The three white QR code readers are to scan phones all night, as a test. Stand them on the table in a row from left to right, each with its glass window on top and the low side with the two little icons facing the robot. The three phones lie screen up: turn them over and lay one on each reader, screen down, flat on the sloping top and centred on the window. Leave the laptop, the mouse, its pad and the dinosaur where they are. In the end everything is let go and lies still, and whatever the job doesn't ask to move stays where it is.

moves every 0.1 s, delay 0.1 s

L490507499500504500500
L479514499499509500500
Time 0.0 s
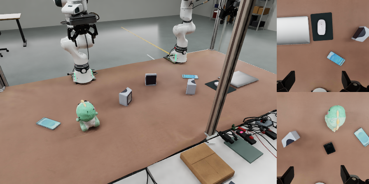C532 R429580493501600509412505454089e386528595 L664574605497600507410501457089e624528708

L467521498499514501500
L459526499498517501500
L455527502498518501500
L466519506498513501500
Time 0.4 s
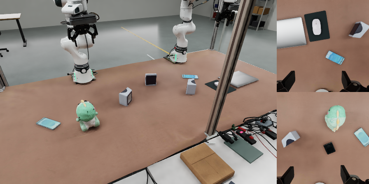C532 R429580493501600509412505454089e386528595 L657580603498600508405501468089e622528709

L466518507497513501500
L464519506497514502500
L459522505497517502500
L467518505497513502500
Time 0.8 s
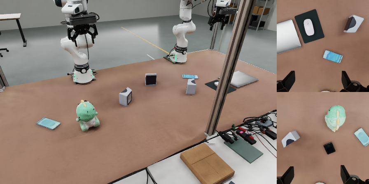C532 R429580493501600509412505454089e386528595 L647586603499600508402500480089e619527712

L466519505497513501500
L464520505497515502500
L459523504497517502500
L467517505497513502500
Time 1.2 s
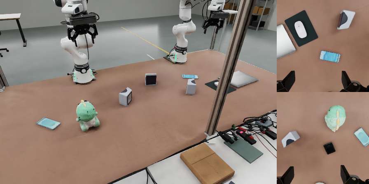C532 R429580493501600509412505454089e386528595 L639592602499600508400500492089e617527715

L466518505497513502500
L465518505497514502500
L460521504497517502500
L468516504497513502500
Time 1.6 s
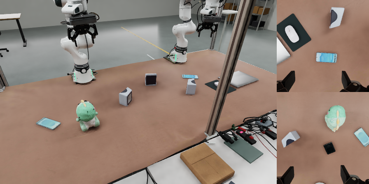C532 R429580493501600509412505454089e386528595 L629598602499600507400499505089e616526716

L467517504497513502500
L466518504497514502500
L461522504497517502500
L469516505498513502500
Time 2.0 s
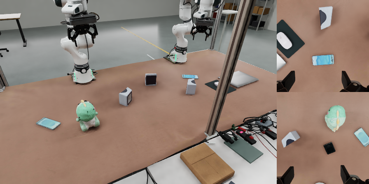C532 R429580493501600509412505454089e386528595 L618605601499600506402498521089e614526717

L467517504498513502500
L466518503498514502500
L460522502497517502500
L468517502498513502500
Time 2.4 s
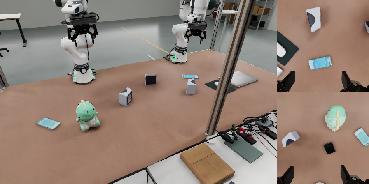C532 R429580493501600509412505454089e386528595 L609611602500600506406498534089e613526717

L466519501498514502500
L465521500498515503500
L460525498498517503500
L468520499499513503500
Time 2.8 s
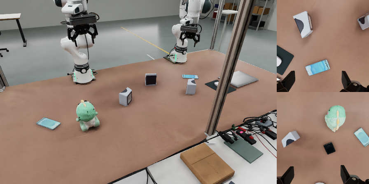C532 R429580493501600509412505454089e386528595 L599617602501600504412499547089e612527717

L467521498499513502500
L465522497499514502500
L461525497499517502500
L469519498499513502500
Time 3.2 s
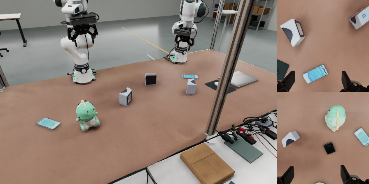C532 R429580493501600509412505454089e386528595 L590623601500600503418498558089e612527714

L469521498499514501500
L468521497499515501500
L463525497499517501500
L472520497499513500500
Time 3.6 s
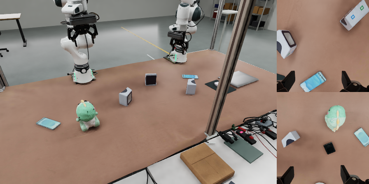C532 R429580493501600509412505454089e386528595 L579629601499600503427497568089e611527710

L472521496499514499500
L471522495498516499500
L465524494498518499500
L473518495498514499500
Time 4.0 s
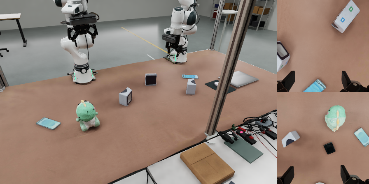C532 R429580493501600509412505454089e386528595 L570636601499600503436497577089e611528706

L470520495498515499500
L469520493498516500500
L463523492498518500500
L471517492499514500500
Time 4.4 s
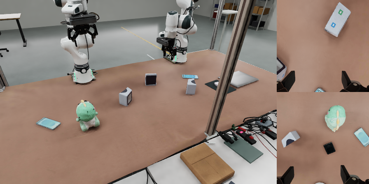C532 R429580493501600509412505454089e386528595 L561642601499600502447498585089e610530701

L468519492499514500500
L466520490499516500500
L461523490498518500500
L468518492499514500500
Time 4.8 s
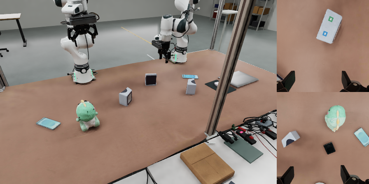C532 R429580493501600509412505454089e386528595 L552648601499600502459498591089e609532694

L466519492499514500500
L465520491499516500500
L463521490498517500500
L468517492499514500500
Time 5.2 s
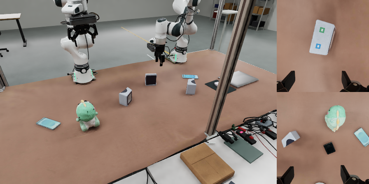C532 R429580493501600509412505454089e386528595 L544654601500600502470498595089e607535688

L471516492499512500500
L475513491499511500500
L477511491498511500500
L479510492498510500500
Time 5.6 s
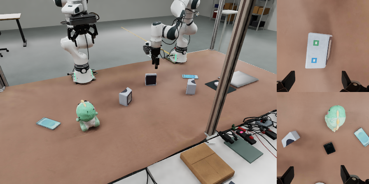C532 R429580493501600509412505454089e386528595 L535660600500600502482498598089e605539681

L482508493499509500500
L484506494499507500500
L486505493499507500500
L488505493498506500500
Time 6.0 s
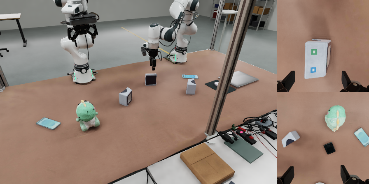C532 R429580493501600509412505454089e386528595 L531663600500600501489499599089e603542678

L488505494498506500500
L488504494499506500500
L490503495499505500500
L493501494499504500500
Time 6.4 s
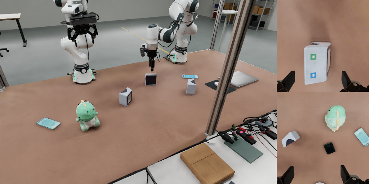C532 R429580493501600509412505454089e386528595 L528664599500600501492499600089e602543676

L495500495499503500500
L497499495498503500500
L497499495498503500500
L497499495498503500500
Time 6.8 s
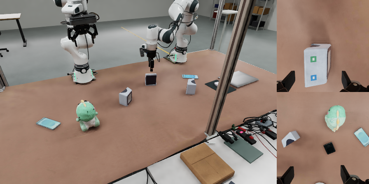C532 R429580493501600509412505454089e386528595 L527665599500600501493499600089e602544675

L497499496
L497499498
L498500499
hold
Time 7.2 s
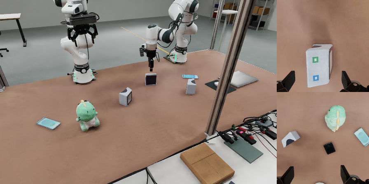C532 R429580493501600509412505454089e386528595 L527664598500600500495500600089e602544675

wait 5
L504512499
L506523499500499500500
L509530499501498500500
L509526500
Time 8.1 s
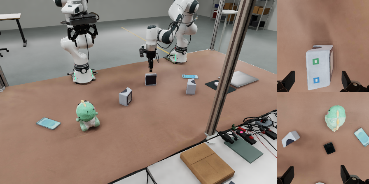C532 R429580493501600509412505454089e386528595 L526666598500600499496501600089e602545674

L508524501
L506519501
L505516501
L505515502499497499500
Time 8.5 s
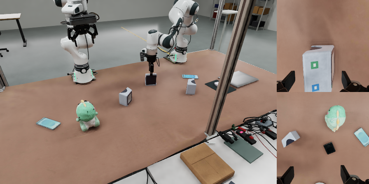C532 R429580493501600509412505454089e386528595 L528674597499600501496499600089e602548670

L505513502499497499500
L505512502499497499500
L505512503499497499500
L505511503499497498500
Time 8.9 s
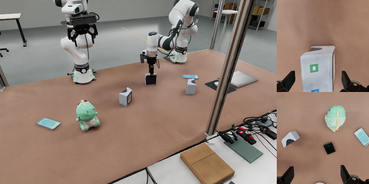C532 R429580493501600509412505454089e386528595 L528678597499600501496499600089e602550669

L505510503499497498500
L504507503499497498500
L504504502498497499500
L504502501498497499500
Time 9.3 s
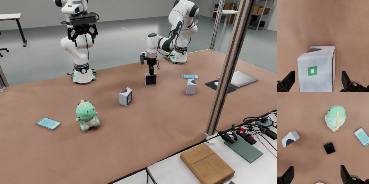C532 R429580493501600509412505454089e386528595 L528681597499600501496499600089e601551668

L505501501499497499500
L506501502499497499500
L505501503499497499500
L505501503
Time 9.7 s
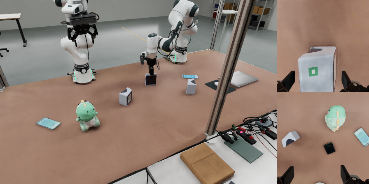C532 R429580493501600509412505454089e386528595 L528681597499600501495499600089e601551668

L504500503
L503498502
L503496501
L503496501
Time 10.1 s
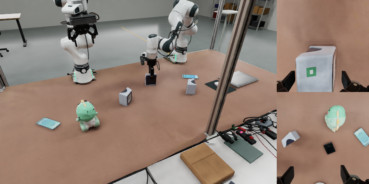C532 R429580493501600509412505454089e386528595 L528682598499600501494499600089e601551668

L502496501
L502498501
hold
hold
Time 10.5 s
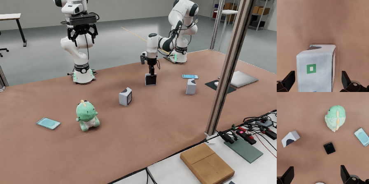C532 R429580493501600509412505454089e386528595 L529681598500600500494500600089e601550669

hold
hold
hold
L498501499
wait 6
L499501499500500500460
L499501499500500500460
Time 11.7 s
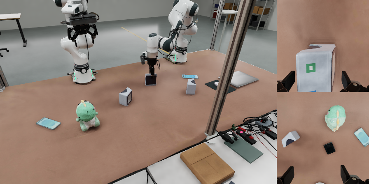C532 R429580493501600509412505454089e386528595 L529681598500600500494500600089e601550669

L499501499500500500460
L499501499500500500460
L499501499500500500460
L499501499500500500460
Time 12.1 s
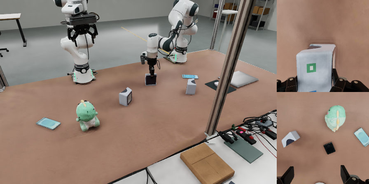C532 R429580493501600509412505454089e386528595 L529681598500600500494500600058e601550669

L499501499500500500460
hold
hold
hold
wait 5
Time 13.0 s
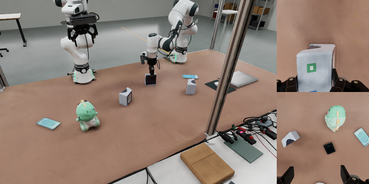C532 R429580493501600509412505454089e386528595 L529681598500600499494501600057e601550669

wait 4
L500491500
L500480500
L502466497499506499490
L504454495497511498490
L507457493495518496490
L511464491493523494490
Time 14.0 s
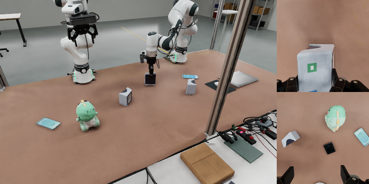C532 R429580493501600509412505454089e386528595 L527676595500600498499502600056e601549670

L515475490493526493490
L516483490493527493490
L515486490493527492490
L515487489493527492490
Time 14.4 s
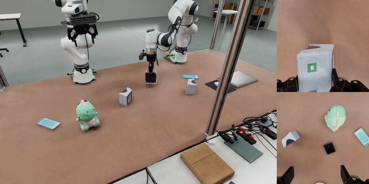C532 R429580493501600509412505454089e386528595 L529672591505599489523509597056e601548671

L514488488493528492490
L513489488494528492490
L513490488494528491490
L513491487494527491490
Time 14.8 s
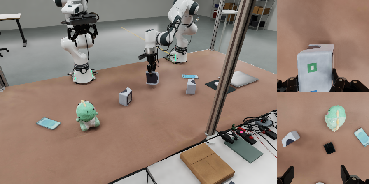C532 R429580493501600509412505454089e386528595 L531671587510598481548512587056e601548671

L512492487494527490490
L512492487494527489490
L512492487495527488490
L511491487495526488490
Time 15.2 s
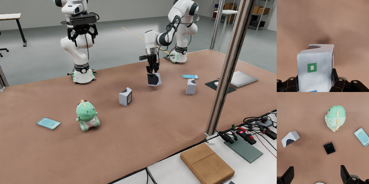C532 R429580493501600509412505454089e386528595 L534672582513595472570511571056e601549670

L510490487495526487490
L510490486495526487490
L509490485495526486490
L509490485495526485490
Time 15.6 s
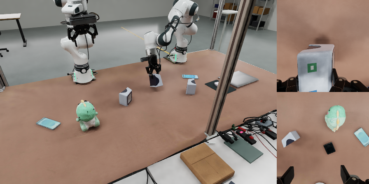C532 R429580493501600509412505454089e386528595 L536673578517592464586504551056e600549670

L510489484496525485490
L509489484496525484490
L509488482496524483490
L509488481496524483490
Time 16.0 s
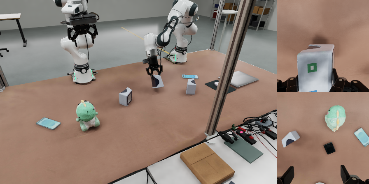C532 R429580493501600509412505454089e386528595 L538673574520587456595493529056e599550669

L509488481497523482490
L509488481497523481490
L510487481497522480490
L510487481497521479490
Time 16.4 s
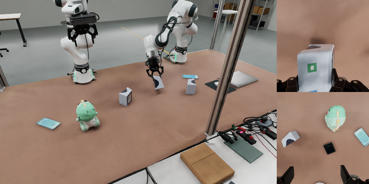C532 R429580493501600509412505454089e386528595 L540674570522583449598480509056e598551668

L511487481497521479490
L510486481497521478490
L511486481497520478490
L511486480497519477490
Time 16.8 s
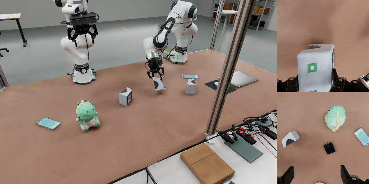C532 R429580493501600509412505454089e386528595 L542674564525576441591460487056e597553667

L511485480498519477490
L511485480498518476490
L511485480498518476490
L511485480498517475490
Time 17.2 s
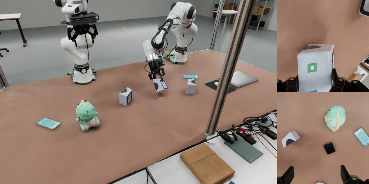C532 R429580493501600509412505454089e386528595 L544675560528570434577442472056e595555666

L511485480498517475490
L511485480498516474490
L511484480498516474490
L511484480498515474490
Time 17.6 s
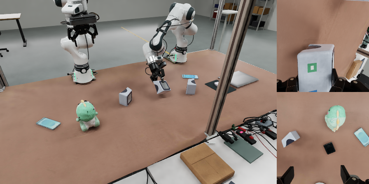C532 R429580493501600509412505454089e386528595 L546675555531562428556427460056e593558664

L511489480499514474490
L511493480499513474490
L509492484499509480490
L507495489499505486490
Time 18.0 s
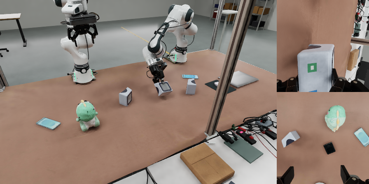C532 R429580493501600509412505454089e386528595 L548676551533555423532417454056e591561663

L506495492498503491490
L506494493498502494490
L507493494498501495490
L507492494498500495490
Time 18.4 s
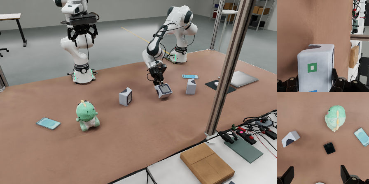C532 R429580493501600509412505454089e386528595 L548680550534553422524415453056e589564661

L506491494498500496490
L506491494498500496490
L506492495498499497490
L506492496499499497490
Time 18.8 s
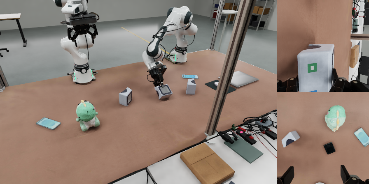C532 R429580493501600509412505454089e386528595 L548682549534552422522415453056e588566661

L506491496499499497490
L507491496
L507491497
L507491497
L507491497
L506491497
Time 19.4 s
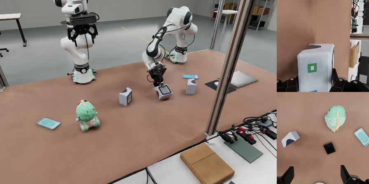C532 R429580493501600509412505454089e386528595 L548682549534551421522414453056e588566660

L505491498
L502492499
L501493500
L501494501
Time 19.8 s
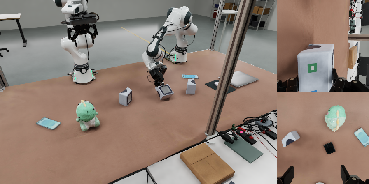C532 R429580493501600509412505454089e386528595 L549681548536550421520414454056e588566660

L501496502
L501497503
L501498503
L501499504
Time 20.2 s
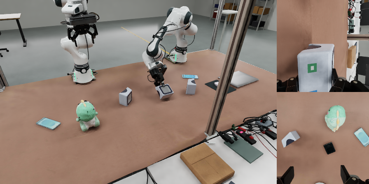C532 R429580493501600509412505454089e386528595 L549680547536550421520413454056e588566661

L501500504
L501501504
L501501504
L501501504
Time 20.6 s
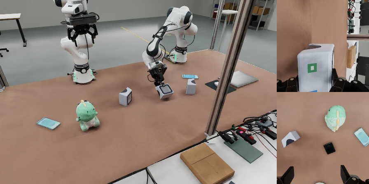C532 R429580493501600509412505454089e386528595 L549680547536550421520413454056e588566661

L500500502
hold
hold
hold
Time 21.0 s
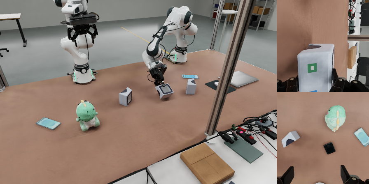C532 R429580493501600510411505454089e386528595 L549680548536550421520414454056e588565661

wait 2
R506510504500503500500 L500506500
R512520508499507501500 L500512500
R519532513499511501500 L500511500500500500533
R524540518499513501500 L500510499500500500533
R525543522498514501500 L499508497499500501533
R516530520498511500500 L499508497499500501526
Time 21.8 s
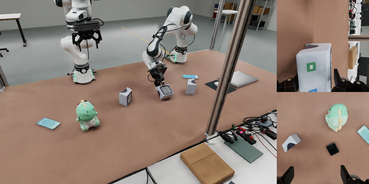C532 R434589494500600510407504462089e387528596 L550680549536551422520414453069e588565661

R515528522498511500500 L497510499499500501514
R515528523497512500500 L496512501
R519533524497514500500 L495514503
R515526522498511500500 L495513503
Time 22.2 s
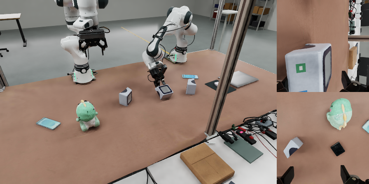C532 R440599498500600509404502473089e387528598 L550681549536550422519414453089e588565661

R515528522498511500500 L495514504
R516529522498512499500 L495513504
R519534523497514499500 L495514505
R515526521498511499500 L496512504
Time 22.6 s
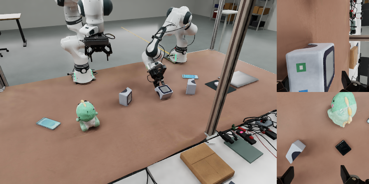C532 R445608502499600508401501483089e387527600 L549682550536550422519414453089e587566661

R516527522498511499500 L495511506
R517528522498512499500 L494510507
R520532523497514499500 L494509509
R515524520498511499500 L495508507
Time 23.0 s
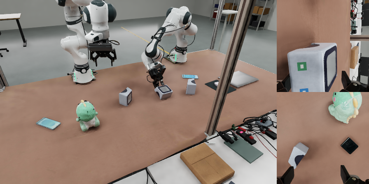C532 R451617506499600506400499494089e388527600 L548683552536550422519414453089e587566661

R516526521498511499500 L493507512
R517528520498512499500 L491505516
R521534521498514499500 L489503521
R517527518499511499500 L491502518
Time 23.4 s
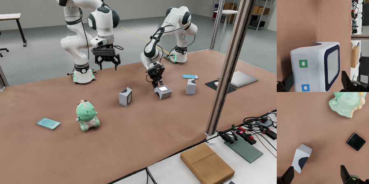C532 R456626510499600505400499505089e389527601 L546684555536550422519414453089e586566662

R518529517499511499500 L494487515
R520532516499513499500 L497474512
R523537517499514499500 L499464512
R519530515499511499500 L501471510
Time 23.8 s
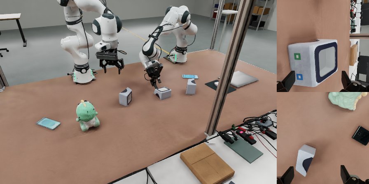C532 R461634515499600503401499516089e390528600 L543681558536549421519413455089e585563664

R519532515499511499500 L502469510
R520533515499512499500 L502468510
R522537516499514500500 L502465510
R518529513499511500500 L502474508
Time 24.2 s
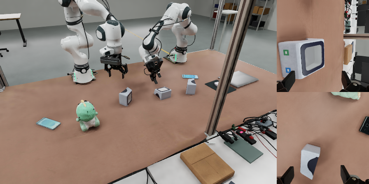C532 R466644519500600502404500528089e393528598 L542669559536549420520413456089e587557668

R518531513499511500500 L503486507
R519533513498511500500 L504498506
R519535514498512501500 L505507505
R515530512498510501500 L504509503
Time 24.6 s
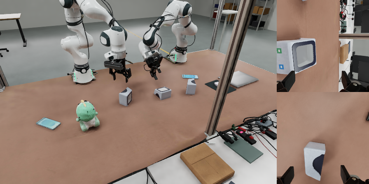C532 R472653523501600503408500539089e396529594 L542662561536548420520412456089e588552672

R513527510498508501500 L503508502
R511523507498507501500 L502507501
R510520506497507501500 L500505500
R509518506497506501500 L498504500
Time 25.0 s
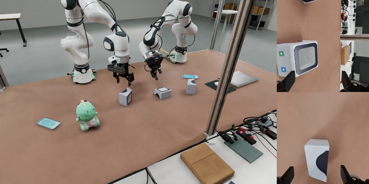C532 R477661526501600502411500547089e400531591 L543663561536549421520413455089e589552672

R507516506498505501500 L497503499
R506513506498504501500 L497502499
R504511504498504501500 L498502499
R504510504498503501500 L499502499
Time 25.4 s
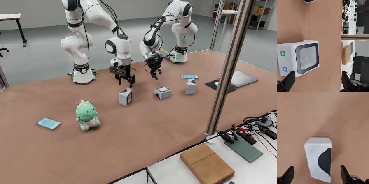C532 R479665528501600502414500551089e402532589 L543664562536550421520413454089e589552671

R504510504498503501500 L499501499
R505510504498503501500
R504508503498502500500
R503505502
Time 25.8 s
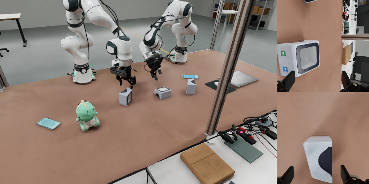C532 R480667528500600502415499553089e403533588 L543664562536550421520413454089e589552671

R501503501
R500502501
hold
R500502501
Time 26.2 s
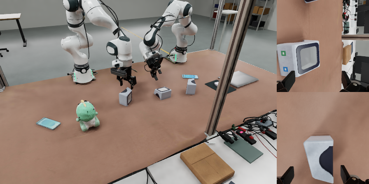C532 R481668529501600501416500554089e403533587 L543664562536550421520413454089e589552671

R499502501
R499502501
hold
hold
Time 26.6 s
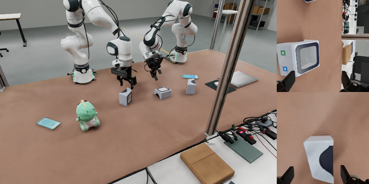C532 R481669529501600500416500554089e403533587 L543664561536550421520413454089e589552671

hold
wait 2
R498510500
R497519501
R497525502
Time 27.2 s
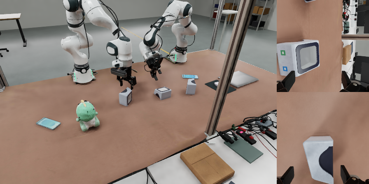C532 R481669529501600500416501554089e404533587 L543664561536550421520413454089e589553671

R498522502
R499520501
R500516499
R500514498
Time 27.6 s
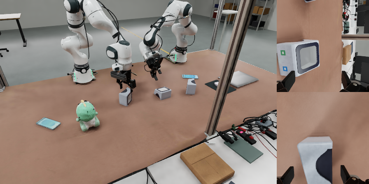C532 R480676530501600500416501554089e406535584 L543664561536550421520413454089e589553671

R500513498
R499512498
R499512498
R499511497
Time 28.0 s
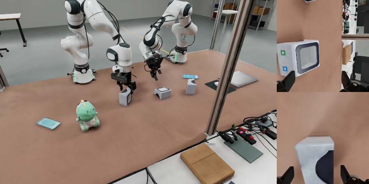C532 R481679530501600500416501554089e407536582 L543664561536550421520413454089e589553671

R498511497
R498508497
R498505497
R498503497
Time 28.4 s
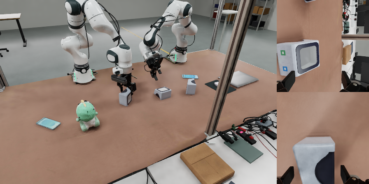C532 R481682530501600500416501554089e408537581 L543664561536550421520413454089e589553671

R498501496
R499501497
hold
hold
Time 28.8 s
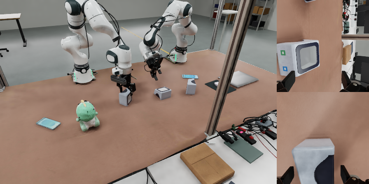C532 R480682529501600500416501554089e408537580 L543664561536550421520413454089e589553671

R502501501
hold
hold
hold
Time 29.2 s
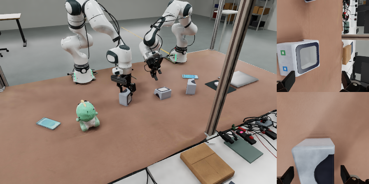C532 R480682530501600500416500554089e408537580 L543664561536550421520413454089e589553671

hold
R501499499500501500460
R501499499500501500460
R501499499500501500460
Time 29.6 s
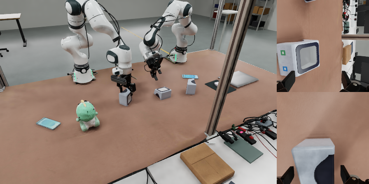C532 R480682530501600500416501554081e408537580 L543664561536550421520413454089e589553671

R500500500500500500460
R499498501500500501460
R499497501500500501460
R499497501500500501460
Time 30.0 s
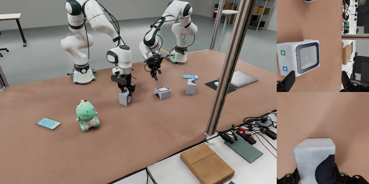C532 R480682529501600500416501555063e408537580 L543664561536550421520413454089e589553671

R499497501
R499497501
R499497501
R499497501
R499497501
R499497500
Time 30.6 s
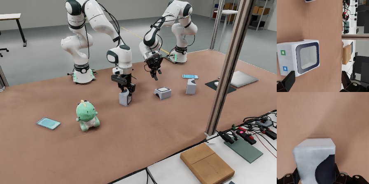C532 R480682530500600500416500555063e409537580 L542664561536550421520413454089e589553671

R499497500
R499498499
R499498499
R499498499
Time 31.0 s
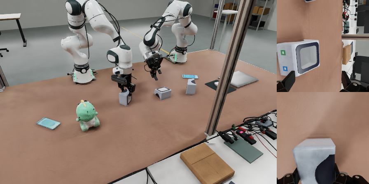C532 R480682530500600500416500555063e409537580 L542664561536550421520413454089e589553671

R499498500
R500498500
R499498500
R499498500
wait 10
R499490501
R499480501
R503466501502496496490
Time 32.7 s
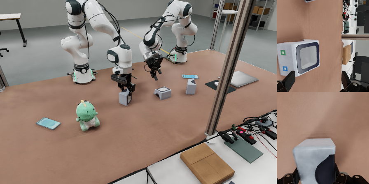C532 R480681529500600500416500555063e408537581 L542664561536550421520413454089e589553671

R508456502503493492490
R514465504505488487490
R517478505506485483490
R518492506507483481490
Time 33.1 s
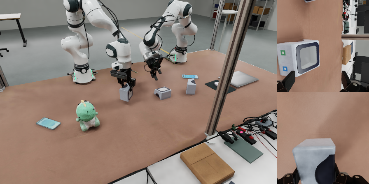C532 R482670529506600502413504549063e404534586 L543664561536550421520413454089e589553671

R519502504506482480490
R521505501504482480490
R523505500503483479490
R525506499502484478490
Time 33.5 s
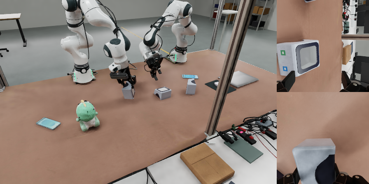C532 R485668531520597510407516534063e402533587 L543664561536550421520413454089e589553671

R527507498502484478490
R527508497501485478490
R528508496501485477490
R530507494500486476490
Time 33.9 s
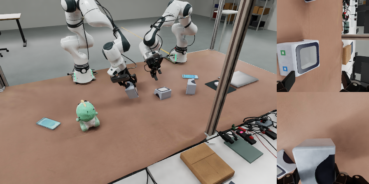C532 R489668532537591517408534518063e401533585 L543664561536550421520413454089e589553671

R531506493500486476490
R532505493500487475490
R534504493500487475490
R534503493500488474490
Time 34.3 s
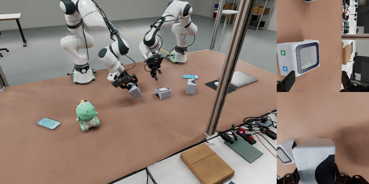C532 R494670533553581524416554500063e401535578 L543664561536550421520413454089e589553671

R534502493499489473490
R534501493499490473490
R534501492498491472490
R534506492498492473490
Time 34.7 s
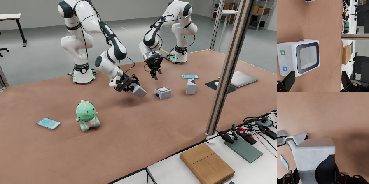C532 R500670533565569531431571487063e400539570 L543664561536550421520413454089e589553671

R533510492497493474490
R528510491499496479490
R524512491500499485490
R520511490502502489490
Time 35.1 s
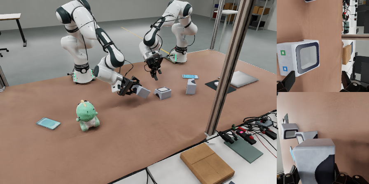C532 R504672534573558536447582478063e399544562 L543664561536550421520413454089e589553671

R518509491502503492490
R517508492502504493490
R515508492502504494490
R514509492501504494490
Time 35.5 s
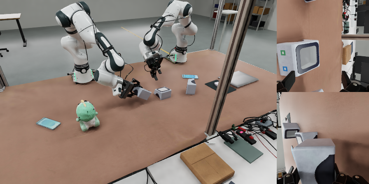C532 R505676533575554537451584477063e399548557 L543664561536550421520413454089e589553671

R514510492501504494490
R513509491501504495490
R513507491502504495490
R512506490501504496490
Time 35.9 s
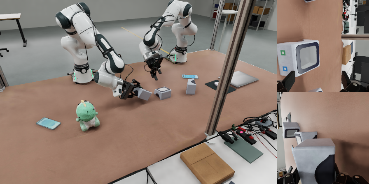C532 R506678534576553538452585477063e399550556 L543664561536550421520413454089e589553671

R512504490501504496490
R511504490501504496490
R511504491501504496490
R509505492501504497490
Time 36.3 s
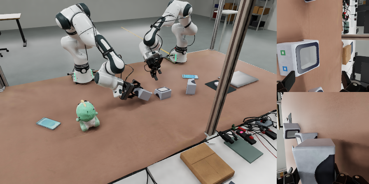C532 R507678533577552537453585477063e399551555 L543664561536550421520413454089e589553671

R507504495501503498490
R505502498
R503499500
R501497501
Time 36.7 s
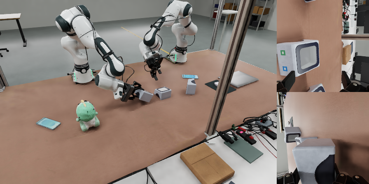C532 R509680531579550535455587480063e399553552 L543664561536550421520413454089e589553671

R499497501
R498497501
R497498501
R497498501
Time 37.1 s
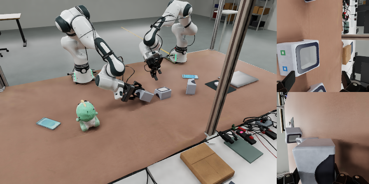C532 R510679531580549535455587480063e399554552 L543664561536550421520413454089e589553671

R497498501
R497498501
R497498501
R497498501
R497499502
R497499502
R497500503
R498501502
R499501501
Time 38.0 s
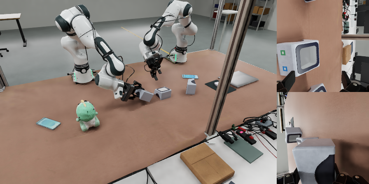C532 R509679531579550535455587479063e399553552 L543664561536550421520413454089e589553671

hold
hold
hold
R500506500 L504501500499497506500
R500511500 L507501500499493512500
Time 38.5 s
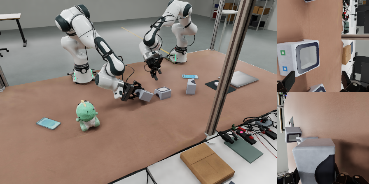C532 R509679531579550535455587479063e399553553 L543664561536550421521413454089e589552671

R500511500500500500526 L514502501497487522500
R502510500500500499526 L518502501497483530500
R503513499500500499526 L522503502496479535500
R503517499500500499522 L525503502497477536500
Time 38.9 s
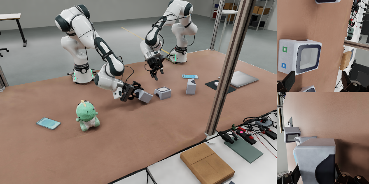C532 R508680531579550535454586480073e399553552 L546664561536554424543418462089e591551672

R498519497500499499509 L524502503497476536500
R494519495 L522503504497476536500
R485517491 L521503504496474535500
R478513488 L520503505497473535500
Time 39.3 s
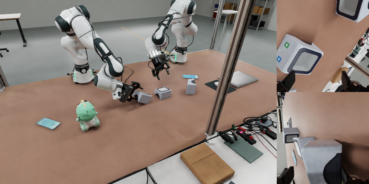C532 R506681530579551534453586480089e399553552 L553665561533563430576438480089e596548673

R475491488 L520503505497472534500
R474470489 L519503504497472534500
R475449492499497499500 L519502504497471533500
R475436496499497502500 L519502504498470532500
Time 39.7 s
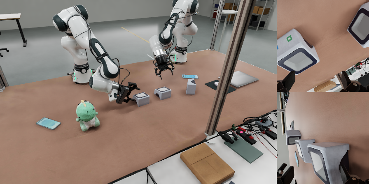C532 R501678525581548533456588481089e396551553 L560665562531571436594466508089e601546674

R480452503499497503500 L519502504498469531500
R485473508499497505500 L519502504498469531500
R489494511500496504500 L519502504498468530500
R493506511501496503500 L519502504499468529500
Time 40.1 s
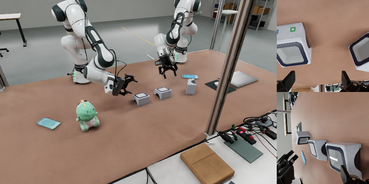C532 R497661522582548532456588480089e393542564 L567666563528578444592495539089e605544675

R495511508502496502500 L519501504499467528500
R497510506502497502500 L518501503499466527500
R499508502502498501500 L518501503500465526500
R501505500 L518501503500465526500
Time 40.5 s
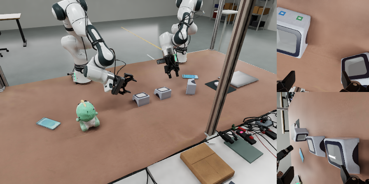C532 R495662525580550534455587479089e393541565 L573667564524584452571518568089e609543675

R502503498 L518501502500464525500
R502501497 L518500502500464524500
R503499496 L518500502501463522500
R503498496 L517500502501463522500
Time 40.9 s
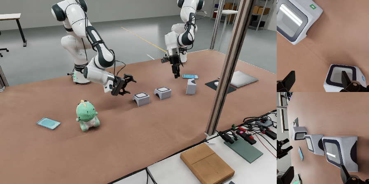C532 R495664525579550535454587480089e393541564 L580667565520590461536530589089e612542676

R503498498 L517500502501462521500
R502499499 L518500502501462520500
L518500502502461518500
L519500502503461517500
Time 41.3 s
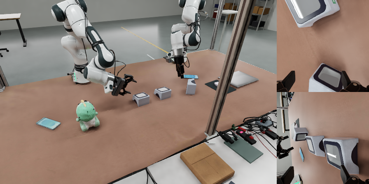C532 R496663524580549535455587480089e393542563 L586668565515594470493531595089e615542676

L519500502504460516500
L519499500504460515500
L519498498505459513500
L519498496505459512500
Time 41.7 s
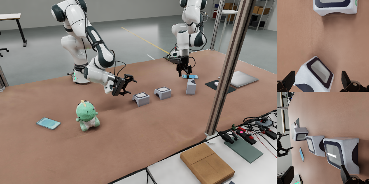C532 R496663524580549535455587480089e393542563 L593669567510597479451523584089e617541676

L518498495505459511500
L519500494506458511500
L520501494506458510500
L521503492507458509500
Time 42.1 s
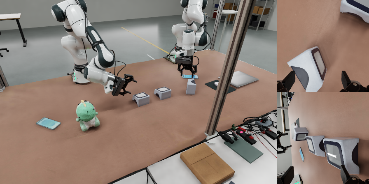C532 R496663524579549535455587480089e393542563 L599668569506599489419512557089e619542676

L521504491507458508500
L521506490508458507500
L514507489506470505500
L508507488503483503500
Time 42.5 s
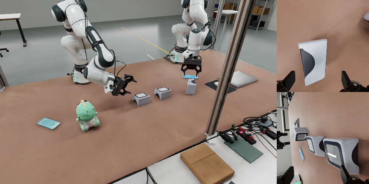C532 R496663524579549535455587480089e393542563 L605667570502600498402503520089e620542675

L502507488501492502500
L499506489501496502500
L499505490501497502500
L500504489501498502500
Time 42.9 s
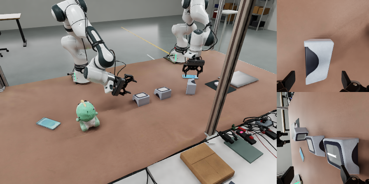C532 R496663524579549535455587480089e393542563 L607668570502600500401502511089e621543674

L500504490
L500504493
L499503496
hold
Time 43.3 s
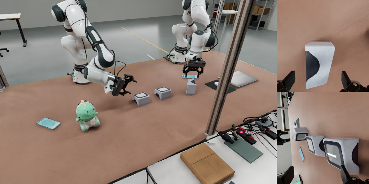C532 R496663524579549535455587480089e393542563 L607669567500600501400500509089e622545672

L499499501
L499497502
L500497502
L501498503
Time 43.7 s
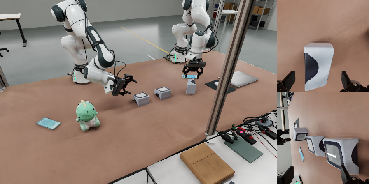C532 R496663524579549535455587480089e393542563 L606669567499600501400499509089e622546671

L501498503
L502498503
L501498503
L501498503
L501498503
L501499503
L501500503
L501501502
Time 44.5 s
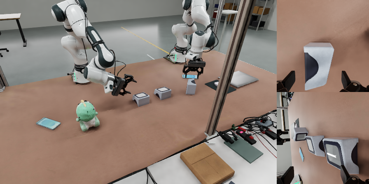C532 R496664524579549535455587480089e393542563 L606668567500600501400500509089e622546671

hold
hold
hold
hold
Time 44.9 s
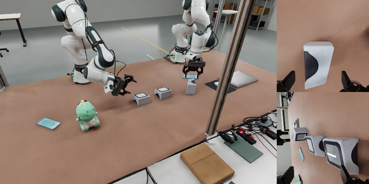C532 R496664524579549535455587480089e393542563 L606669567500600501400500509089e622545671

hold
L502511499
L503519499
L503526499
L503523497
L502523495
L501521494
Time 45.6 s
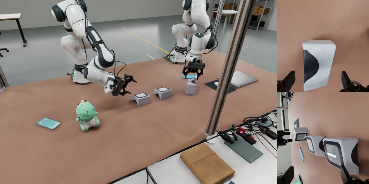C532 R496664524579549535455587480089e393542563 L607673569499600501400499509089e622546671

L501520493
L501519493
L502519493
L502518493
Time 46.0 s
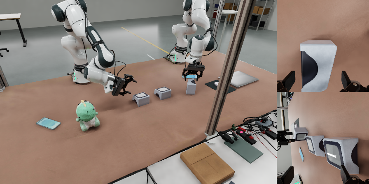C532 R496664524579549535455587480089e393542563 L607677569498600502400498509089e623547669

L502518493
L502517493
L502514493498501498500
L502511493498501497500
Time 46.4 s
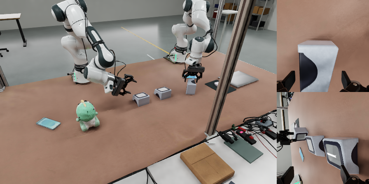C532 R496664524579549535455587480089e393542563 L607680569498600502400498508089e623549668

L502508493499501497500
L502507494499501497500
L501507494
L501507494
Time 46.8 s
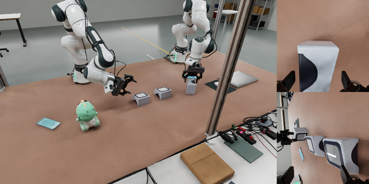C532 R496664524579549535455587480089e393542563 L607680569498600501400498508089e623549668

L500506494
L500505494
L500503495
L500501495
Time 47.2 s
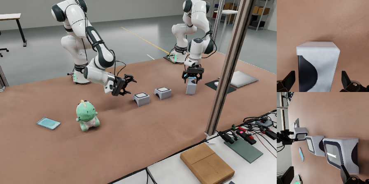C532 R496664524579549535455587480089e393542563 L607682568500600500400500509089e623550667

L501500496
L501499498
hold
hold
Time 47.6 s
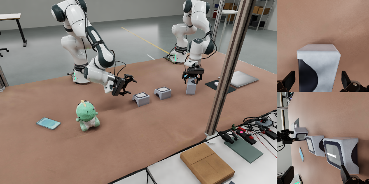C532 R496664524579549535455587480089e393542563 L607682567500600500400500509089e623550666

L500499502
L500499502
L500499502
L500499502
L500499502
L500499502
L500499502
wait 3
L499499501500500501460
L499499501500500501460
L499499501500500501460
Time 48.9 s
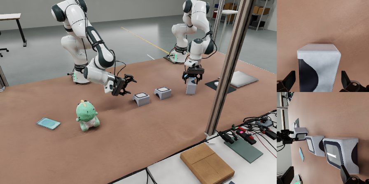C532 R496664524579549535455587480089e393542563 L607682567501600500400501509080e623551666

L499499501500500501460
L499499501500500501460
L499499501500500501460
L499499501500500501460
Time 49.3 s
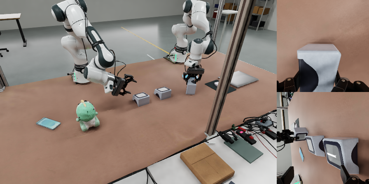C532 R496664524579549535455587480089e393542563 L607682567501600500400501509063e623551666

hold
hold
hold
hold
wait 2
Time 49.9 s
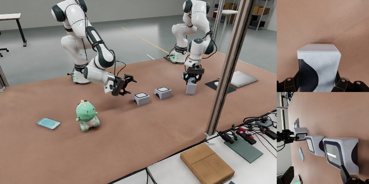C532 R496664524579549535455587480089e393542563 L607682567500600500400500509063e623550666

hold
hold
L499489500
L500478500
L497465501498498504490
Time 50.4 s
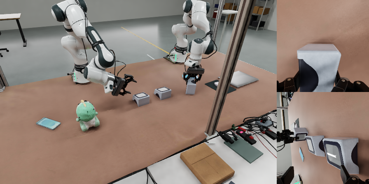C532 R496664524579549535455587480089e393542563 L607682567499600500400499509063e623550667

L495454501496495507490
L492463503493492512490
L492477506492490516490
L491492506491488518490
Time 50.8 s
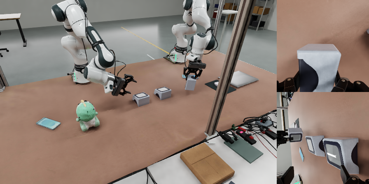C532 R496664524579549535455587480089e393542563 L604671567490599496401490503063e624546671

L490501506491488519490
L489504504491487520490
L488502503491487520490
L488500502492487520490
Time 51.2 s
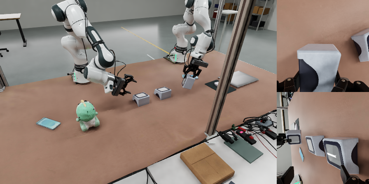C532 R496664524579549535455587480089e393542563 L599671568469594486405468493063e629543676

L488499501493488520490
L488499499494488521490
L487500497494488522490
L486502495495489523490
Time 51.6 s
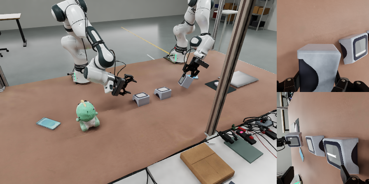C532 R496664524579549535455587480089e393542563 L596670570454586476415450485063e634542678

L486504494495489523490
L485504492496489524490
L484503491497490525490
L484507491497491526490
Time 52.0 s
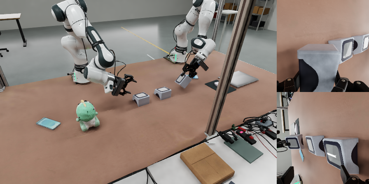C532 R496664524579549535455587480089e393542563 L591671572437570466432430479063e646546679

L485511490497491526490
L488509489498493520490
L491511488499495514490
L494509485499496509490
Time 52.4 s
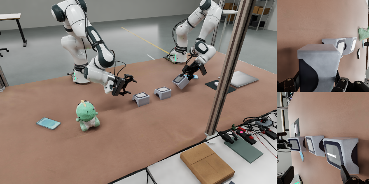C532 R496663524579550535455587480089e393542563 L588674574427556461449417476063e659555677

L495507484499497505490
L496506485498498504490
L497507487499498503490
L497508487499498503490
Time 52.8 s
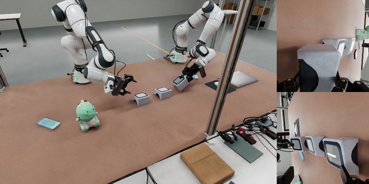C532 R496663524579550535455587480089e393542563 L587677573425553460453415476063e663560676

L497510488499498503490
L498509488499498503490
L498508488499498502490
L499506488500498502490
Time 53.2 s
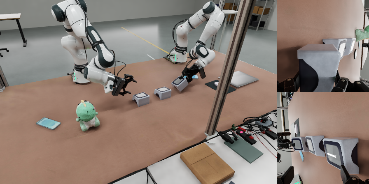C532 R496663524579550535455587480089e393542563 L587678573424552460454414476063e665562675

L499504489
L499503489
L499503489
L498504490
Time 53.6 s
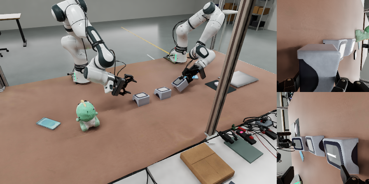C532 R496663524579550535455587480089e393542563 L587679572424551459455414476063e665563674

L498504493
L498503496
L499501499
hold
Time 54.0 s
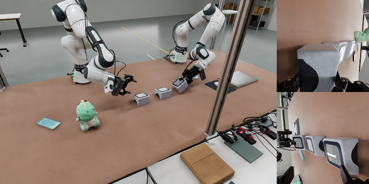C532 R496663524579550535455587480089e393542563 L587680570424550458456414476063e666566673

L501499501
L501499502
L501498502
L501498502
L500498502
L501498502
L501498502
L501498502
L501498502
L500499502
L500499502
L500499502
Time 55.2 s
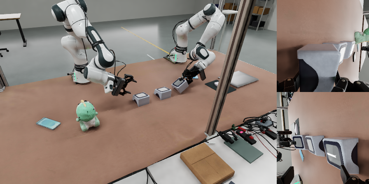C532 R496663524579550535455587480089e393542563 L587680570424550458456414476063e665566673

L499500503
L499500503
L499500502
hold
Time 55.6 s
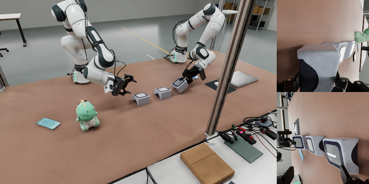C532 R496663524579550535455587480089e393542564 L587680570424551458456414476063e665565673

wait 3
R494489498498499501500 L500505500
R488477495496498503500 L500511500
R480466492494497505500 L500510500500500501526
R473459492493496506500 L500510499500500501526
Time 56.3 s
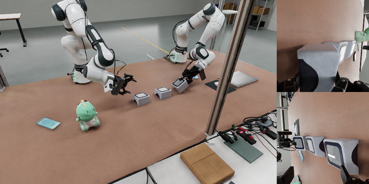C532 R495661523579551534455586477089e392540566 L587680570425551459456414475063e665565673

R469456492493496507500 L499508498499500501526
R473467495495497506500 L498507498499500501521
R470471494496497507500 L499510498499500501509
R467475493496497507500 L500513499
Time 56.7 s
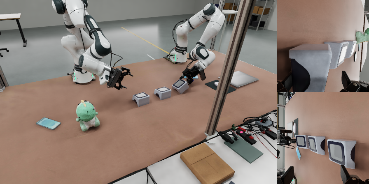C532 R489649520575557532452581468089e391534577 L587681571425551459456414475089e665565673

R462474489495496507500 L500516499
R470479490497497505500 L500515499
R467480489496497506500 L503513499
R463483488496497507500 L505511499
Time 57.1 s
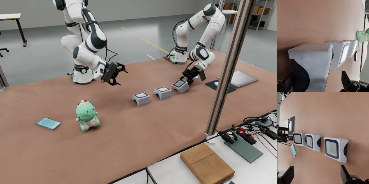C532 R480642516571563530448577461089e390531585 L587682572424551459456414475089e666566673

R458483485495496507500 L508510500
R466485488497497506500 L507508499
R464487486497497505500 L512506502
R462490484496496506500 L516504505
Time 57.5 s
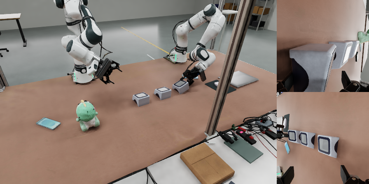C532 R469638513567569528445571455089e389529590 L589684572425551459455414474089e666567673

R457492481495495506500 L521503509
R466492484497496504500 L518503509
R465493482496495504500 L516490511
R462495481496495504500 L514478512
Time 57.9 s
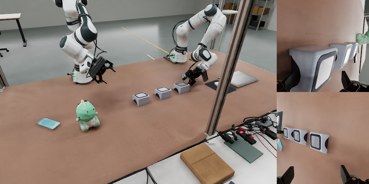C532 R460637509562574526443566452089e388529592 L593684572425550457457413474089e668567675

R457496479495494505500 L514467514499503498500
R465496482496495503500 L511471513500503497500
R464496482496495503500 L510468515501502497500
R461497481496494504500 L509466515502502497500
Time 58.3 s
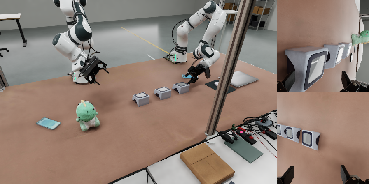C532 R448637504558578524441560446089e386529592 L597675573424548456458412477089e667560680

R456497479495493505500 L510462515502502498500
R464497482497494504500 L509470513502501498500
R463497481497494504500 L508483512502501498500
R461498480497494504500 L505495510502501498500
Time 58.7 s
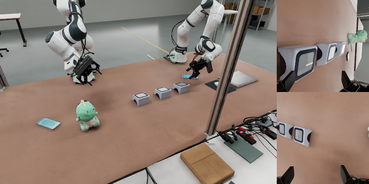C532 R437636499553582522440555441089e385529592 L599664575424548456457412477089e663551686

R456499477496493505500 L502501508
R465500480497494504500 L501502505
R463501479497494504500 L502501503
R461502478498494504500 L502501502
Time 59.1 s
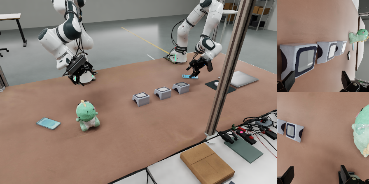C532 R427636495549585520440549437089e384529592 L599664576425550457456413476089e661549687

R455503476497493505500 L502501502
R464503478499494504500 L501500502
R463506477499494504500 L501500502
R461508475498493504500
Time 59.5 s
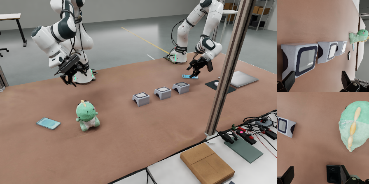C532 R416635491543589517440542432089e383529591 L600664577425550457456413476089e661549687

R455510473498493505500
R463509476499494504500
R462512475498494504500
R460516474498493505500
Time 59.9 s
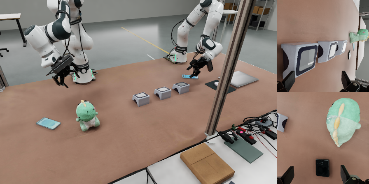C532 R405635487539591515441537428089e381529589 L600664577424550458456413476089e661549688

R455519472497492507500
R463518474498494505500
R464523474497494506500
R462527473497493506500
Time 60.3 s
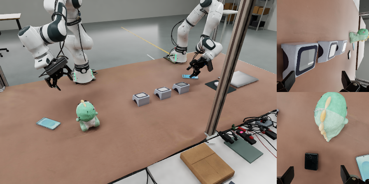C532 R395638482533594513443531424089e379530586 L600664577424550458456413476089e661549688

R458531472496492508500
R466527476498493506500
R467532477498493506500
R467536477497493507500
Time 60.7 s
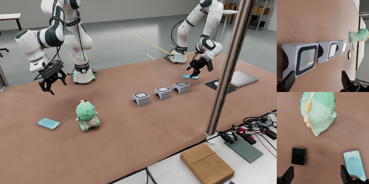C532 R386643478526596510445524420089e378531582 L600664577424550458456413476089e661549688

R464542476496492508500
R471537480498494506500
R473541484498493506500
R473545485498493507500
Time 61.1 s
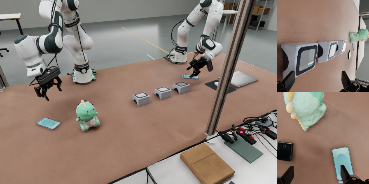C532 R379650474521598507448517416089e376533578 L600664577424550458456413476089e661549688

R472550485497492508500
R477543488499494507500
R480547490499494507500
R481549490499493507500
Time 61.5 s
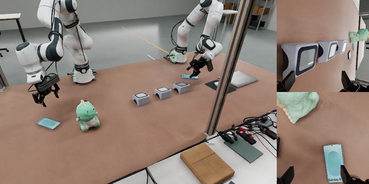C532 R372661471514599504452511413089e374536572 L600664577424550458456413476089e661549688

R481553489498493508500
R485547491499494506500
R486544492499494506500
R488539493500494505500
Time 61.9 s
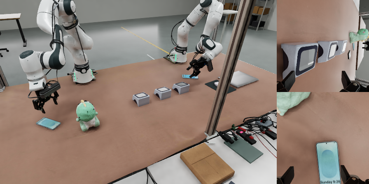C532 R369672469508600502455505411089e373539567 L600664577424550458456413476089e661549688

R488535494500495505500
R489533495500495505500
R490530495500496505500
R491527496500496504500
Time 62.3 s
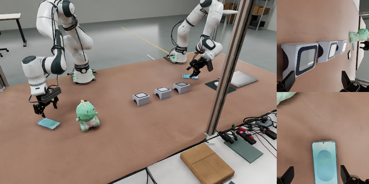C532 R367679468505600501457503410089e372541563 L600664577424550458456413476089e661549688

R491525496501496504500
R491524496501497504500
R491523496501497504500
R492524496501497504500
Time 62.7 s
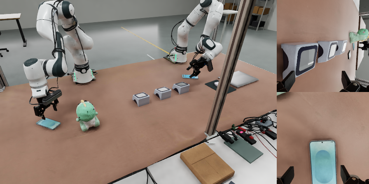C532 R366682467503600500459501409089e372543561 L600664577424550458456413476089e661549688

R492522496501498503500
R493519497501498503500
R493517497501498503500
R494515497501498503500
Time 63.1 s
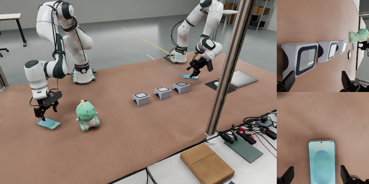C532 R365684467502600499460501408089e372544560 L600664577424550458456413476089e661549688

R494514497501498503500
R494514497501499502500
R495513497
R497510497
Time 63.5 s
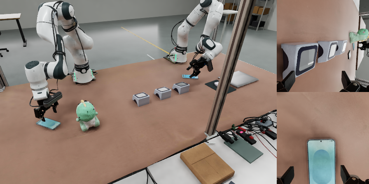C532 R365686467501600500461500408089e372544559 L600664577424550458456413476089e661549688

R498505496
R500501496
R500498497
R500497499
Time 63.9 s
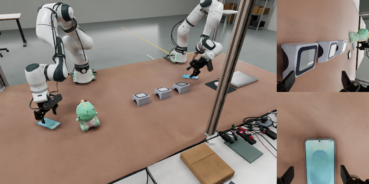C532 R364689467501600500462500408089e372546557 L600664577424550458456413476089e661549688

R500497501
R500498502
R501499503
R501499503
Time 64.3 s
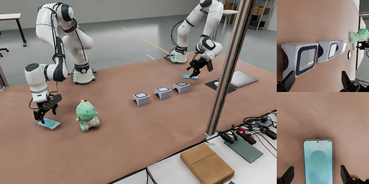C532 R364688466500600500461500408089e372546557 L600664577424550458456413476089e661549688

R501499503
R501499503
R501498503
R500498502
R500498502
R500498501
R500498501
R500498501
R500498501
R500498501
R499506500
R498513500
R498518499
R498518499
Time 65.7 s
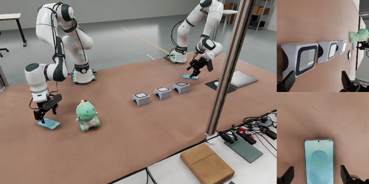C532 R364688466500600501461501408089e372546557 L600664577424550458456413476089e661549688

R497520497
R497521496
R497521495
R497521494
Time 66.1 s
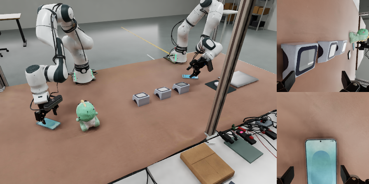C532 R364691467501600502461502408089e372547556 L600664577424550458456413476089e661549688

R498521494
R498521493
R497518493
R497515493
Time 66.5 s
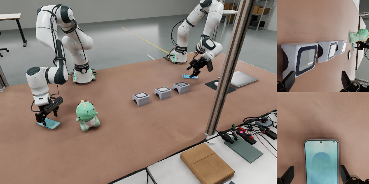C532 R364694468501600502461502408089e372548555 L600664577424550458456413476089e661549688

R497513493
R497511492
R497510492
R498510493
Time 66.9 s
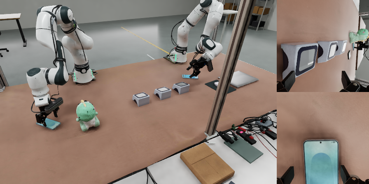C532 R364695467501600501461501408089e371549554 L600664577424550458456413476089e661549688

R499508494
R499505496
R500501497
hold
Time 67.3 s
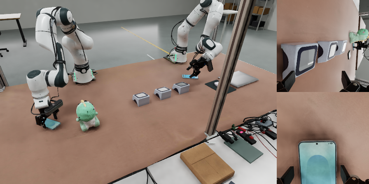C532 R363698466501600500461501408089e371551552 L600664577424550458456413476089e661549688

R500497500
R501497502
R501498503
R501498503
R500498503
R500498503
R500498503
R500498503
R500498503
R500498503
R500498503
R500498503
R500498503
R500498503
R500498502
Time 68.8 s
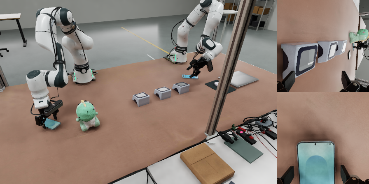C532 R363698465501600500461500408089e371551552 L600664577424550458456413476089e661549688

hold
hold
hold
hold
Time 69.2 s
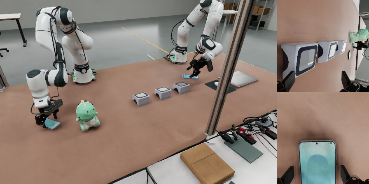C532 R363697466500600500461500408089e371551552 L600664577424550458456413476089e661549688

R500501499500499500460
R500501499500499500460
R500501499500499500460
R500501499500499500460
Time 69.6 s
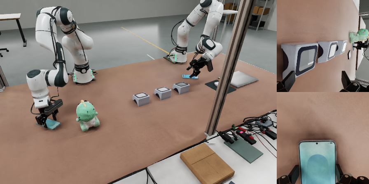C532 R363697466500600500461500408072e371550552 L600664577424550458456413476089e661549688

R500501499500500500460
R500501499500500500460
R500501499500500500460
hold
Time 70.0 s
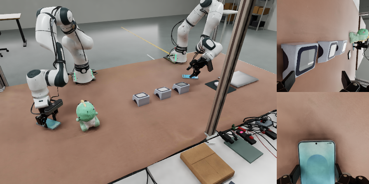C532 R363697466500600500461500408070e371550553 L600664577424550458456413476089e661549687

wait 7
R500490499 L488498496499500502500
R501479499 L477495493498500503500
R502465500501500499490 L464492488497500506500
R504452500501501498490 L456489484496500507500
R505444501501501497490 L454487482496499508500
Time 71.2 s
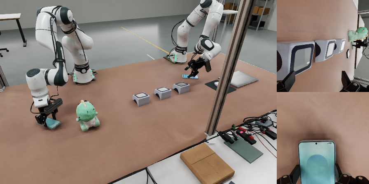C532 R363694466500600501461501408070e372549554 L594663576423548459457412477089e661551685

R510441503502503494490 L455486482495499509500
R515442505502504491490 L456486482495499509500
R519444506503505488490 L457486482495499509500
R516458504502503490490 L469488485496498507500
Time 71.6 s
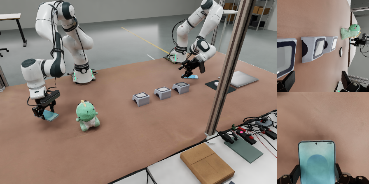C532 R364679467502600505459505409070e373543561 L580661572419542459463409481089e662555680

R516459504502503489490 L469487485496498507500
R518458504503504488490 L467486484496498507500
R521453504504504487490 L462484483495498508500
R517460501502503489490 L469486486496498507500
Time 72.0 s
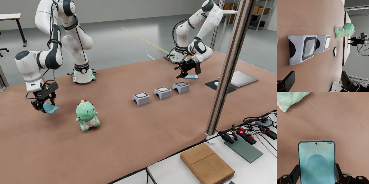C532 R367668470510599509455513411070e373539566 L571659568417536458468407483089e662560675

R520457501502504488490 L467487485496498507500
R523456504503504487490 L466486484496498507500
R527453506504505485490 L461484483496498508500
R522461503502504488490 L469485486496498507500
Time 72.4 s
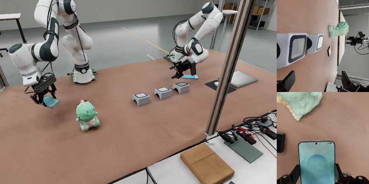C532 R371657472518597514453521414070e373537570 L560657565415530457473405486089e661565670

R526462504502504487490 L467485485496498507500
R532463507504505487490 L466484484496498507500
R538461510505506485490 L462483482496498508500
R531468506503505488490 L470485485497498507500
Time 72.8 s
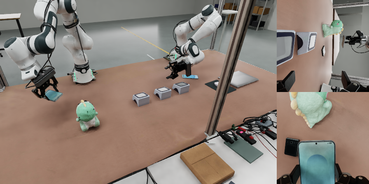C532 R376649474526595518452529417070e374536572 L551655562413525457478403489089e660569665

R535471507504506488490 L469485484497498507500
R540474510505507488490 L467483484496498507500
R546474514506508486490 L463481482495497508500
R538478509504507489490 L470483485496497507500
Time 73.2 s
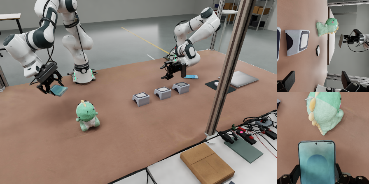C532 R386642479537590523452540422070e375535574 L540653558412518457484402492089e656575660

R539482511504506489490 L468483484496498507500
R543485514504507489490 L468482483496498508500
R549487518506507488490 L464480481496498508500
R540489515504506490490 L471481484497498508500
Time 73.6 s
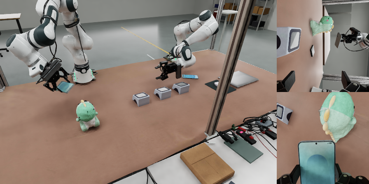C532 R396639483545585527453549427070e375534575 L530651555411513457488401495089e651580655

R542490517504506490490 L469480484496498508500
R544490517504506490490 L468479483496498509500
R550490520506507489490 L464478481495497510500
R541490516504506491490 L472480483496497508500
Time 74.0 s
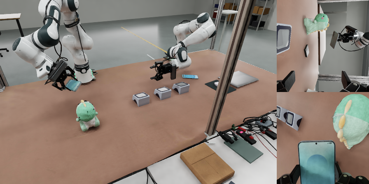C532 R407638488553579530454557432070e377534576 L519649552410507457493400497089e646584651

R542490517505506491490 L483483487497497506500
R543489517505507491490 L494485490498497505500
R548489519506507489490 L502486492498497504500
R539490515504506491490 L505486494498497504500
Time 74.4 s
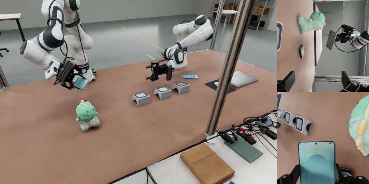C532 R416638492558574534456563436070e378533577 L513648550410504457497400498089e641588648

R540490516505506491490 L504485495498498503500
R543489517505507491490 L503485496498498503500
R548488519506507490490 L503487498499498503500
R539489515505506492490 L503489500
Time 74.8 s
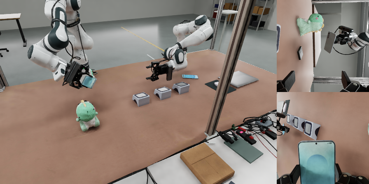C532 R427638498564568536459570442070e379533578 L513647548410502456498400499089e641588648

R540489515505506492490 L502492501
R542488515506507491490 L502496503
R547488517507507490490 L501499504
R538489514505506492490 L500501505
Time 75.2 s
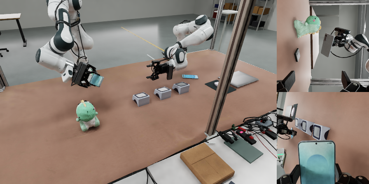C532 R440638504570560540462577449070e381533578 L514644547411500454500400500089e642588649

R539490514505506492490 L500501505
R541489514506507491490 L500501504
R547489516507507490490 L500500502
R538491512506506492490
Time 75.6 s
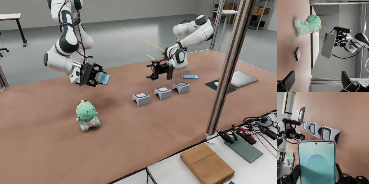C532 R449637509574553542466582454070e382533578 L514645548411500455500400500089e642588649

R539492512506506492490
R541492511507507492490
R547492512508507491490
R538494508506506493490
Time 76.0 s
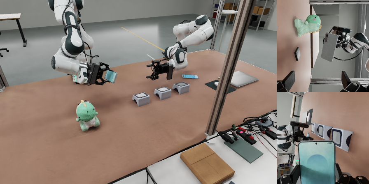C532 R461636516578544544472588462070e384533578 L514645549411500455500400500089e642588649

R540495507507506492490
R543496507508507492490
R548496508509507490490
R539498505507506492490
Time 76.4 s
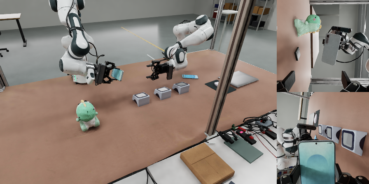C532 R471635521581536546477592469070e386533577 L514645548411500455500400500089e642588649

R540499506508506492490
R542500506508506492490
R548500508509506491490
R539500505507506492490
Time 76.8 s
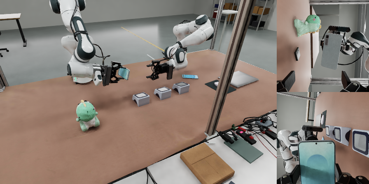C532 R482635526584527547482596477070e388535575 L514645548411500455500400500089e642588649

R540504505508506492490
R541506505509506491490
R544508506509506490490
R538508503507505491490
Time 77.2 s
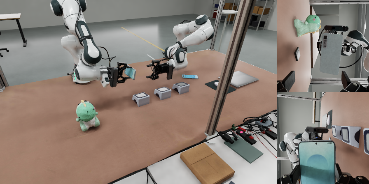C532 R492637532586518548487598486070e390537570 L514644548411500455500400500089e642588649

R535509501506505491490
R531508496505505492490
R529506493504505492490
R527505492504505492490
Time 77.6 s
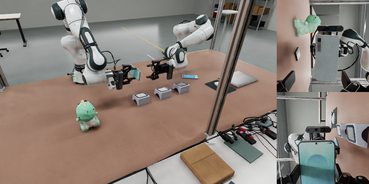C532 R499641537587510549492599494070e393541564 L514644548411500455500400500089e642588649

R526503491503505493490
R523501490502506494490
R521500490502506494490
R520499490501505495490
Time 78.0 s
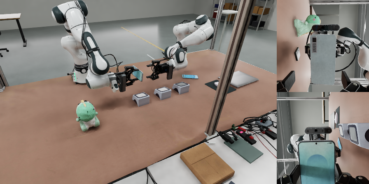C532 R504643538587505549495600498070e394545560 L514644548411500455500400500089e642588649

R519500491501505495490
R520500491501505495490
R518499490501505495490
R515498489500505495490
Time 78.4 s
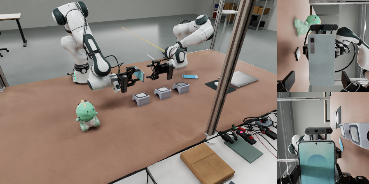C532 R506644539587503549497600500070e395547558 L514645548411500455500400500089e642588649

R513497487500506496490
R512496487500506496490
R511495487500506496490
R511495487499505497490
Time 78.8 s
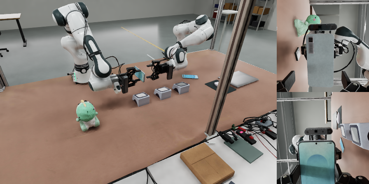C532 R507645539588502548498600501070e396548557 L514645548411500455500400500089e642588649

R508496490499504497490
R505498493500503498490
R502499495
R499500497
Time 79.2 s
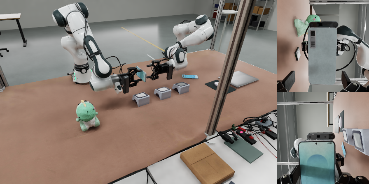C532 R510644537589500546500600500070e396548556 L514645549411500455500400500089e642588649

hold
hold
hold
R500499502
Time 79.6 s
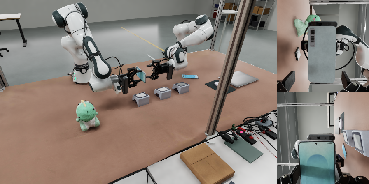C532 R509644536590499544501600501070e395549555 L514645548411500455500400500089e642588649

R500499502
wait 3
L491498495
L483496490500501499500
L483496489
L481497486
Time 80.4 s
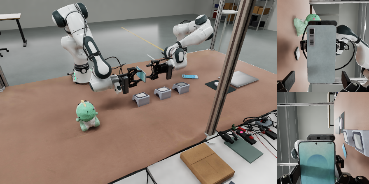C532 R509644536590499544501600501070e395549555 L512644548411500455500400500089e641588648

L482499486
L485501486
L490503488
L492504489
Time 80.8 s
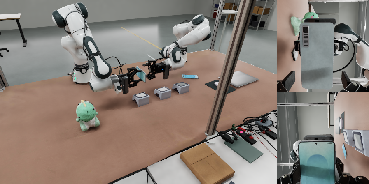C532 R509644536590499544501600501070e395549555 L506642546410500456500400500089e635588647

L493505490
L493505490
L492506490
L491506490
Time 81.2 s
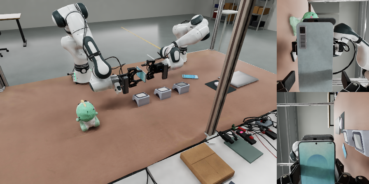C532 R509644536590499544501600501070e395549555 L504642544410500456500400500089e633588646

L492507490
L495507492
L498508493
L500508494
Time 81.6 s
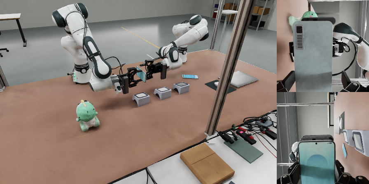C532 R509644536590499544501600501070e395549555 L501641543410500456499400500089e630588646

L501509494
L501509495
L500508495
L499506497
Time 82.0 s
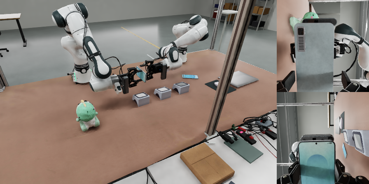C532 R510644536590499544501600501070e395549555 L502642543410501456499400500089e629588646

L498504498
L499501499
L499498500
L500496500
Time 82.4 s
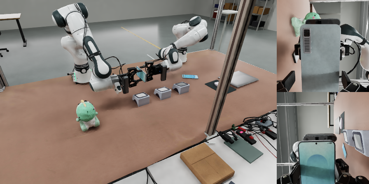C532 R509644536590499544501600500070e395549556 L501644542410501456499400500089e629590645

L500496501
L500497501
hold
hold
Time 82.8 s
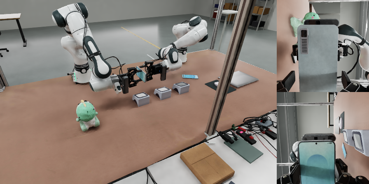C532 R509644536590499544501600500070e395548556 L501643542410501456499400500089e629590645

L502500501
L502500501
L502500501
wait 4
L500500502
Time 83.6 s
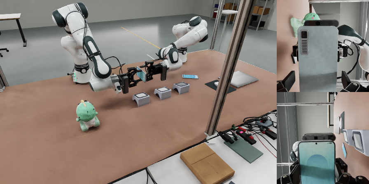C532 R509644536590499545501600500070e395548556 L501643541411501455499400500089e629590645

L500500502
L500500502
L500500502500500500460
L500500502500500500460
L500500502500500500460
L500499501500500500460
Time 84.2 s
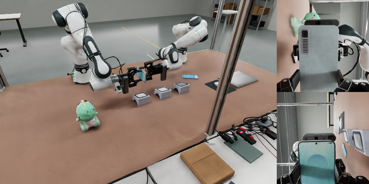C532 R509644536590499545501600501070e395548556 L501644542410501456499400500072e629590645

L500499501500500500460
L500499501500500500460
L500499501500500500460
hold
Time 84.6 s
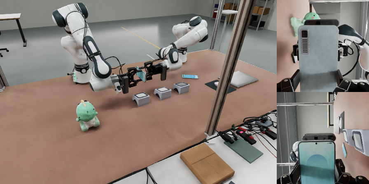C532 R509644537589499545501600501070e395548556 L501644542410501456499400500071e629590645

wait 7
R500500499499500500519
R500500499499500500519
R500500499499500500519
R500501499500500500516
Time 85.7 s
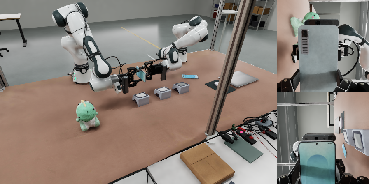C532 R509644537589499545501600501073e395548556 L501643542410501456499400500071e629590645

R500502500 L501499498
R501503501 L502498496
R501503501 L502498496
R501503501 L501498497
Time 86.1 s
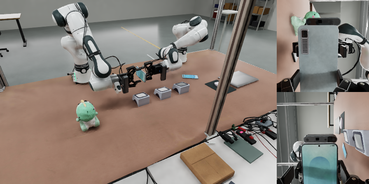C532 R509643536590499545501600500089e395548556 L501644543410501456499400499071e630590645

R501503501 L500499497
R501503501 L499500498
R501503501 L499500498
R501503501 L499500498
R494503497 L506500502
R487503494 L513500505
R475496498 L522503509502499496490
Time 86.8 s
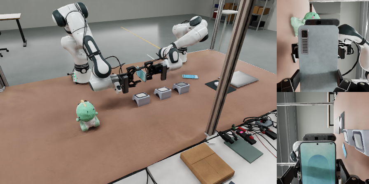C532 R509643536589499545501600500089e395548556 L502643542410501456499400500071e630590645

R463488504 L528506513503499492490
R461484509 L527506515504499490490
R458477516 L522506516504499487490
R459473523497499501500 L517506515505499485490
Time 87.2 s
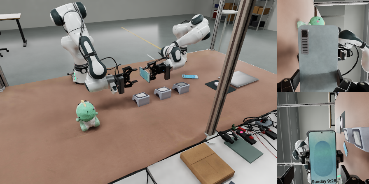C532 R501642536590497544502600503089e392546558 L509645543412508453493400497071e633586647

R458469529496499502500 L514508514506499484490
R466475525496499502500 L510505511505499488490
R476482518496499502500 L512508510507498485490
R485490512497499502500 L515511509508497482490
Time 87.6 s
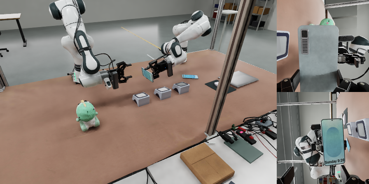C532 R492636541590497544502600502089e389540565 L514647546415522452478403493071e633579649

R491494507 L518514509510496478490
R494496504 L519514508510497475490
R495496503 L521514508510497474490
R495496502 L522513508509497473490
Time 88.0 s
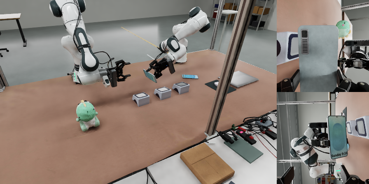C532 R491635543590499544501600501089e389538569 L518652548422540452463409484071e630572651

R495495502 L524512509509496473490
R496496501 L526508509509496472490
R497497501 L525505510509497473490
R498498501 L525505510510497474490
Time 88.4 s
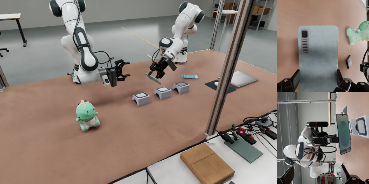C532 R490634543589499545501600500089e389537570 L525659549439566456439426473071e610558660

L525507511510497474490
L524511511510497474490
L524514510510497474490
L523515509510497474490
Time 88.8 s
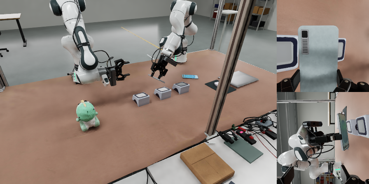C532 R489634543589500545500600500089e389537571 L532660551457582462425444466071e596551669

L522514507510497474490
L521512504510497474490
L520513500509497473490
L520516496509498472490
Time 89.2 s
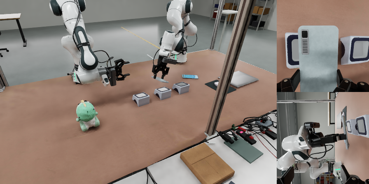C532 R489634543589500545500600500089e389536571 L540665557482595474414472457071e588551674

L516524491506498476490
L512529486504499481490
L510531484501499485490
L509526484500499488490
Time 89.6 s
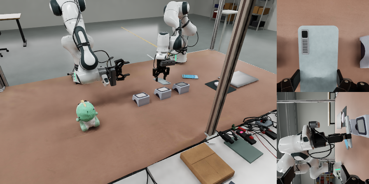C532 R489634543589500545500600500089e389536571 L545672559499599483411492455071e582556672

L507520485499499490490
L504514486498500492490
L503510487497500493490
L503508488497500493490
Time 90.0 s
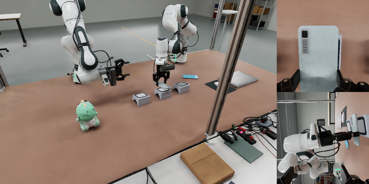C532 R489634543589500545500600500089e389536571 L546679558504599485411496454071e579561669

L504507487497500494490
L504508487497500494490
L503508486497500494490
L503508486497500495490
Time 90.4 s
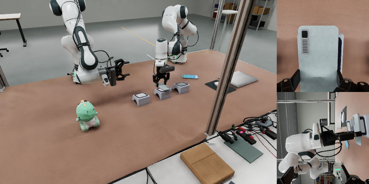C532 R489634543589500545500600500089e389536571 L547682558505599486411498454071e579563668

L502505486497500495490
L502503487496500495490
L501501488496500495490
L501500488496500495490
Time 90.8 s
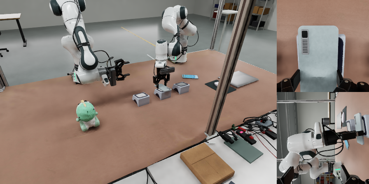C532 R489634543589500545500600500089e389537571 L547683557505599486411498454071e578564667

L501499488496500495490
L501499488496500495490
L500500490497500496490
L500501493498500497490
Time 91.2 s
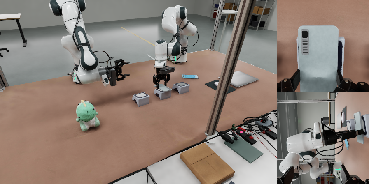C532 R489634543589500545500600500089e389537571 L548683556507599485411499454071e578564667

L500501496
hold
hold
L501499502
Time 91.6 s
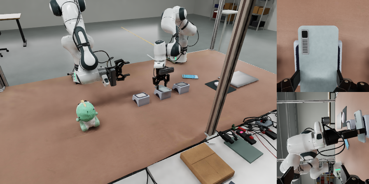C532 R489634543589499545500600500089e389537571 L547684554509598483411500454071e577566667

L501498502
L501499502
L501499503
L500499503
L500499503
L500499503
L500499503
L500499503
L500499502
L500499502
L500498502
L500498502
L500499502
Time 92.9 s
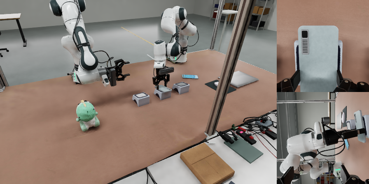C532 R489634543589499545500600500089e389537571 L548683554510598483411501454071e577566667

hold
hold
hold
hold
hold
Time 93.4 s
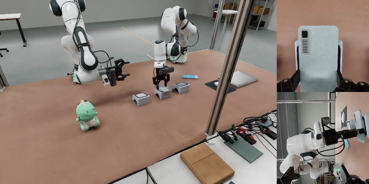C532 R489634543589499545500600500089e389537571 L548683554510598483411501454071e577566667

hold
hold
hold
hold
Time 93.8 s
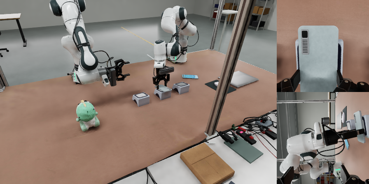C532 R489634543589499545501600500089e389537571 L548683554510598483411501454071e577566667

L500500499500500500519
L500500498500500500519
L500500498500500500519
L500500498500500500514
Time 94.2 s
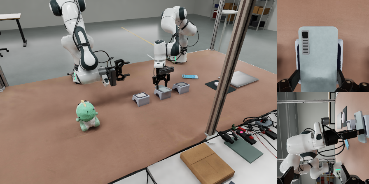C532 R489634543589499545500600500089e389537571 L548683555510598483411501454075e577566667

hold
L500502499
L500502499
L500502499
L500502499
L500502499
L501502499
L500502499
L499490501
L498477504
L501456511500505500500
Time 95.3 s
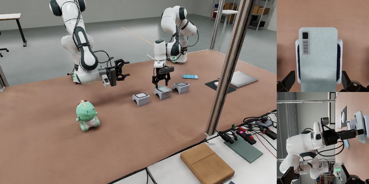C532 R489634543589499545501600500089e389537571 L547682554509598483411501454089e577565668

L504438519501509499500
L519439536504521498500
L533447551506531497500
L546467564508537497500
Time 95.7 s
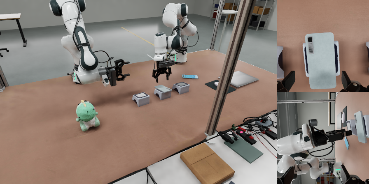C532 R489634543589499545501600500089e389537571 L549668556510598482407503464089e581557672

L554484571508539497500
L556494573507539498500
L555498572506540499500
L553498571506540500500
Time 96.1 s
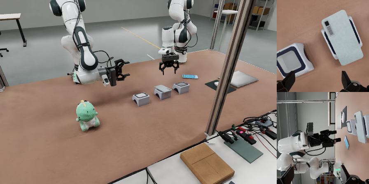C532 R489634543589499545501600500089e389537571 L563663570510599487401510496089e591544680

L552496570505540500500
L552494568504540501500
L552494567504539501500
L551494567504540501500
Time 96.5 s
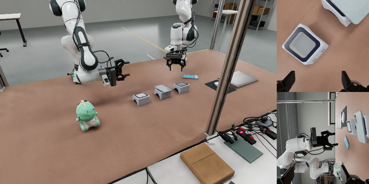C532 R489634543589499545501600500089e389537571 L581663590508599492409511540089e604534692

L551495566503540501500
L549500565503541502500
L549505564503542502500
L547514560503543503500
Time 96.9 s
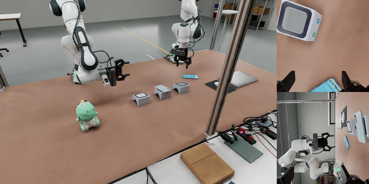C532 R489634543589499545501600500089e389537571 L595664605507600495429508570089e614529703

L544522556502543503500
L538533549502543503500
L533542544502543503500
L528552537502543503500
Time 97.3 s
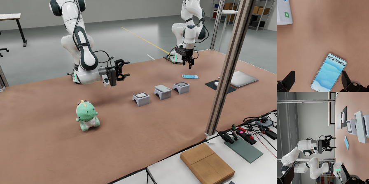C532 R489634543589499545501600500089e389537571 L611671623504600499470502595089e620527711

L525560531502543503500
L516547520501529503500
L510532510501516501500
L504516502500507500500
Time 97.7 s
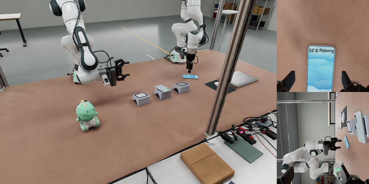C532 R489634543589499545501600500089e389537571 L618685632500600500508500600089e620528705

L500506497
L498501495
L498500495
L499500496
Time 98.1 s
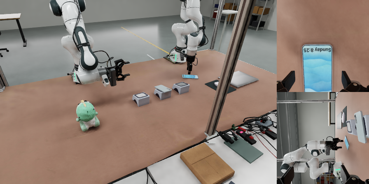C532 R489634543589499545501600500089e389537571 L618688633501600501513499599089e618529702

L499500497
hold
hold
hold
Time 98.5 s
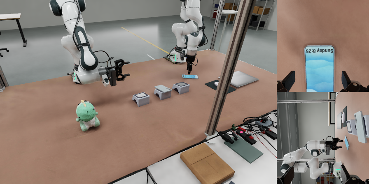C532 R489634543589499545501600500089e389537571 L618688632500600500513500599089e618529702

L501501501
hold
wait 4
L501508500
L502515500
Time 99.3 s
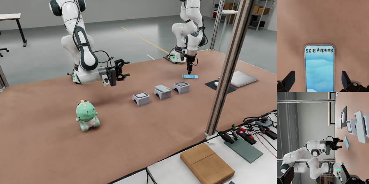C532 R489634543589499545501600500089e389537571 L618688632500600500512500599089e617529701

L502519500
L501517501
L499516500
L499513499
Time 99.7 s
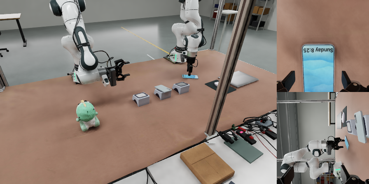C532 R489634543589499545501600500089e389537571 L619692633500600500512500599089e614531697

L499511498
L500510498
L501510498
L501510497
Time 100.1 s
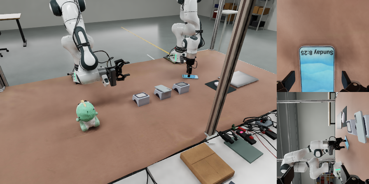C532 R489634543589499545501600500089e389537571 L619695633500600500513500599089e612532693

L500509497
L500506498
L499503498
L499501498
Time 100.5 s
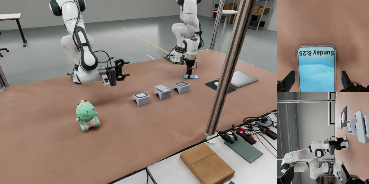C532 R489634543589499545501600500089e389537571 L619698633501600500513500599089e611534690

L499500498
L499500498
hold
hold
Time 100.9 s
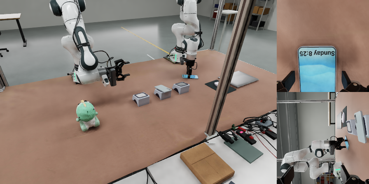C532 R489634543589499545501600500089e389537571 L619698632500600500513500599089e611534689

hold
hold
hold
hold
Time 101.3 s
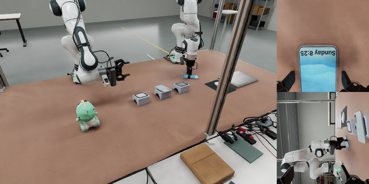C532 R489634543589499545501600500089e389537571 L619698632500600500512500599089e612534689

L499500501500499500460
L499500501500499500460
L499500501500500500460
L499500501500500500460
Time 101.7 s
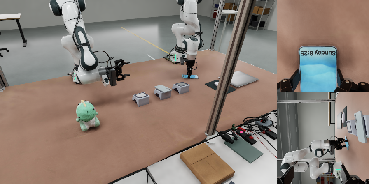C532 R489634543589499545501600500089e389537571 L619698632500600500512500599072e612534689

L499500501500500500460
L499500501500500500460
L499500501500500500460
hold
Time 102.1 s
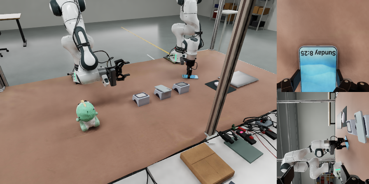C532 R489634543589499545501600500089e389537571 L619698632500600500512500599071e612534690

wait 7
R510503503 L499489501
R520506506 L499479500
R538512511 L494461495499496502490
R553517512 L489443490498492506490
R563519512 L475441478495482513490
R568520510 L464446468493475519490
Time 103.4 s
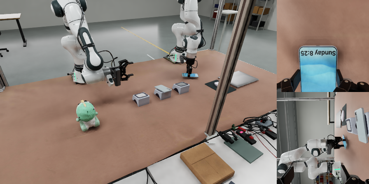C532 R497637548589500546500600500089e392538569 L617691630499600500508500600071e613532695

R568520508 L457456461493470523490
R568521506501503499500 L453467457494469525490
R549515500501503499500 L453472453496470525490
R531510495501503499500 L453474450498471526490
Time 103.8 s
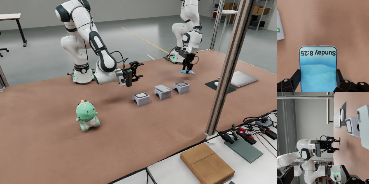C532 R515642555588501547500600499089e398543564 L605679620478597489475506597071e616529703

R516504489501504499500 L455475448500471526490
R508501486501504499500 L457477445502472527490
R506500487500504500500 L458477444504473528490
R506500488500504500500 L458478444505473528490
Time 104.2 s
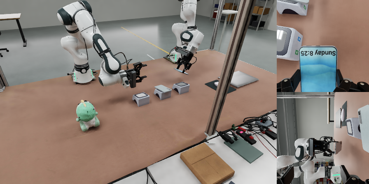C532 R520644555588500547501600500089e401546561 L590672608457587478447494584071e614530701

R505500491501503500500 L459478443507474529490
R503501495 L460477443508474531490
R502501498 L460476443510475532490
R501501499 L461476443511476533490
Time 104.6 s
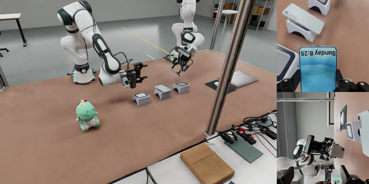C532 R521644553589500545501600500089e401546560 L575666594439573470432470567071e610532694

L461476443513478533490
L460475443514480534490
L460475443515482535490
L460475443516484535490
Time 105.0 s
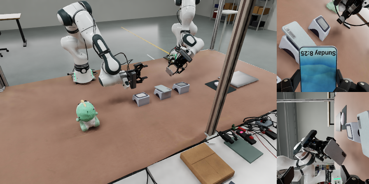C532 R521644552589499545501600500089e401547560 L561660581425554462434440545071e607537685

L461475443517486536490
L461475443517488536490
L461475443518490537490
L461475443518492537490
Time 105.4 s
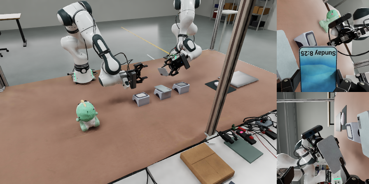C532 R521644552589499545501600500089e401547560 L548653567415531457456414524071e604544675

L461474444519495537490
L461474444519496538490
L475480457513498527490
L489487470507500517490
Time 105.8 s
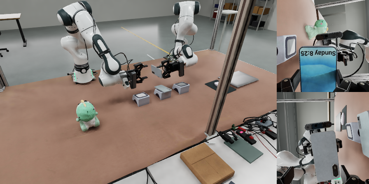C532 R521644552589499545501600500089e401547560 L534647554411508455489401504071e602553665

L500490482503500508490
L506488488501500505490
L507486492501500504490
L506486493500500503490
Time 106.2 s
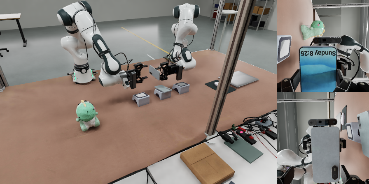C532 R521644552589499545501600500089e401547560 L532648549411503455497400500071e602558661

L505489495
L503493498
L501497501
L499499503
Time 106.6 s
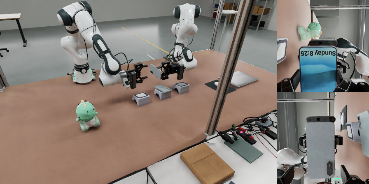C532 R521644552589499545501600500089e401547560 L533645547411500454500400500071e603558661

L499500503
L499500503
L500500502
L500500502
L500500502
L500501502
L500501503
L500502503
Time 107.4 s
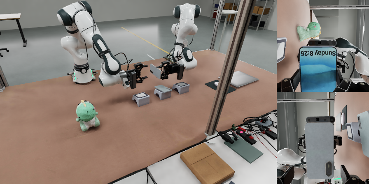C532 R521644552589499545501600500089e401547560 L533644547411500454500400501071e603558661

L500502502
L501502502
L501501502
hold
hold
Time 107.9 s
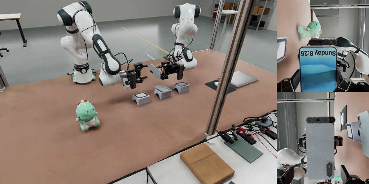C532 R521644552589499545501600500089e401547560 L533645548411500455500400500071e603558661

hold
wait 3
R508501506
R516501511
R516501511
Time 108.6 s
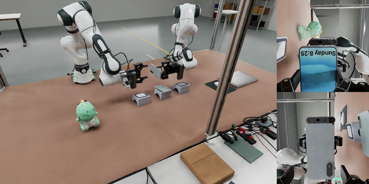C532 R522644553589499545501600501089e401547560 L533645548411501455499400500071e603558661

R520503511
R522504508
R522504506
R519504503
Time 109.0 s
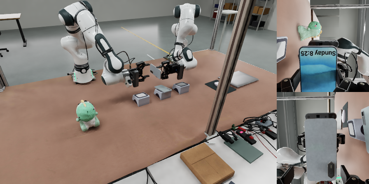C532 R525643557589499546500600501089e403547561 L533645548411501455499400500071e603558661

R518505501
R516505500
R517506499
R517506500
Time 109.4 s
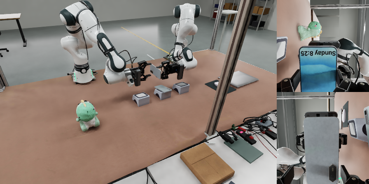C532 R528643559589500546500600500089e404547561 L533645548411501455499400500071e603558661

R518506501
R518507501
R515507499
R513508497
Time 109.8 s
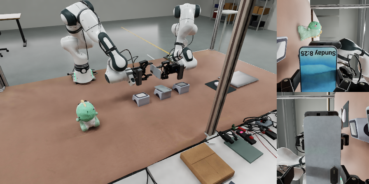C532 R530642560589500546500600500089e405547562 L533645548411501455499400500071e603558661

R511508496
R510508495
R510508496
R510508496
R509508497
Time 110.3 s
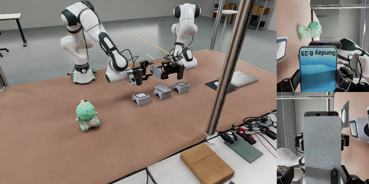C532 R531643560589500546500600500089e406547562 L533645548411501455499400500071e603558661

R507506498
R504504498
R501501498
hold
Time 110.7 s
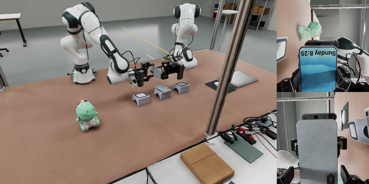C532 R534644560589499545500600502089e407549559 L533645548411501455499400500071e603558661

R498499500
R497499500
R497499500
R497499500
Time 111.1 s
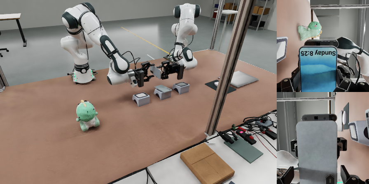C532 R534645559589499545501600501089e407550559 L533645548411501455499400500071e603558661

R497498501
R498498502
R498498502
R498498502
R498498502
R498498502
R498499502
R498499502
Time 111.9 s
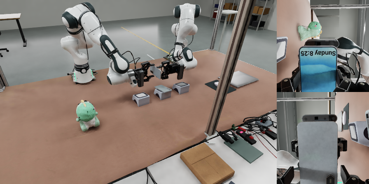C532 R534644559589499545501600500089e407550559 L533645548411501455499400500071e603558661

R498500501
hold
hold
R500500500500500500460
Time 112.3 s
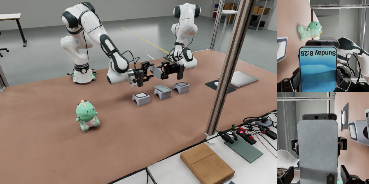C532 R533644560589500545501600500089e407549560 L533645548411501455499400500071e603558661

R500499500500500500460
R500499500500500500460
R501499500500500500460
R501498500500500499460
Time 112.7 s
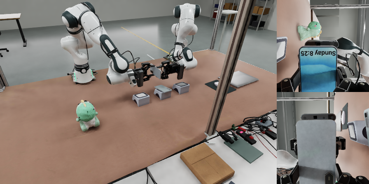C532 R533645559589500545500600500070e407549560 L533644548411500455499400500071e603558661

R501498500500500499460
R501498500500500499460
R501498500
R501498500
R501498500
R501498500
R501498500
R501498500
R501498500
R501498500
R501498500
R501498500
R501498500
R501498500
R501498500
R501498500
R501498500
R501498500
R501498500
R501498500
L499501500500500500519
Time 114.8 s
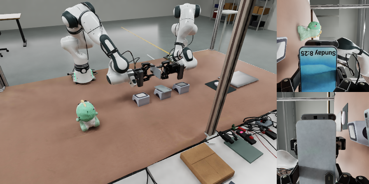C532 R533645559589500545500600499070e407549560 L533644548411500455499400500071e603558661

L499501500500500500519
L499501500500500500519
L500502500500500500514
R499507498500501503490 L502502499
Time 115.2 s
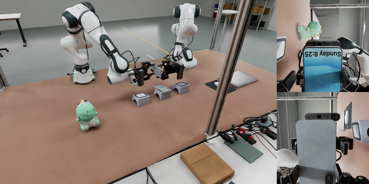C532 R534642560589497545503600500070e407549560 L533644548411500455499400500089e603558661

R499508497500501503490 L502502499
R499508497500501503490 L502502499
R499507498500501503490 L502501499
R499505499 L502499499
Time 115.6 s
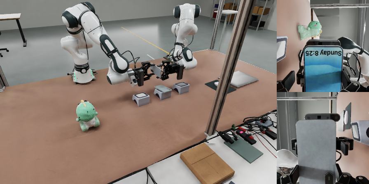C532 R534643560589498545503600500070e407549560 L533645548411501455499400500089e603558661

R499504500 L501498498
R499502500 L501496498
L501496498
R492500498 L510497504
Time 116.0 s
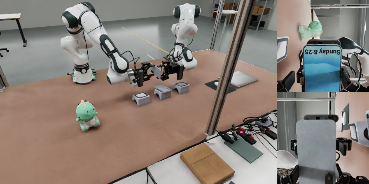C532 R533644559590499544501600499070e407549560 L533645548411501455499400500089e603558661

R485500494 L520497509
R479503491498500504490 L532495517
R473505488495501508490 L541492525
R472505490494500510490 L541488529
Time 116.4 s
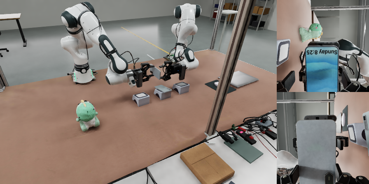C532 R532645557590500543500600499070e406548560 L538646548411501454499400500089e605557661

R474505494491500513490 L541482532
R477505498489499516490 L540478534
R480506500489499516490 L536478534
R480507501488499519490 L524482528
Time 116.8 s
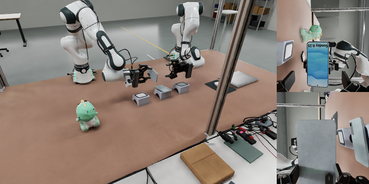C532 R527648552591513538489599493071e404544565 L551643553411501454499400501089e610553664

R480509500486499521490 L512487522
R479511499485499523490 L502491517
R479510497484500524490 L498494515
R480510496484500524490 L497495513
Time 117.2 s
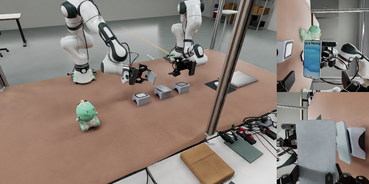C532 R524652550588533534472594483071e403539573 L556641556411501453499400501089e612550667

R480509496484500523490 L498496511
R480509495485500523490 L499496507
R481510494485500523490 L499497504
R481511493485500523490 L499498501
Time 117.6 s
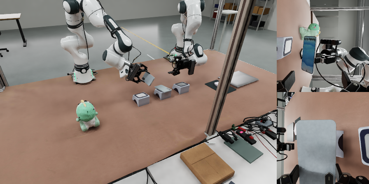C532 R518656547577560523447579470070e404534583 L555640559411500455500400500089e612549668

R482511493485500523490
R483511493486500523490
R483510492486500523490 L499502499
R483510491486500523490 L499502499
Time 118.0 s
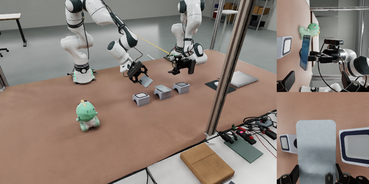C532 R514661544560579512429559461070e405534587 L555639559411500455500400501089e613548669

R482510490486500523490 L499502499
R481511489486500523490 L500502499
R480511489486500524490 L500502499
R479512487486500524490 L500502498
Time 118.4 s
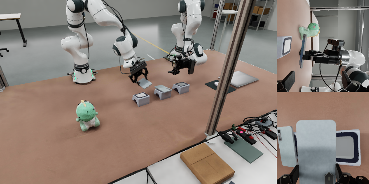C532 R510664541540592500417535456070e407534589 L555639559411500455500400501089e612548669

R479514487486500525490 L500502498
R484520486489500521490 L500502498
R490525484491500517490 L500502498
R495530483494499513490 L500502498
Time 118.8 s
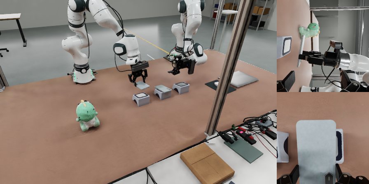C532 R505668540521597489412514455070e409534590 L555639559411500455500400501089e612548669

R498530484495498510490 L500502498
R500529484497498507490 L500502498
R501525486497498506490 L500501498
R501521486497498504490
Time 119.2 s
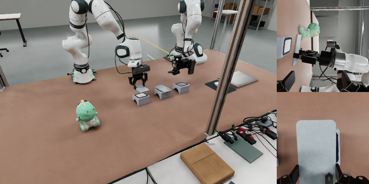C532 R504675538512598485411505455070e414537588 L555639559411500455500400500089e612548669

R501518487497498504490
R501517488497498503490
R501516489497498503490
R501517489497497503490
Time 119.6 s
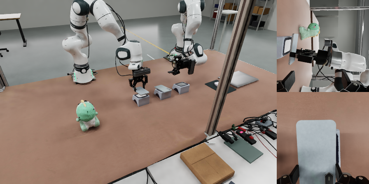C532 R504678537511598485410504456070e416539586 L555639559411500455499400501089e612548668

R501516489497497503490
R501514489497497503490
R501511490497498502490
R501509490497498502490
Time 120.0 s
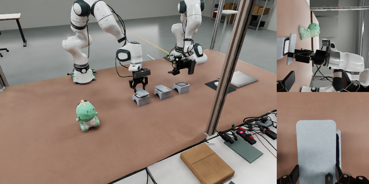C532 R504680537511598485410503456070e418540585 L555639559411500455499400501089e612548668

R500507491497497502490
R500507491497497503490
R500507491497497503490
R500507492498498503490
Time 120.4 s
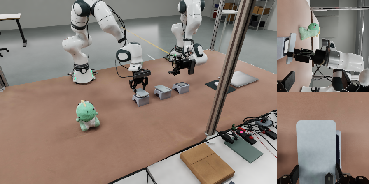C532 R505681536511598485411503455070e418540585 L555640559411500455499400501089e612548668

R500506495
R500504497
hold
R498498500
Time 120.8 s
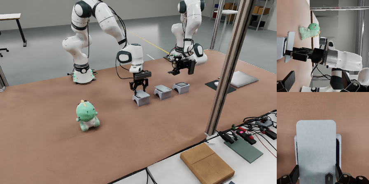C532 R505683534509598483411501454070e420542584 L555640559411500455499400501089e612548668

R498497501
R498497501
R498497502
R498497502
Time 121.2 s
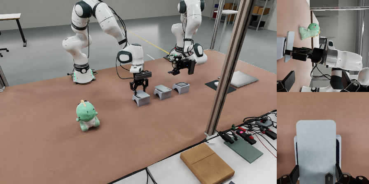C532 R505683534509598483411500454070e420542584 L555640559411500455499400501089e612548668

R498497502
R498497501
R498497501
R498497501
R498498501
R498498501
R498499502
R498500502
R498500502
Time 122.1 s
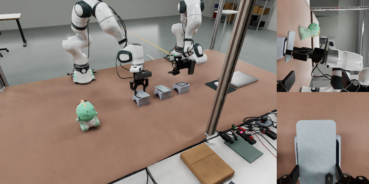C532 R505682534509598483411500454070e420542584 L555640559411500455499400501089e612548668

R498501502
hold
hold
hold
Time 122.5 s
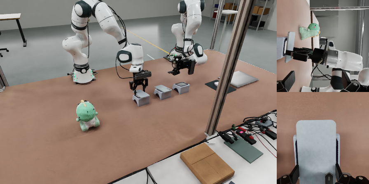C532 R504683534508598483411500454070e420541584 L555640559411500455499400501089e612548668

hold
hold
R501500500500500499519
R501500500500500499519
R501500500500500499519
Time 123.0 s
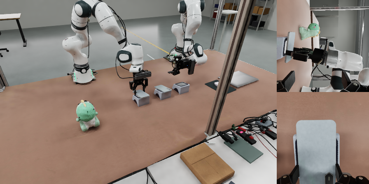C532 R504682534508598483411500454072e420541584 L555640559411500455499400501089e612548668

R501500500500500499515
hold
R499502500
R499503500
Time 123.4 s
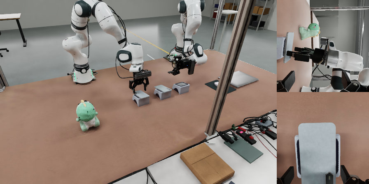C532 R505682534509598483411500454089e420541584 L555640559411500455499400501089e612548668

R500502500
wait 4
R500489502
R499476504
R489461506501506500500
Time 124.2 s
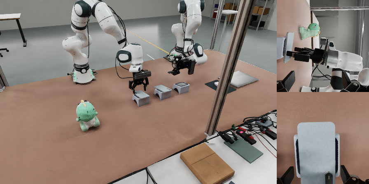C532 R504682534510598483411501454089e419540585 L555640559411500455499400500089e612548668

R478449508502512499500
R461461506504523498500
R449477503506532497500
R441495501507538496500
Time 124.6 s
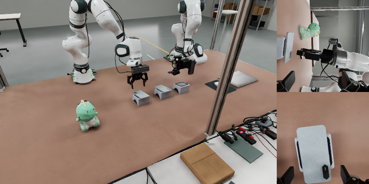C532 R500671534510598483406503466089e412536589 L555640559411500455499400500089e612548668

R438506497508541496500
R441509495507542495500
R444508494506542495500
R446506495506542495500
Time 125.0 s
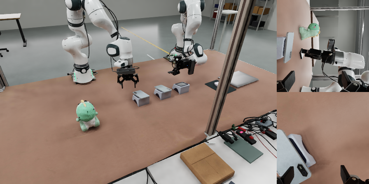C532 R482672532506599486401507507089e404532592 L555640559411500455499400500089e612548668

R447504495506542495500
R447503495505542495500
R447502494505543495500
R447502495505543495500
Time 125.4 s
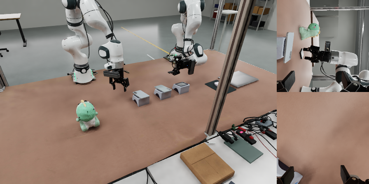C532 R466676530504599489413509549089e399531592 L555640559411500455499400500089e612548668

R448502495505543495500
R448502494504542496500
R449502494504542496500
R449503493504543496500
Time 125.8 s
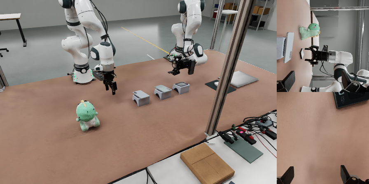C532 R450679527502600492443508582089e394529593 L555640559411500455499400500089e612548668

R450503493504543496500
R449503492503543497500
R450503492503543497500
R450503492503543497500
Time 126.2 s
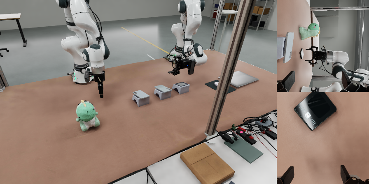C532 R435681525501600494478506597089e391529593 L555640559411500455499400500089e612548668

R450502492503543498500
R450502492502543498500
R451502491502543498500
R451503491502543499500
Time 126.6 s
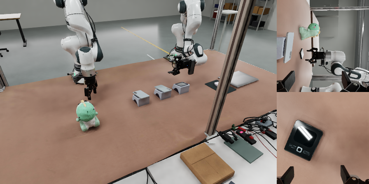C532 R417684522499600498527502596089e388529592 L555640559411500455499400500089e612548668

R450504491502543499500
R466502493501530499500
R482501495501517499500
R496500497500508499500
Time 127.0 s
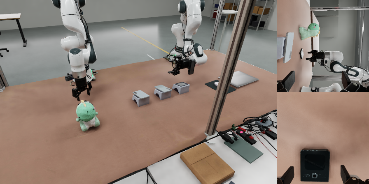C532 R403685520499600499561501580089e385529591 L555639559411500455499400501089e612548668

R502499498500504499500
R503499498
R503499498
R503499498
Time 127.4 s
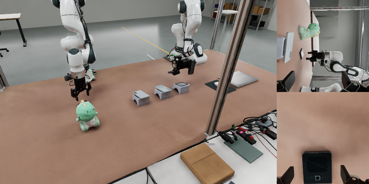C532 R402686520499600500564501577089e385529591 L555639559411500455499400501089e612548668

R502499498
R502499498
R501499497
R500499497
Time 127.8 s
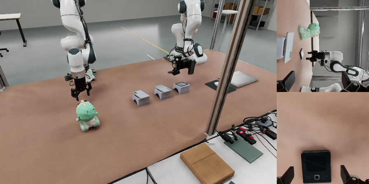C532 R403686520499600500565501576089e385529591 L555639559411500455499400501089e612548668

R499499497
R499500498
hold
hold
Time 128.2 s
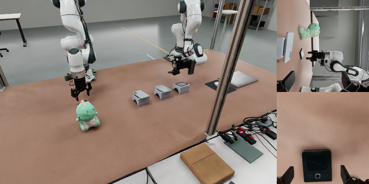C532 R403685519500600499565501576089e385529591 L555639559411500455499400501089e612548668

hold
R498510499
R497518498501498500500
R496524498
R496522498
R497522498
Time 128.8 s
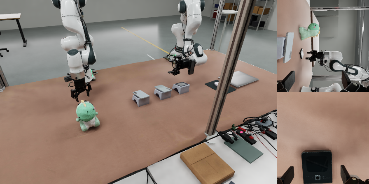C532 R402688519501600500564500577089e386529588 L555639559411500455499400501089e612548668

R499520497
R501518498
R502517498
R502517499
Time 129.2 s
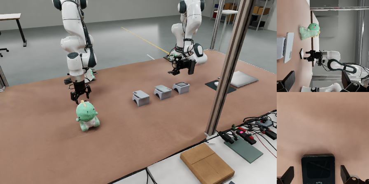C532 R401692519500600500564500577089e389531584 L555639559411500455499400500089e612548668

R502516499
R501516499
R500513499
R500510499
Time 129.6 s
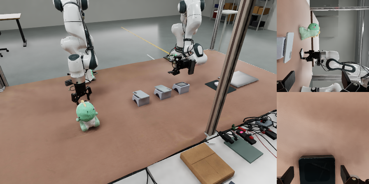C532 R402695519500600500564500577089e391533581 L555639559411500455499400500089e612548668

R499508498
R499506498
R499505499
R500505499
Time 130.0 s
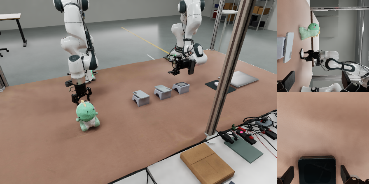C532 R402696519500600500564500577089e392533579 L555639559411500455499400500089e612548668

R500505500
R500504500
R500503500
hold
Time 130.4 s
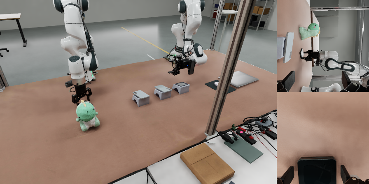C532 R402697519500600500564500577089e393534578 L555639559411500455499400500089e612548668

hold
hold
hold
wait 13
R500498500500500500460
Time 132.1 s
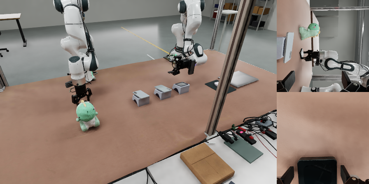C532 R402698519499600500564500577089e393534577 L555639559411500455499400500089e612548668

R500498500500500500460
R500498500500500500460
R500498500500500500460
R500498500500500500460
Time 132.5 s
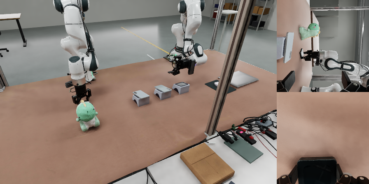C532 R402698519499600500564500577073e393534577 L555639559411500455499400500089e612548668

R500498500500500500460
hold
hold
hold
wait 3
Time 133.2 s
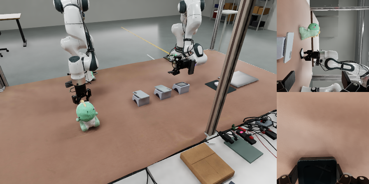C532 R402697518500600500564500577073e393534577 L555639559411500455499400500089e612548668

hold
hold
hold
R500490501 L488510515
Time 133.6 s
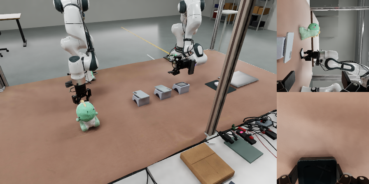C532 R402697519500600500564500577073e393534578 L555639559411500455499400500089e612548668

R500480501 L476520530
R508462503500496497490 L478519528
R517447505501492495490 L485513518
R536449510502482489490 L495504506
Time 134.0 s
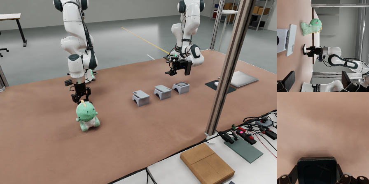C532 R403692519500600502562499579073e390532583 L550644566410501456500400499089e612548669

R551457514503474484490 L500498499
R561469517503468480490 L501497497
R566479517503466479490 L501498497
R566485514501465478490
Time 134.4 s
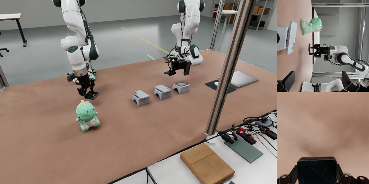C532 R417679524515599507538487592073e384528595 L549644567410500456500400499089e611548669

R567485509500466478490
R567485507498467477490
R568485505496468476490
R568486505494468475490
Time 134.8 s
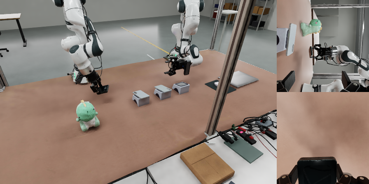C532 R434674530531594516504482598073e384528597 L549644566411500455500400500089e611548669

R568488505493469475490
R568491504492470475490
R569494503491472475490
R570496503489473474490
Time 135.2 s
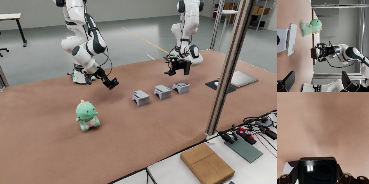C532 R456665536552582525463495593073e386528596 L549644566411500455499400501089e611548669

R571498503488474474490
R571499503486475473490
R572499503486477472490
R572499503485479471490
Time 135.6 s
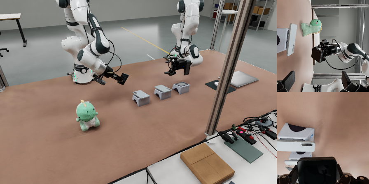C532 R476659541566567533440521578073e392529592 L549644566411500455499400501089e611548669

R572500503484480471490
R572500504482482471490
R573501504482483470490
R574501505481486469490
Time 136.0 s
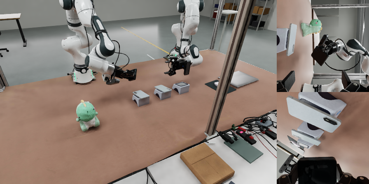C532 R495653545577550539437554556073e399532587 L549644566411500455499400501089e611548669

R574502505481487469490
R574503505480489469490
R574503505480491468490
R575503505480493468490
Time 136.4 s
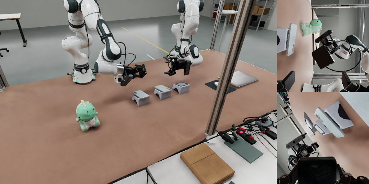C532 R512648549584533543451579536073e407536583 L549644566411500455499400501089e611548669

R575504505480495467490
R575505505480497467490
R576505505480499467490
R556511501487501477490
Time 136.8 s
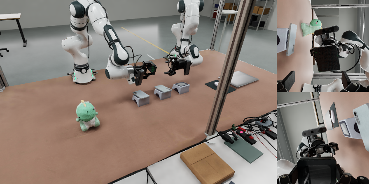C532 R534641555588509546485599508073e417543577 L549644566411500455499400501089e611548669

R537517496494502488490
R520520492499503496490
R511518489501503499490
R509516490502504500490
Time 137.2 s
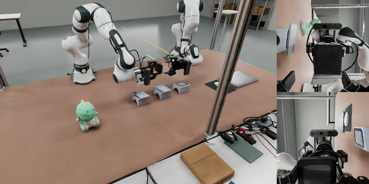C532 R544640557588501547500600498073e423548573 L549644566411500455499400501089e611548669

R508517491502504500490
R506518493502503500490
R505517495
R504511497
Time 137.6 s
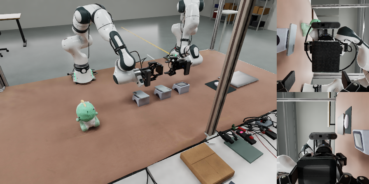C532 R545641555589500545501600499073e423549572 L549644566411500455499400501089e611548669

R503504499
R502498500
R500496501
R499496501
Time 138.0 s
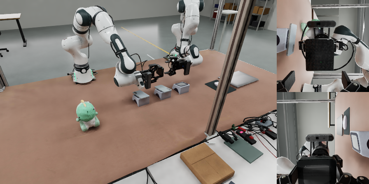C532 R546645554589499545501600500073e425552570 L549644566411500455499400501089e611548669

R498497502
R497498502
R497498502
R497497502
R497497502
R497498502
R497499503
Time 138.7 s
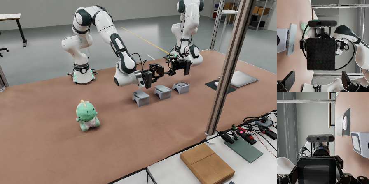C532 R547644554590499545501600499073e425552570 L549644566411500455499400501089e611548669

R497500503
R498501502
hold
hold
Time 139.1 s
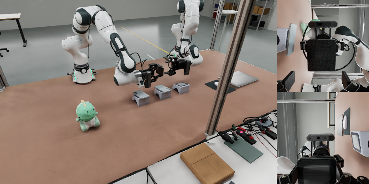C532 R546644554590500545501600500073e424551571 L549644566411500455499400501089e611548669

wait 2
L491499495
L482497491
L482497491
L480500489
L482504488
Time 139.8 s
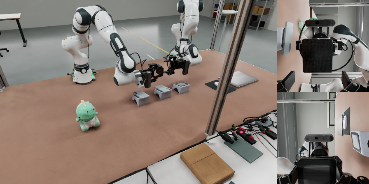C532 R546644554590500545501600500073e424551571 L546642565410499456500400501089e610548669

L483506488
L487508489
L489509489
L490509489
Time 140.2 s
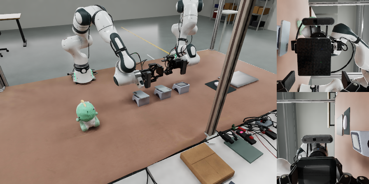C532 R546644554590500545501600500073e424551571 L541641564410499456500400501089e609548669

L490509489
L489508490
L489508490
L490508490
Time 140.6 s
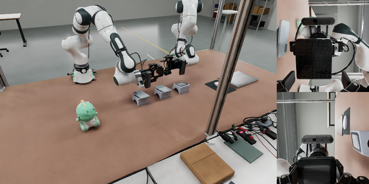C532 R546644554590500545501600500073e424551571 L539641562410499456500400501089e608549668

L493508491
L495509492
L497509493
L498509494
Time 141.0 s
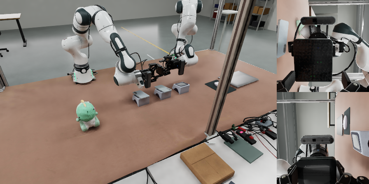C532 R546644554590499545501600500073e424551571 L537641561410499456500400501089e607550668

L498508494
L498508495
L498507496
L498505497
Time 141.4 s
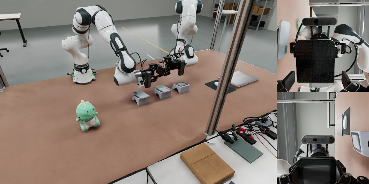C532 R546644554590500545501600500073e424551571 L537642561411500455500400501089e607550667

L499503498
hold
hold
hold
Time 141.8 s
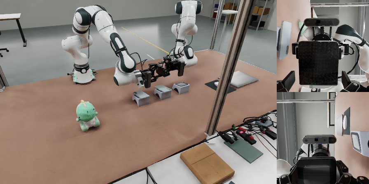C532 R546644554590500545501600500073e425551571 L537644560411500455500400500089e606551667

hold
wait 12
L501499501500501500460
L501499501500501500460
L501499501500501500460
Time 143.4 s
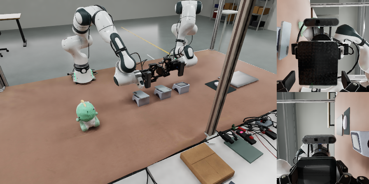C532 R546644554590500545501600500073e425551571 L537644560411500455499400500089e606551667

L501498501500501500460
L500498501500501500460
L500498501500501500460
L500498501
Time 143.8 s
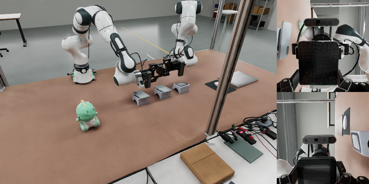C532 R546644554589500545501600500073e425551571 L537644560411501455499400501072e606551667

L500498501
L500498501
L500498501
L500498501
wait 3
R498501501
R498501501
R498501500
R498502500
R498502500
R498502500
R498502500
R499501500
hold
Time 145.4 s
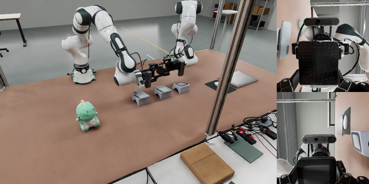C532 R546644554589499545501600500073e425551571 L537643560410501456499400500072e607551667

R499501500500500501517
R499501500500500501517
R499501500500500500517
R499501499500500500514
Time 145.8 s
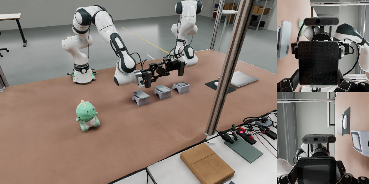C532 R546644554589500545500600500081e425551571 L537643560410500456499400500072e607551667

L501502499
R501497499 L501503499
R501497499 L501503499
R502497500 L501503499
R502497500 L501503499
R502497500 L501503499
R502497500 L501503499
R492497495 L508503503
R482497490 L514503507
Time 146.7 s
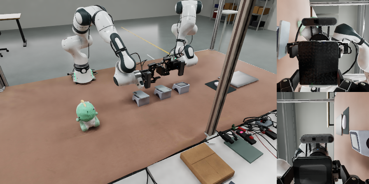C532 R546645554589500545500600500089e424552570 L537643560410500456500400501072e607550667

R468495484 L522505511502499496490
R458493480 L527506515503498492490
R456492482 L528503516503498491490
R454486484 L525501516505497487490
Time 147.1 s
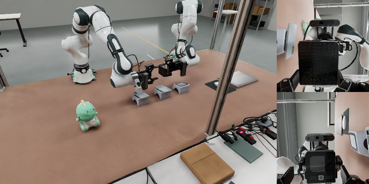C532 R539645549589499546501600500089e422551568 L542646561411505455495400499072e608549668

R454482486 L522501516506497485490
R457480489 L518502514506497485490
R469483495 L517504515506497482490
R480487501 L518507516508497480490
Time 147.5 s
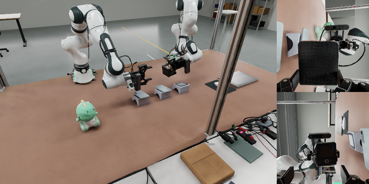C532 R527642542589499545502600499089e417549567 L549648563415521453480402493072e609544674

R490492506 L520510517509497477490
R494495508 L522509517509497476490
R495496507 L523509517509497476490
R496496507 L523509517509497476490
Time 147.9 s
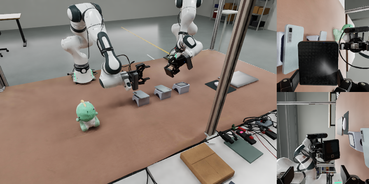C532 R525640541589499545502600499089e415547568 L556653566424545453458411483072e608540680

R496495506 L523510517509497476490
R497495504 L523511516509497476490
R498497502 L523512516509497476490
L523512516509497476490
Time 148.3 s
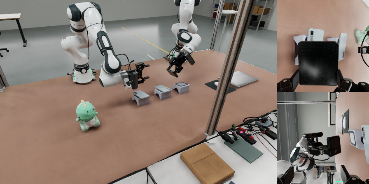C532 R524639543589499545501600500089e414546569 L564657569440568457437427473072e606537685

R500502499 L523512516509497477490
R501503498 L524512515509497477490
R501503498 L524512516509497477490
R502503498 L525512516510498476490
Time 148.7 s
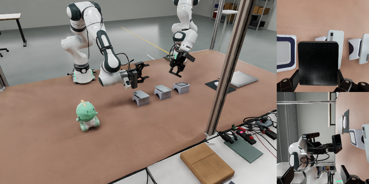C532 R523638543589499545501600500089e414545570 L571661572461585463422449464072e604536687

R502503498 L525511516510498476490
R502502499 L525511515510498477490
R502502499 L524513515510498477490
R502502499 L524516513511498477490
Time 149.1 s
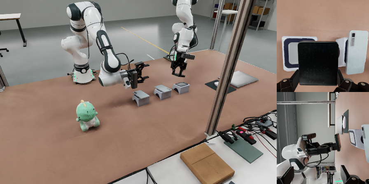C532 R523639543589500545501600500089e414545570 L579664575485595473413474458072e601536688

R501501499 L520525507509498481490
R501501499 L515531500506499485490
R501501499 L511533494504500488490
R501501499 L509529493503500491490
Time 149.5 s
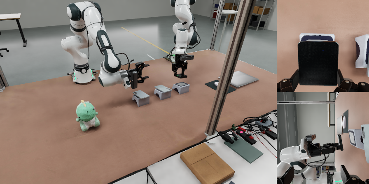C532 R523639543589500545500600500089e414545570 L585670579502598481411493454072e597538688

R501501499 L506524491502501494490
R501501499 L504518491501501496490
R501501499 L502515491500501497490
R501501499 L501513492
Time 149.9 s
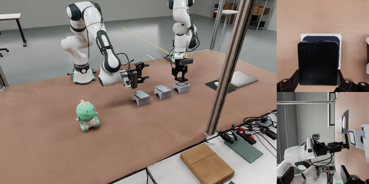C532 R523639543589500545500600500089e414545570 L586676579507598483411499454072e593541684

R501501499 L501513492
R501501499 L500513492
L500514492
L499513492
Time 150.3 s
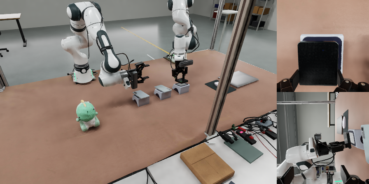C532 R523639543589500545500600500089e414545570 L587679578509598484411501454072e591543682

L498511493
L497508493
L496506494
L496505494
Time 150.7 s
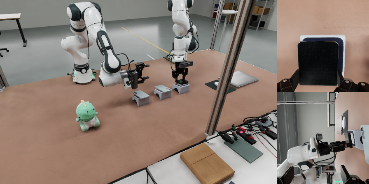C532 R524639543589500545500600500089e414545570 L588681578510598484411501455072e591544681

L496504494
L497504495
L498504496
L499503498
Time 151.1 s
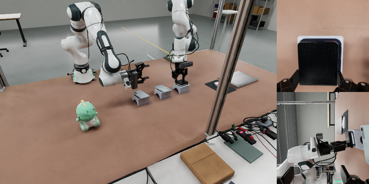C532 R524639543589500545500600500089e414545570 L587682577509598483411500454072e590545680

hold
hold
hold
L500498501
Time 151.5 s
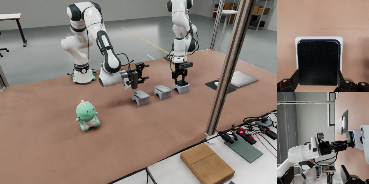C532 R524639543589500545500600500089e414545570 L587683576509598483411500455072e590546679

L500498501
L500498501
L500498501
L501498501
L501498501
L501498501
L500498501
L500498501
L500498502
L500498502
L500499502
L500500502
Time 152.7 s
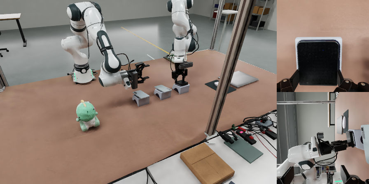C532 R524639543589500545501600500089e414545570 L587682576509598483411500455072e590545679

L501500502
L501500502
L501500502
L501501502501500500517
L501500502501500500517
L501500502501500500517
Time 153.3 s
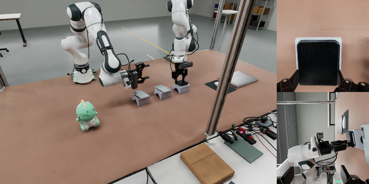C532 R524639543589500545501600500089e414545570 L587682576509598483411500455072e590545679

L501500502501500500514
L501501502
L501502502
L500503501
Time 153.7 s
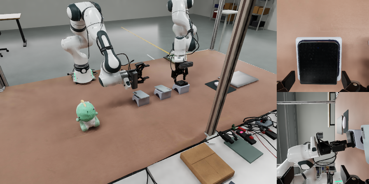C532 R524639543589499545501600500089e414545570 L587682576508598483411500455089e590545679

L500502501
L500502500
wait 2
L498489502
L497476504
L495453508
L494433511
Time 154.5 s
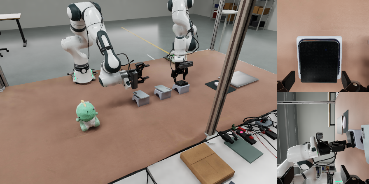C532 R524639543589499545501600500089e414545570 L587680577508598484411500455089e592544681

L494420515
L494415518
L496440516
L499466512
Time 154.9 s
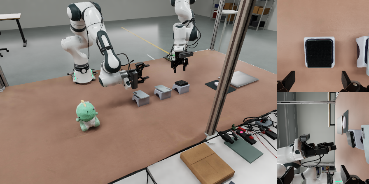C532 R524639543589499545501600500089e414545570 L585661578508598484410500456089e598536690

L502489507499498499500
L503502503499497497500
L502504500499498496500
L500501498498498497500
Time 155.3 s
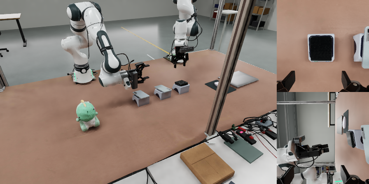C532 R524639543589499545501600500089e414545570 L584653582507599485410499456089e603532696

L500499495
L501499495
L502499495
L501500496
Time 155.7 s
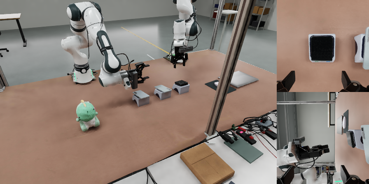C532 R524639543589499545501600500089e414545570 L584653582509598484411501455089e603532696

L500500497
L500500498
hold
hold
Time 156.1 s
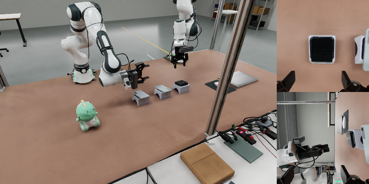C532 R524639543589499545501600500089e414545570 L584653582509598483411500454089e603533696

hold
hold
hold
hold
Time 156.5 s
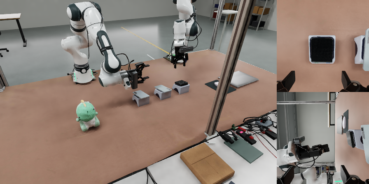C532 R524639543589499545501600500089e414545570 L584653582509598483411500454089e603533696

hold
hold
hold
hold
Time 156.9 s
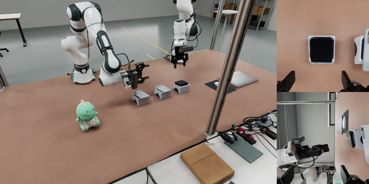C532 R524639543589499545501600500089e414545570 L584653581509598483411500454089e603533696

hold
hold
hold
hold
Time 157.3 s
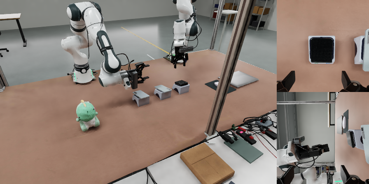C532 R524639543589499545501600500089e414545570 L584653581509598483411500454089e603533696

done
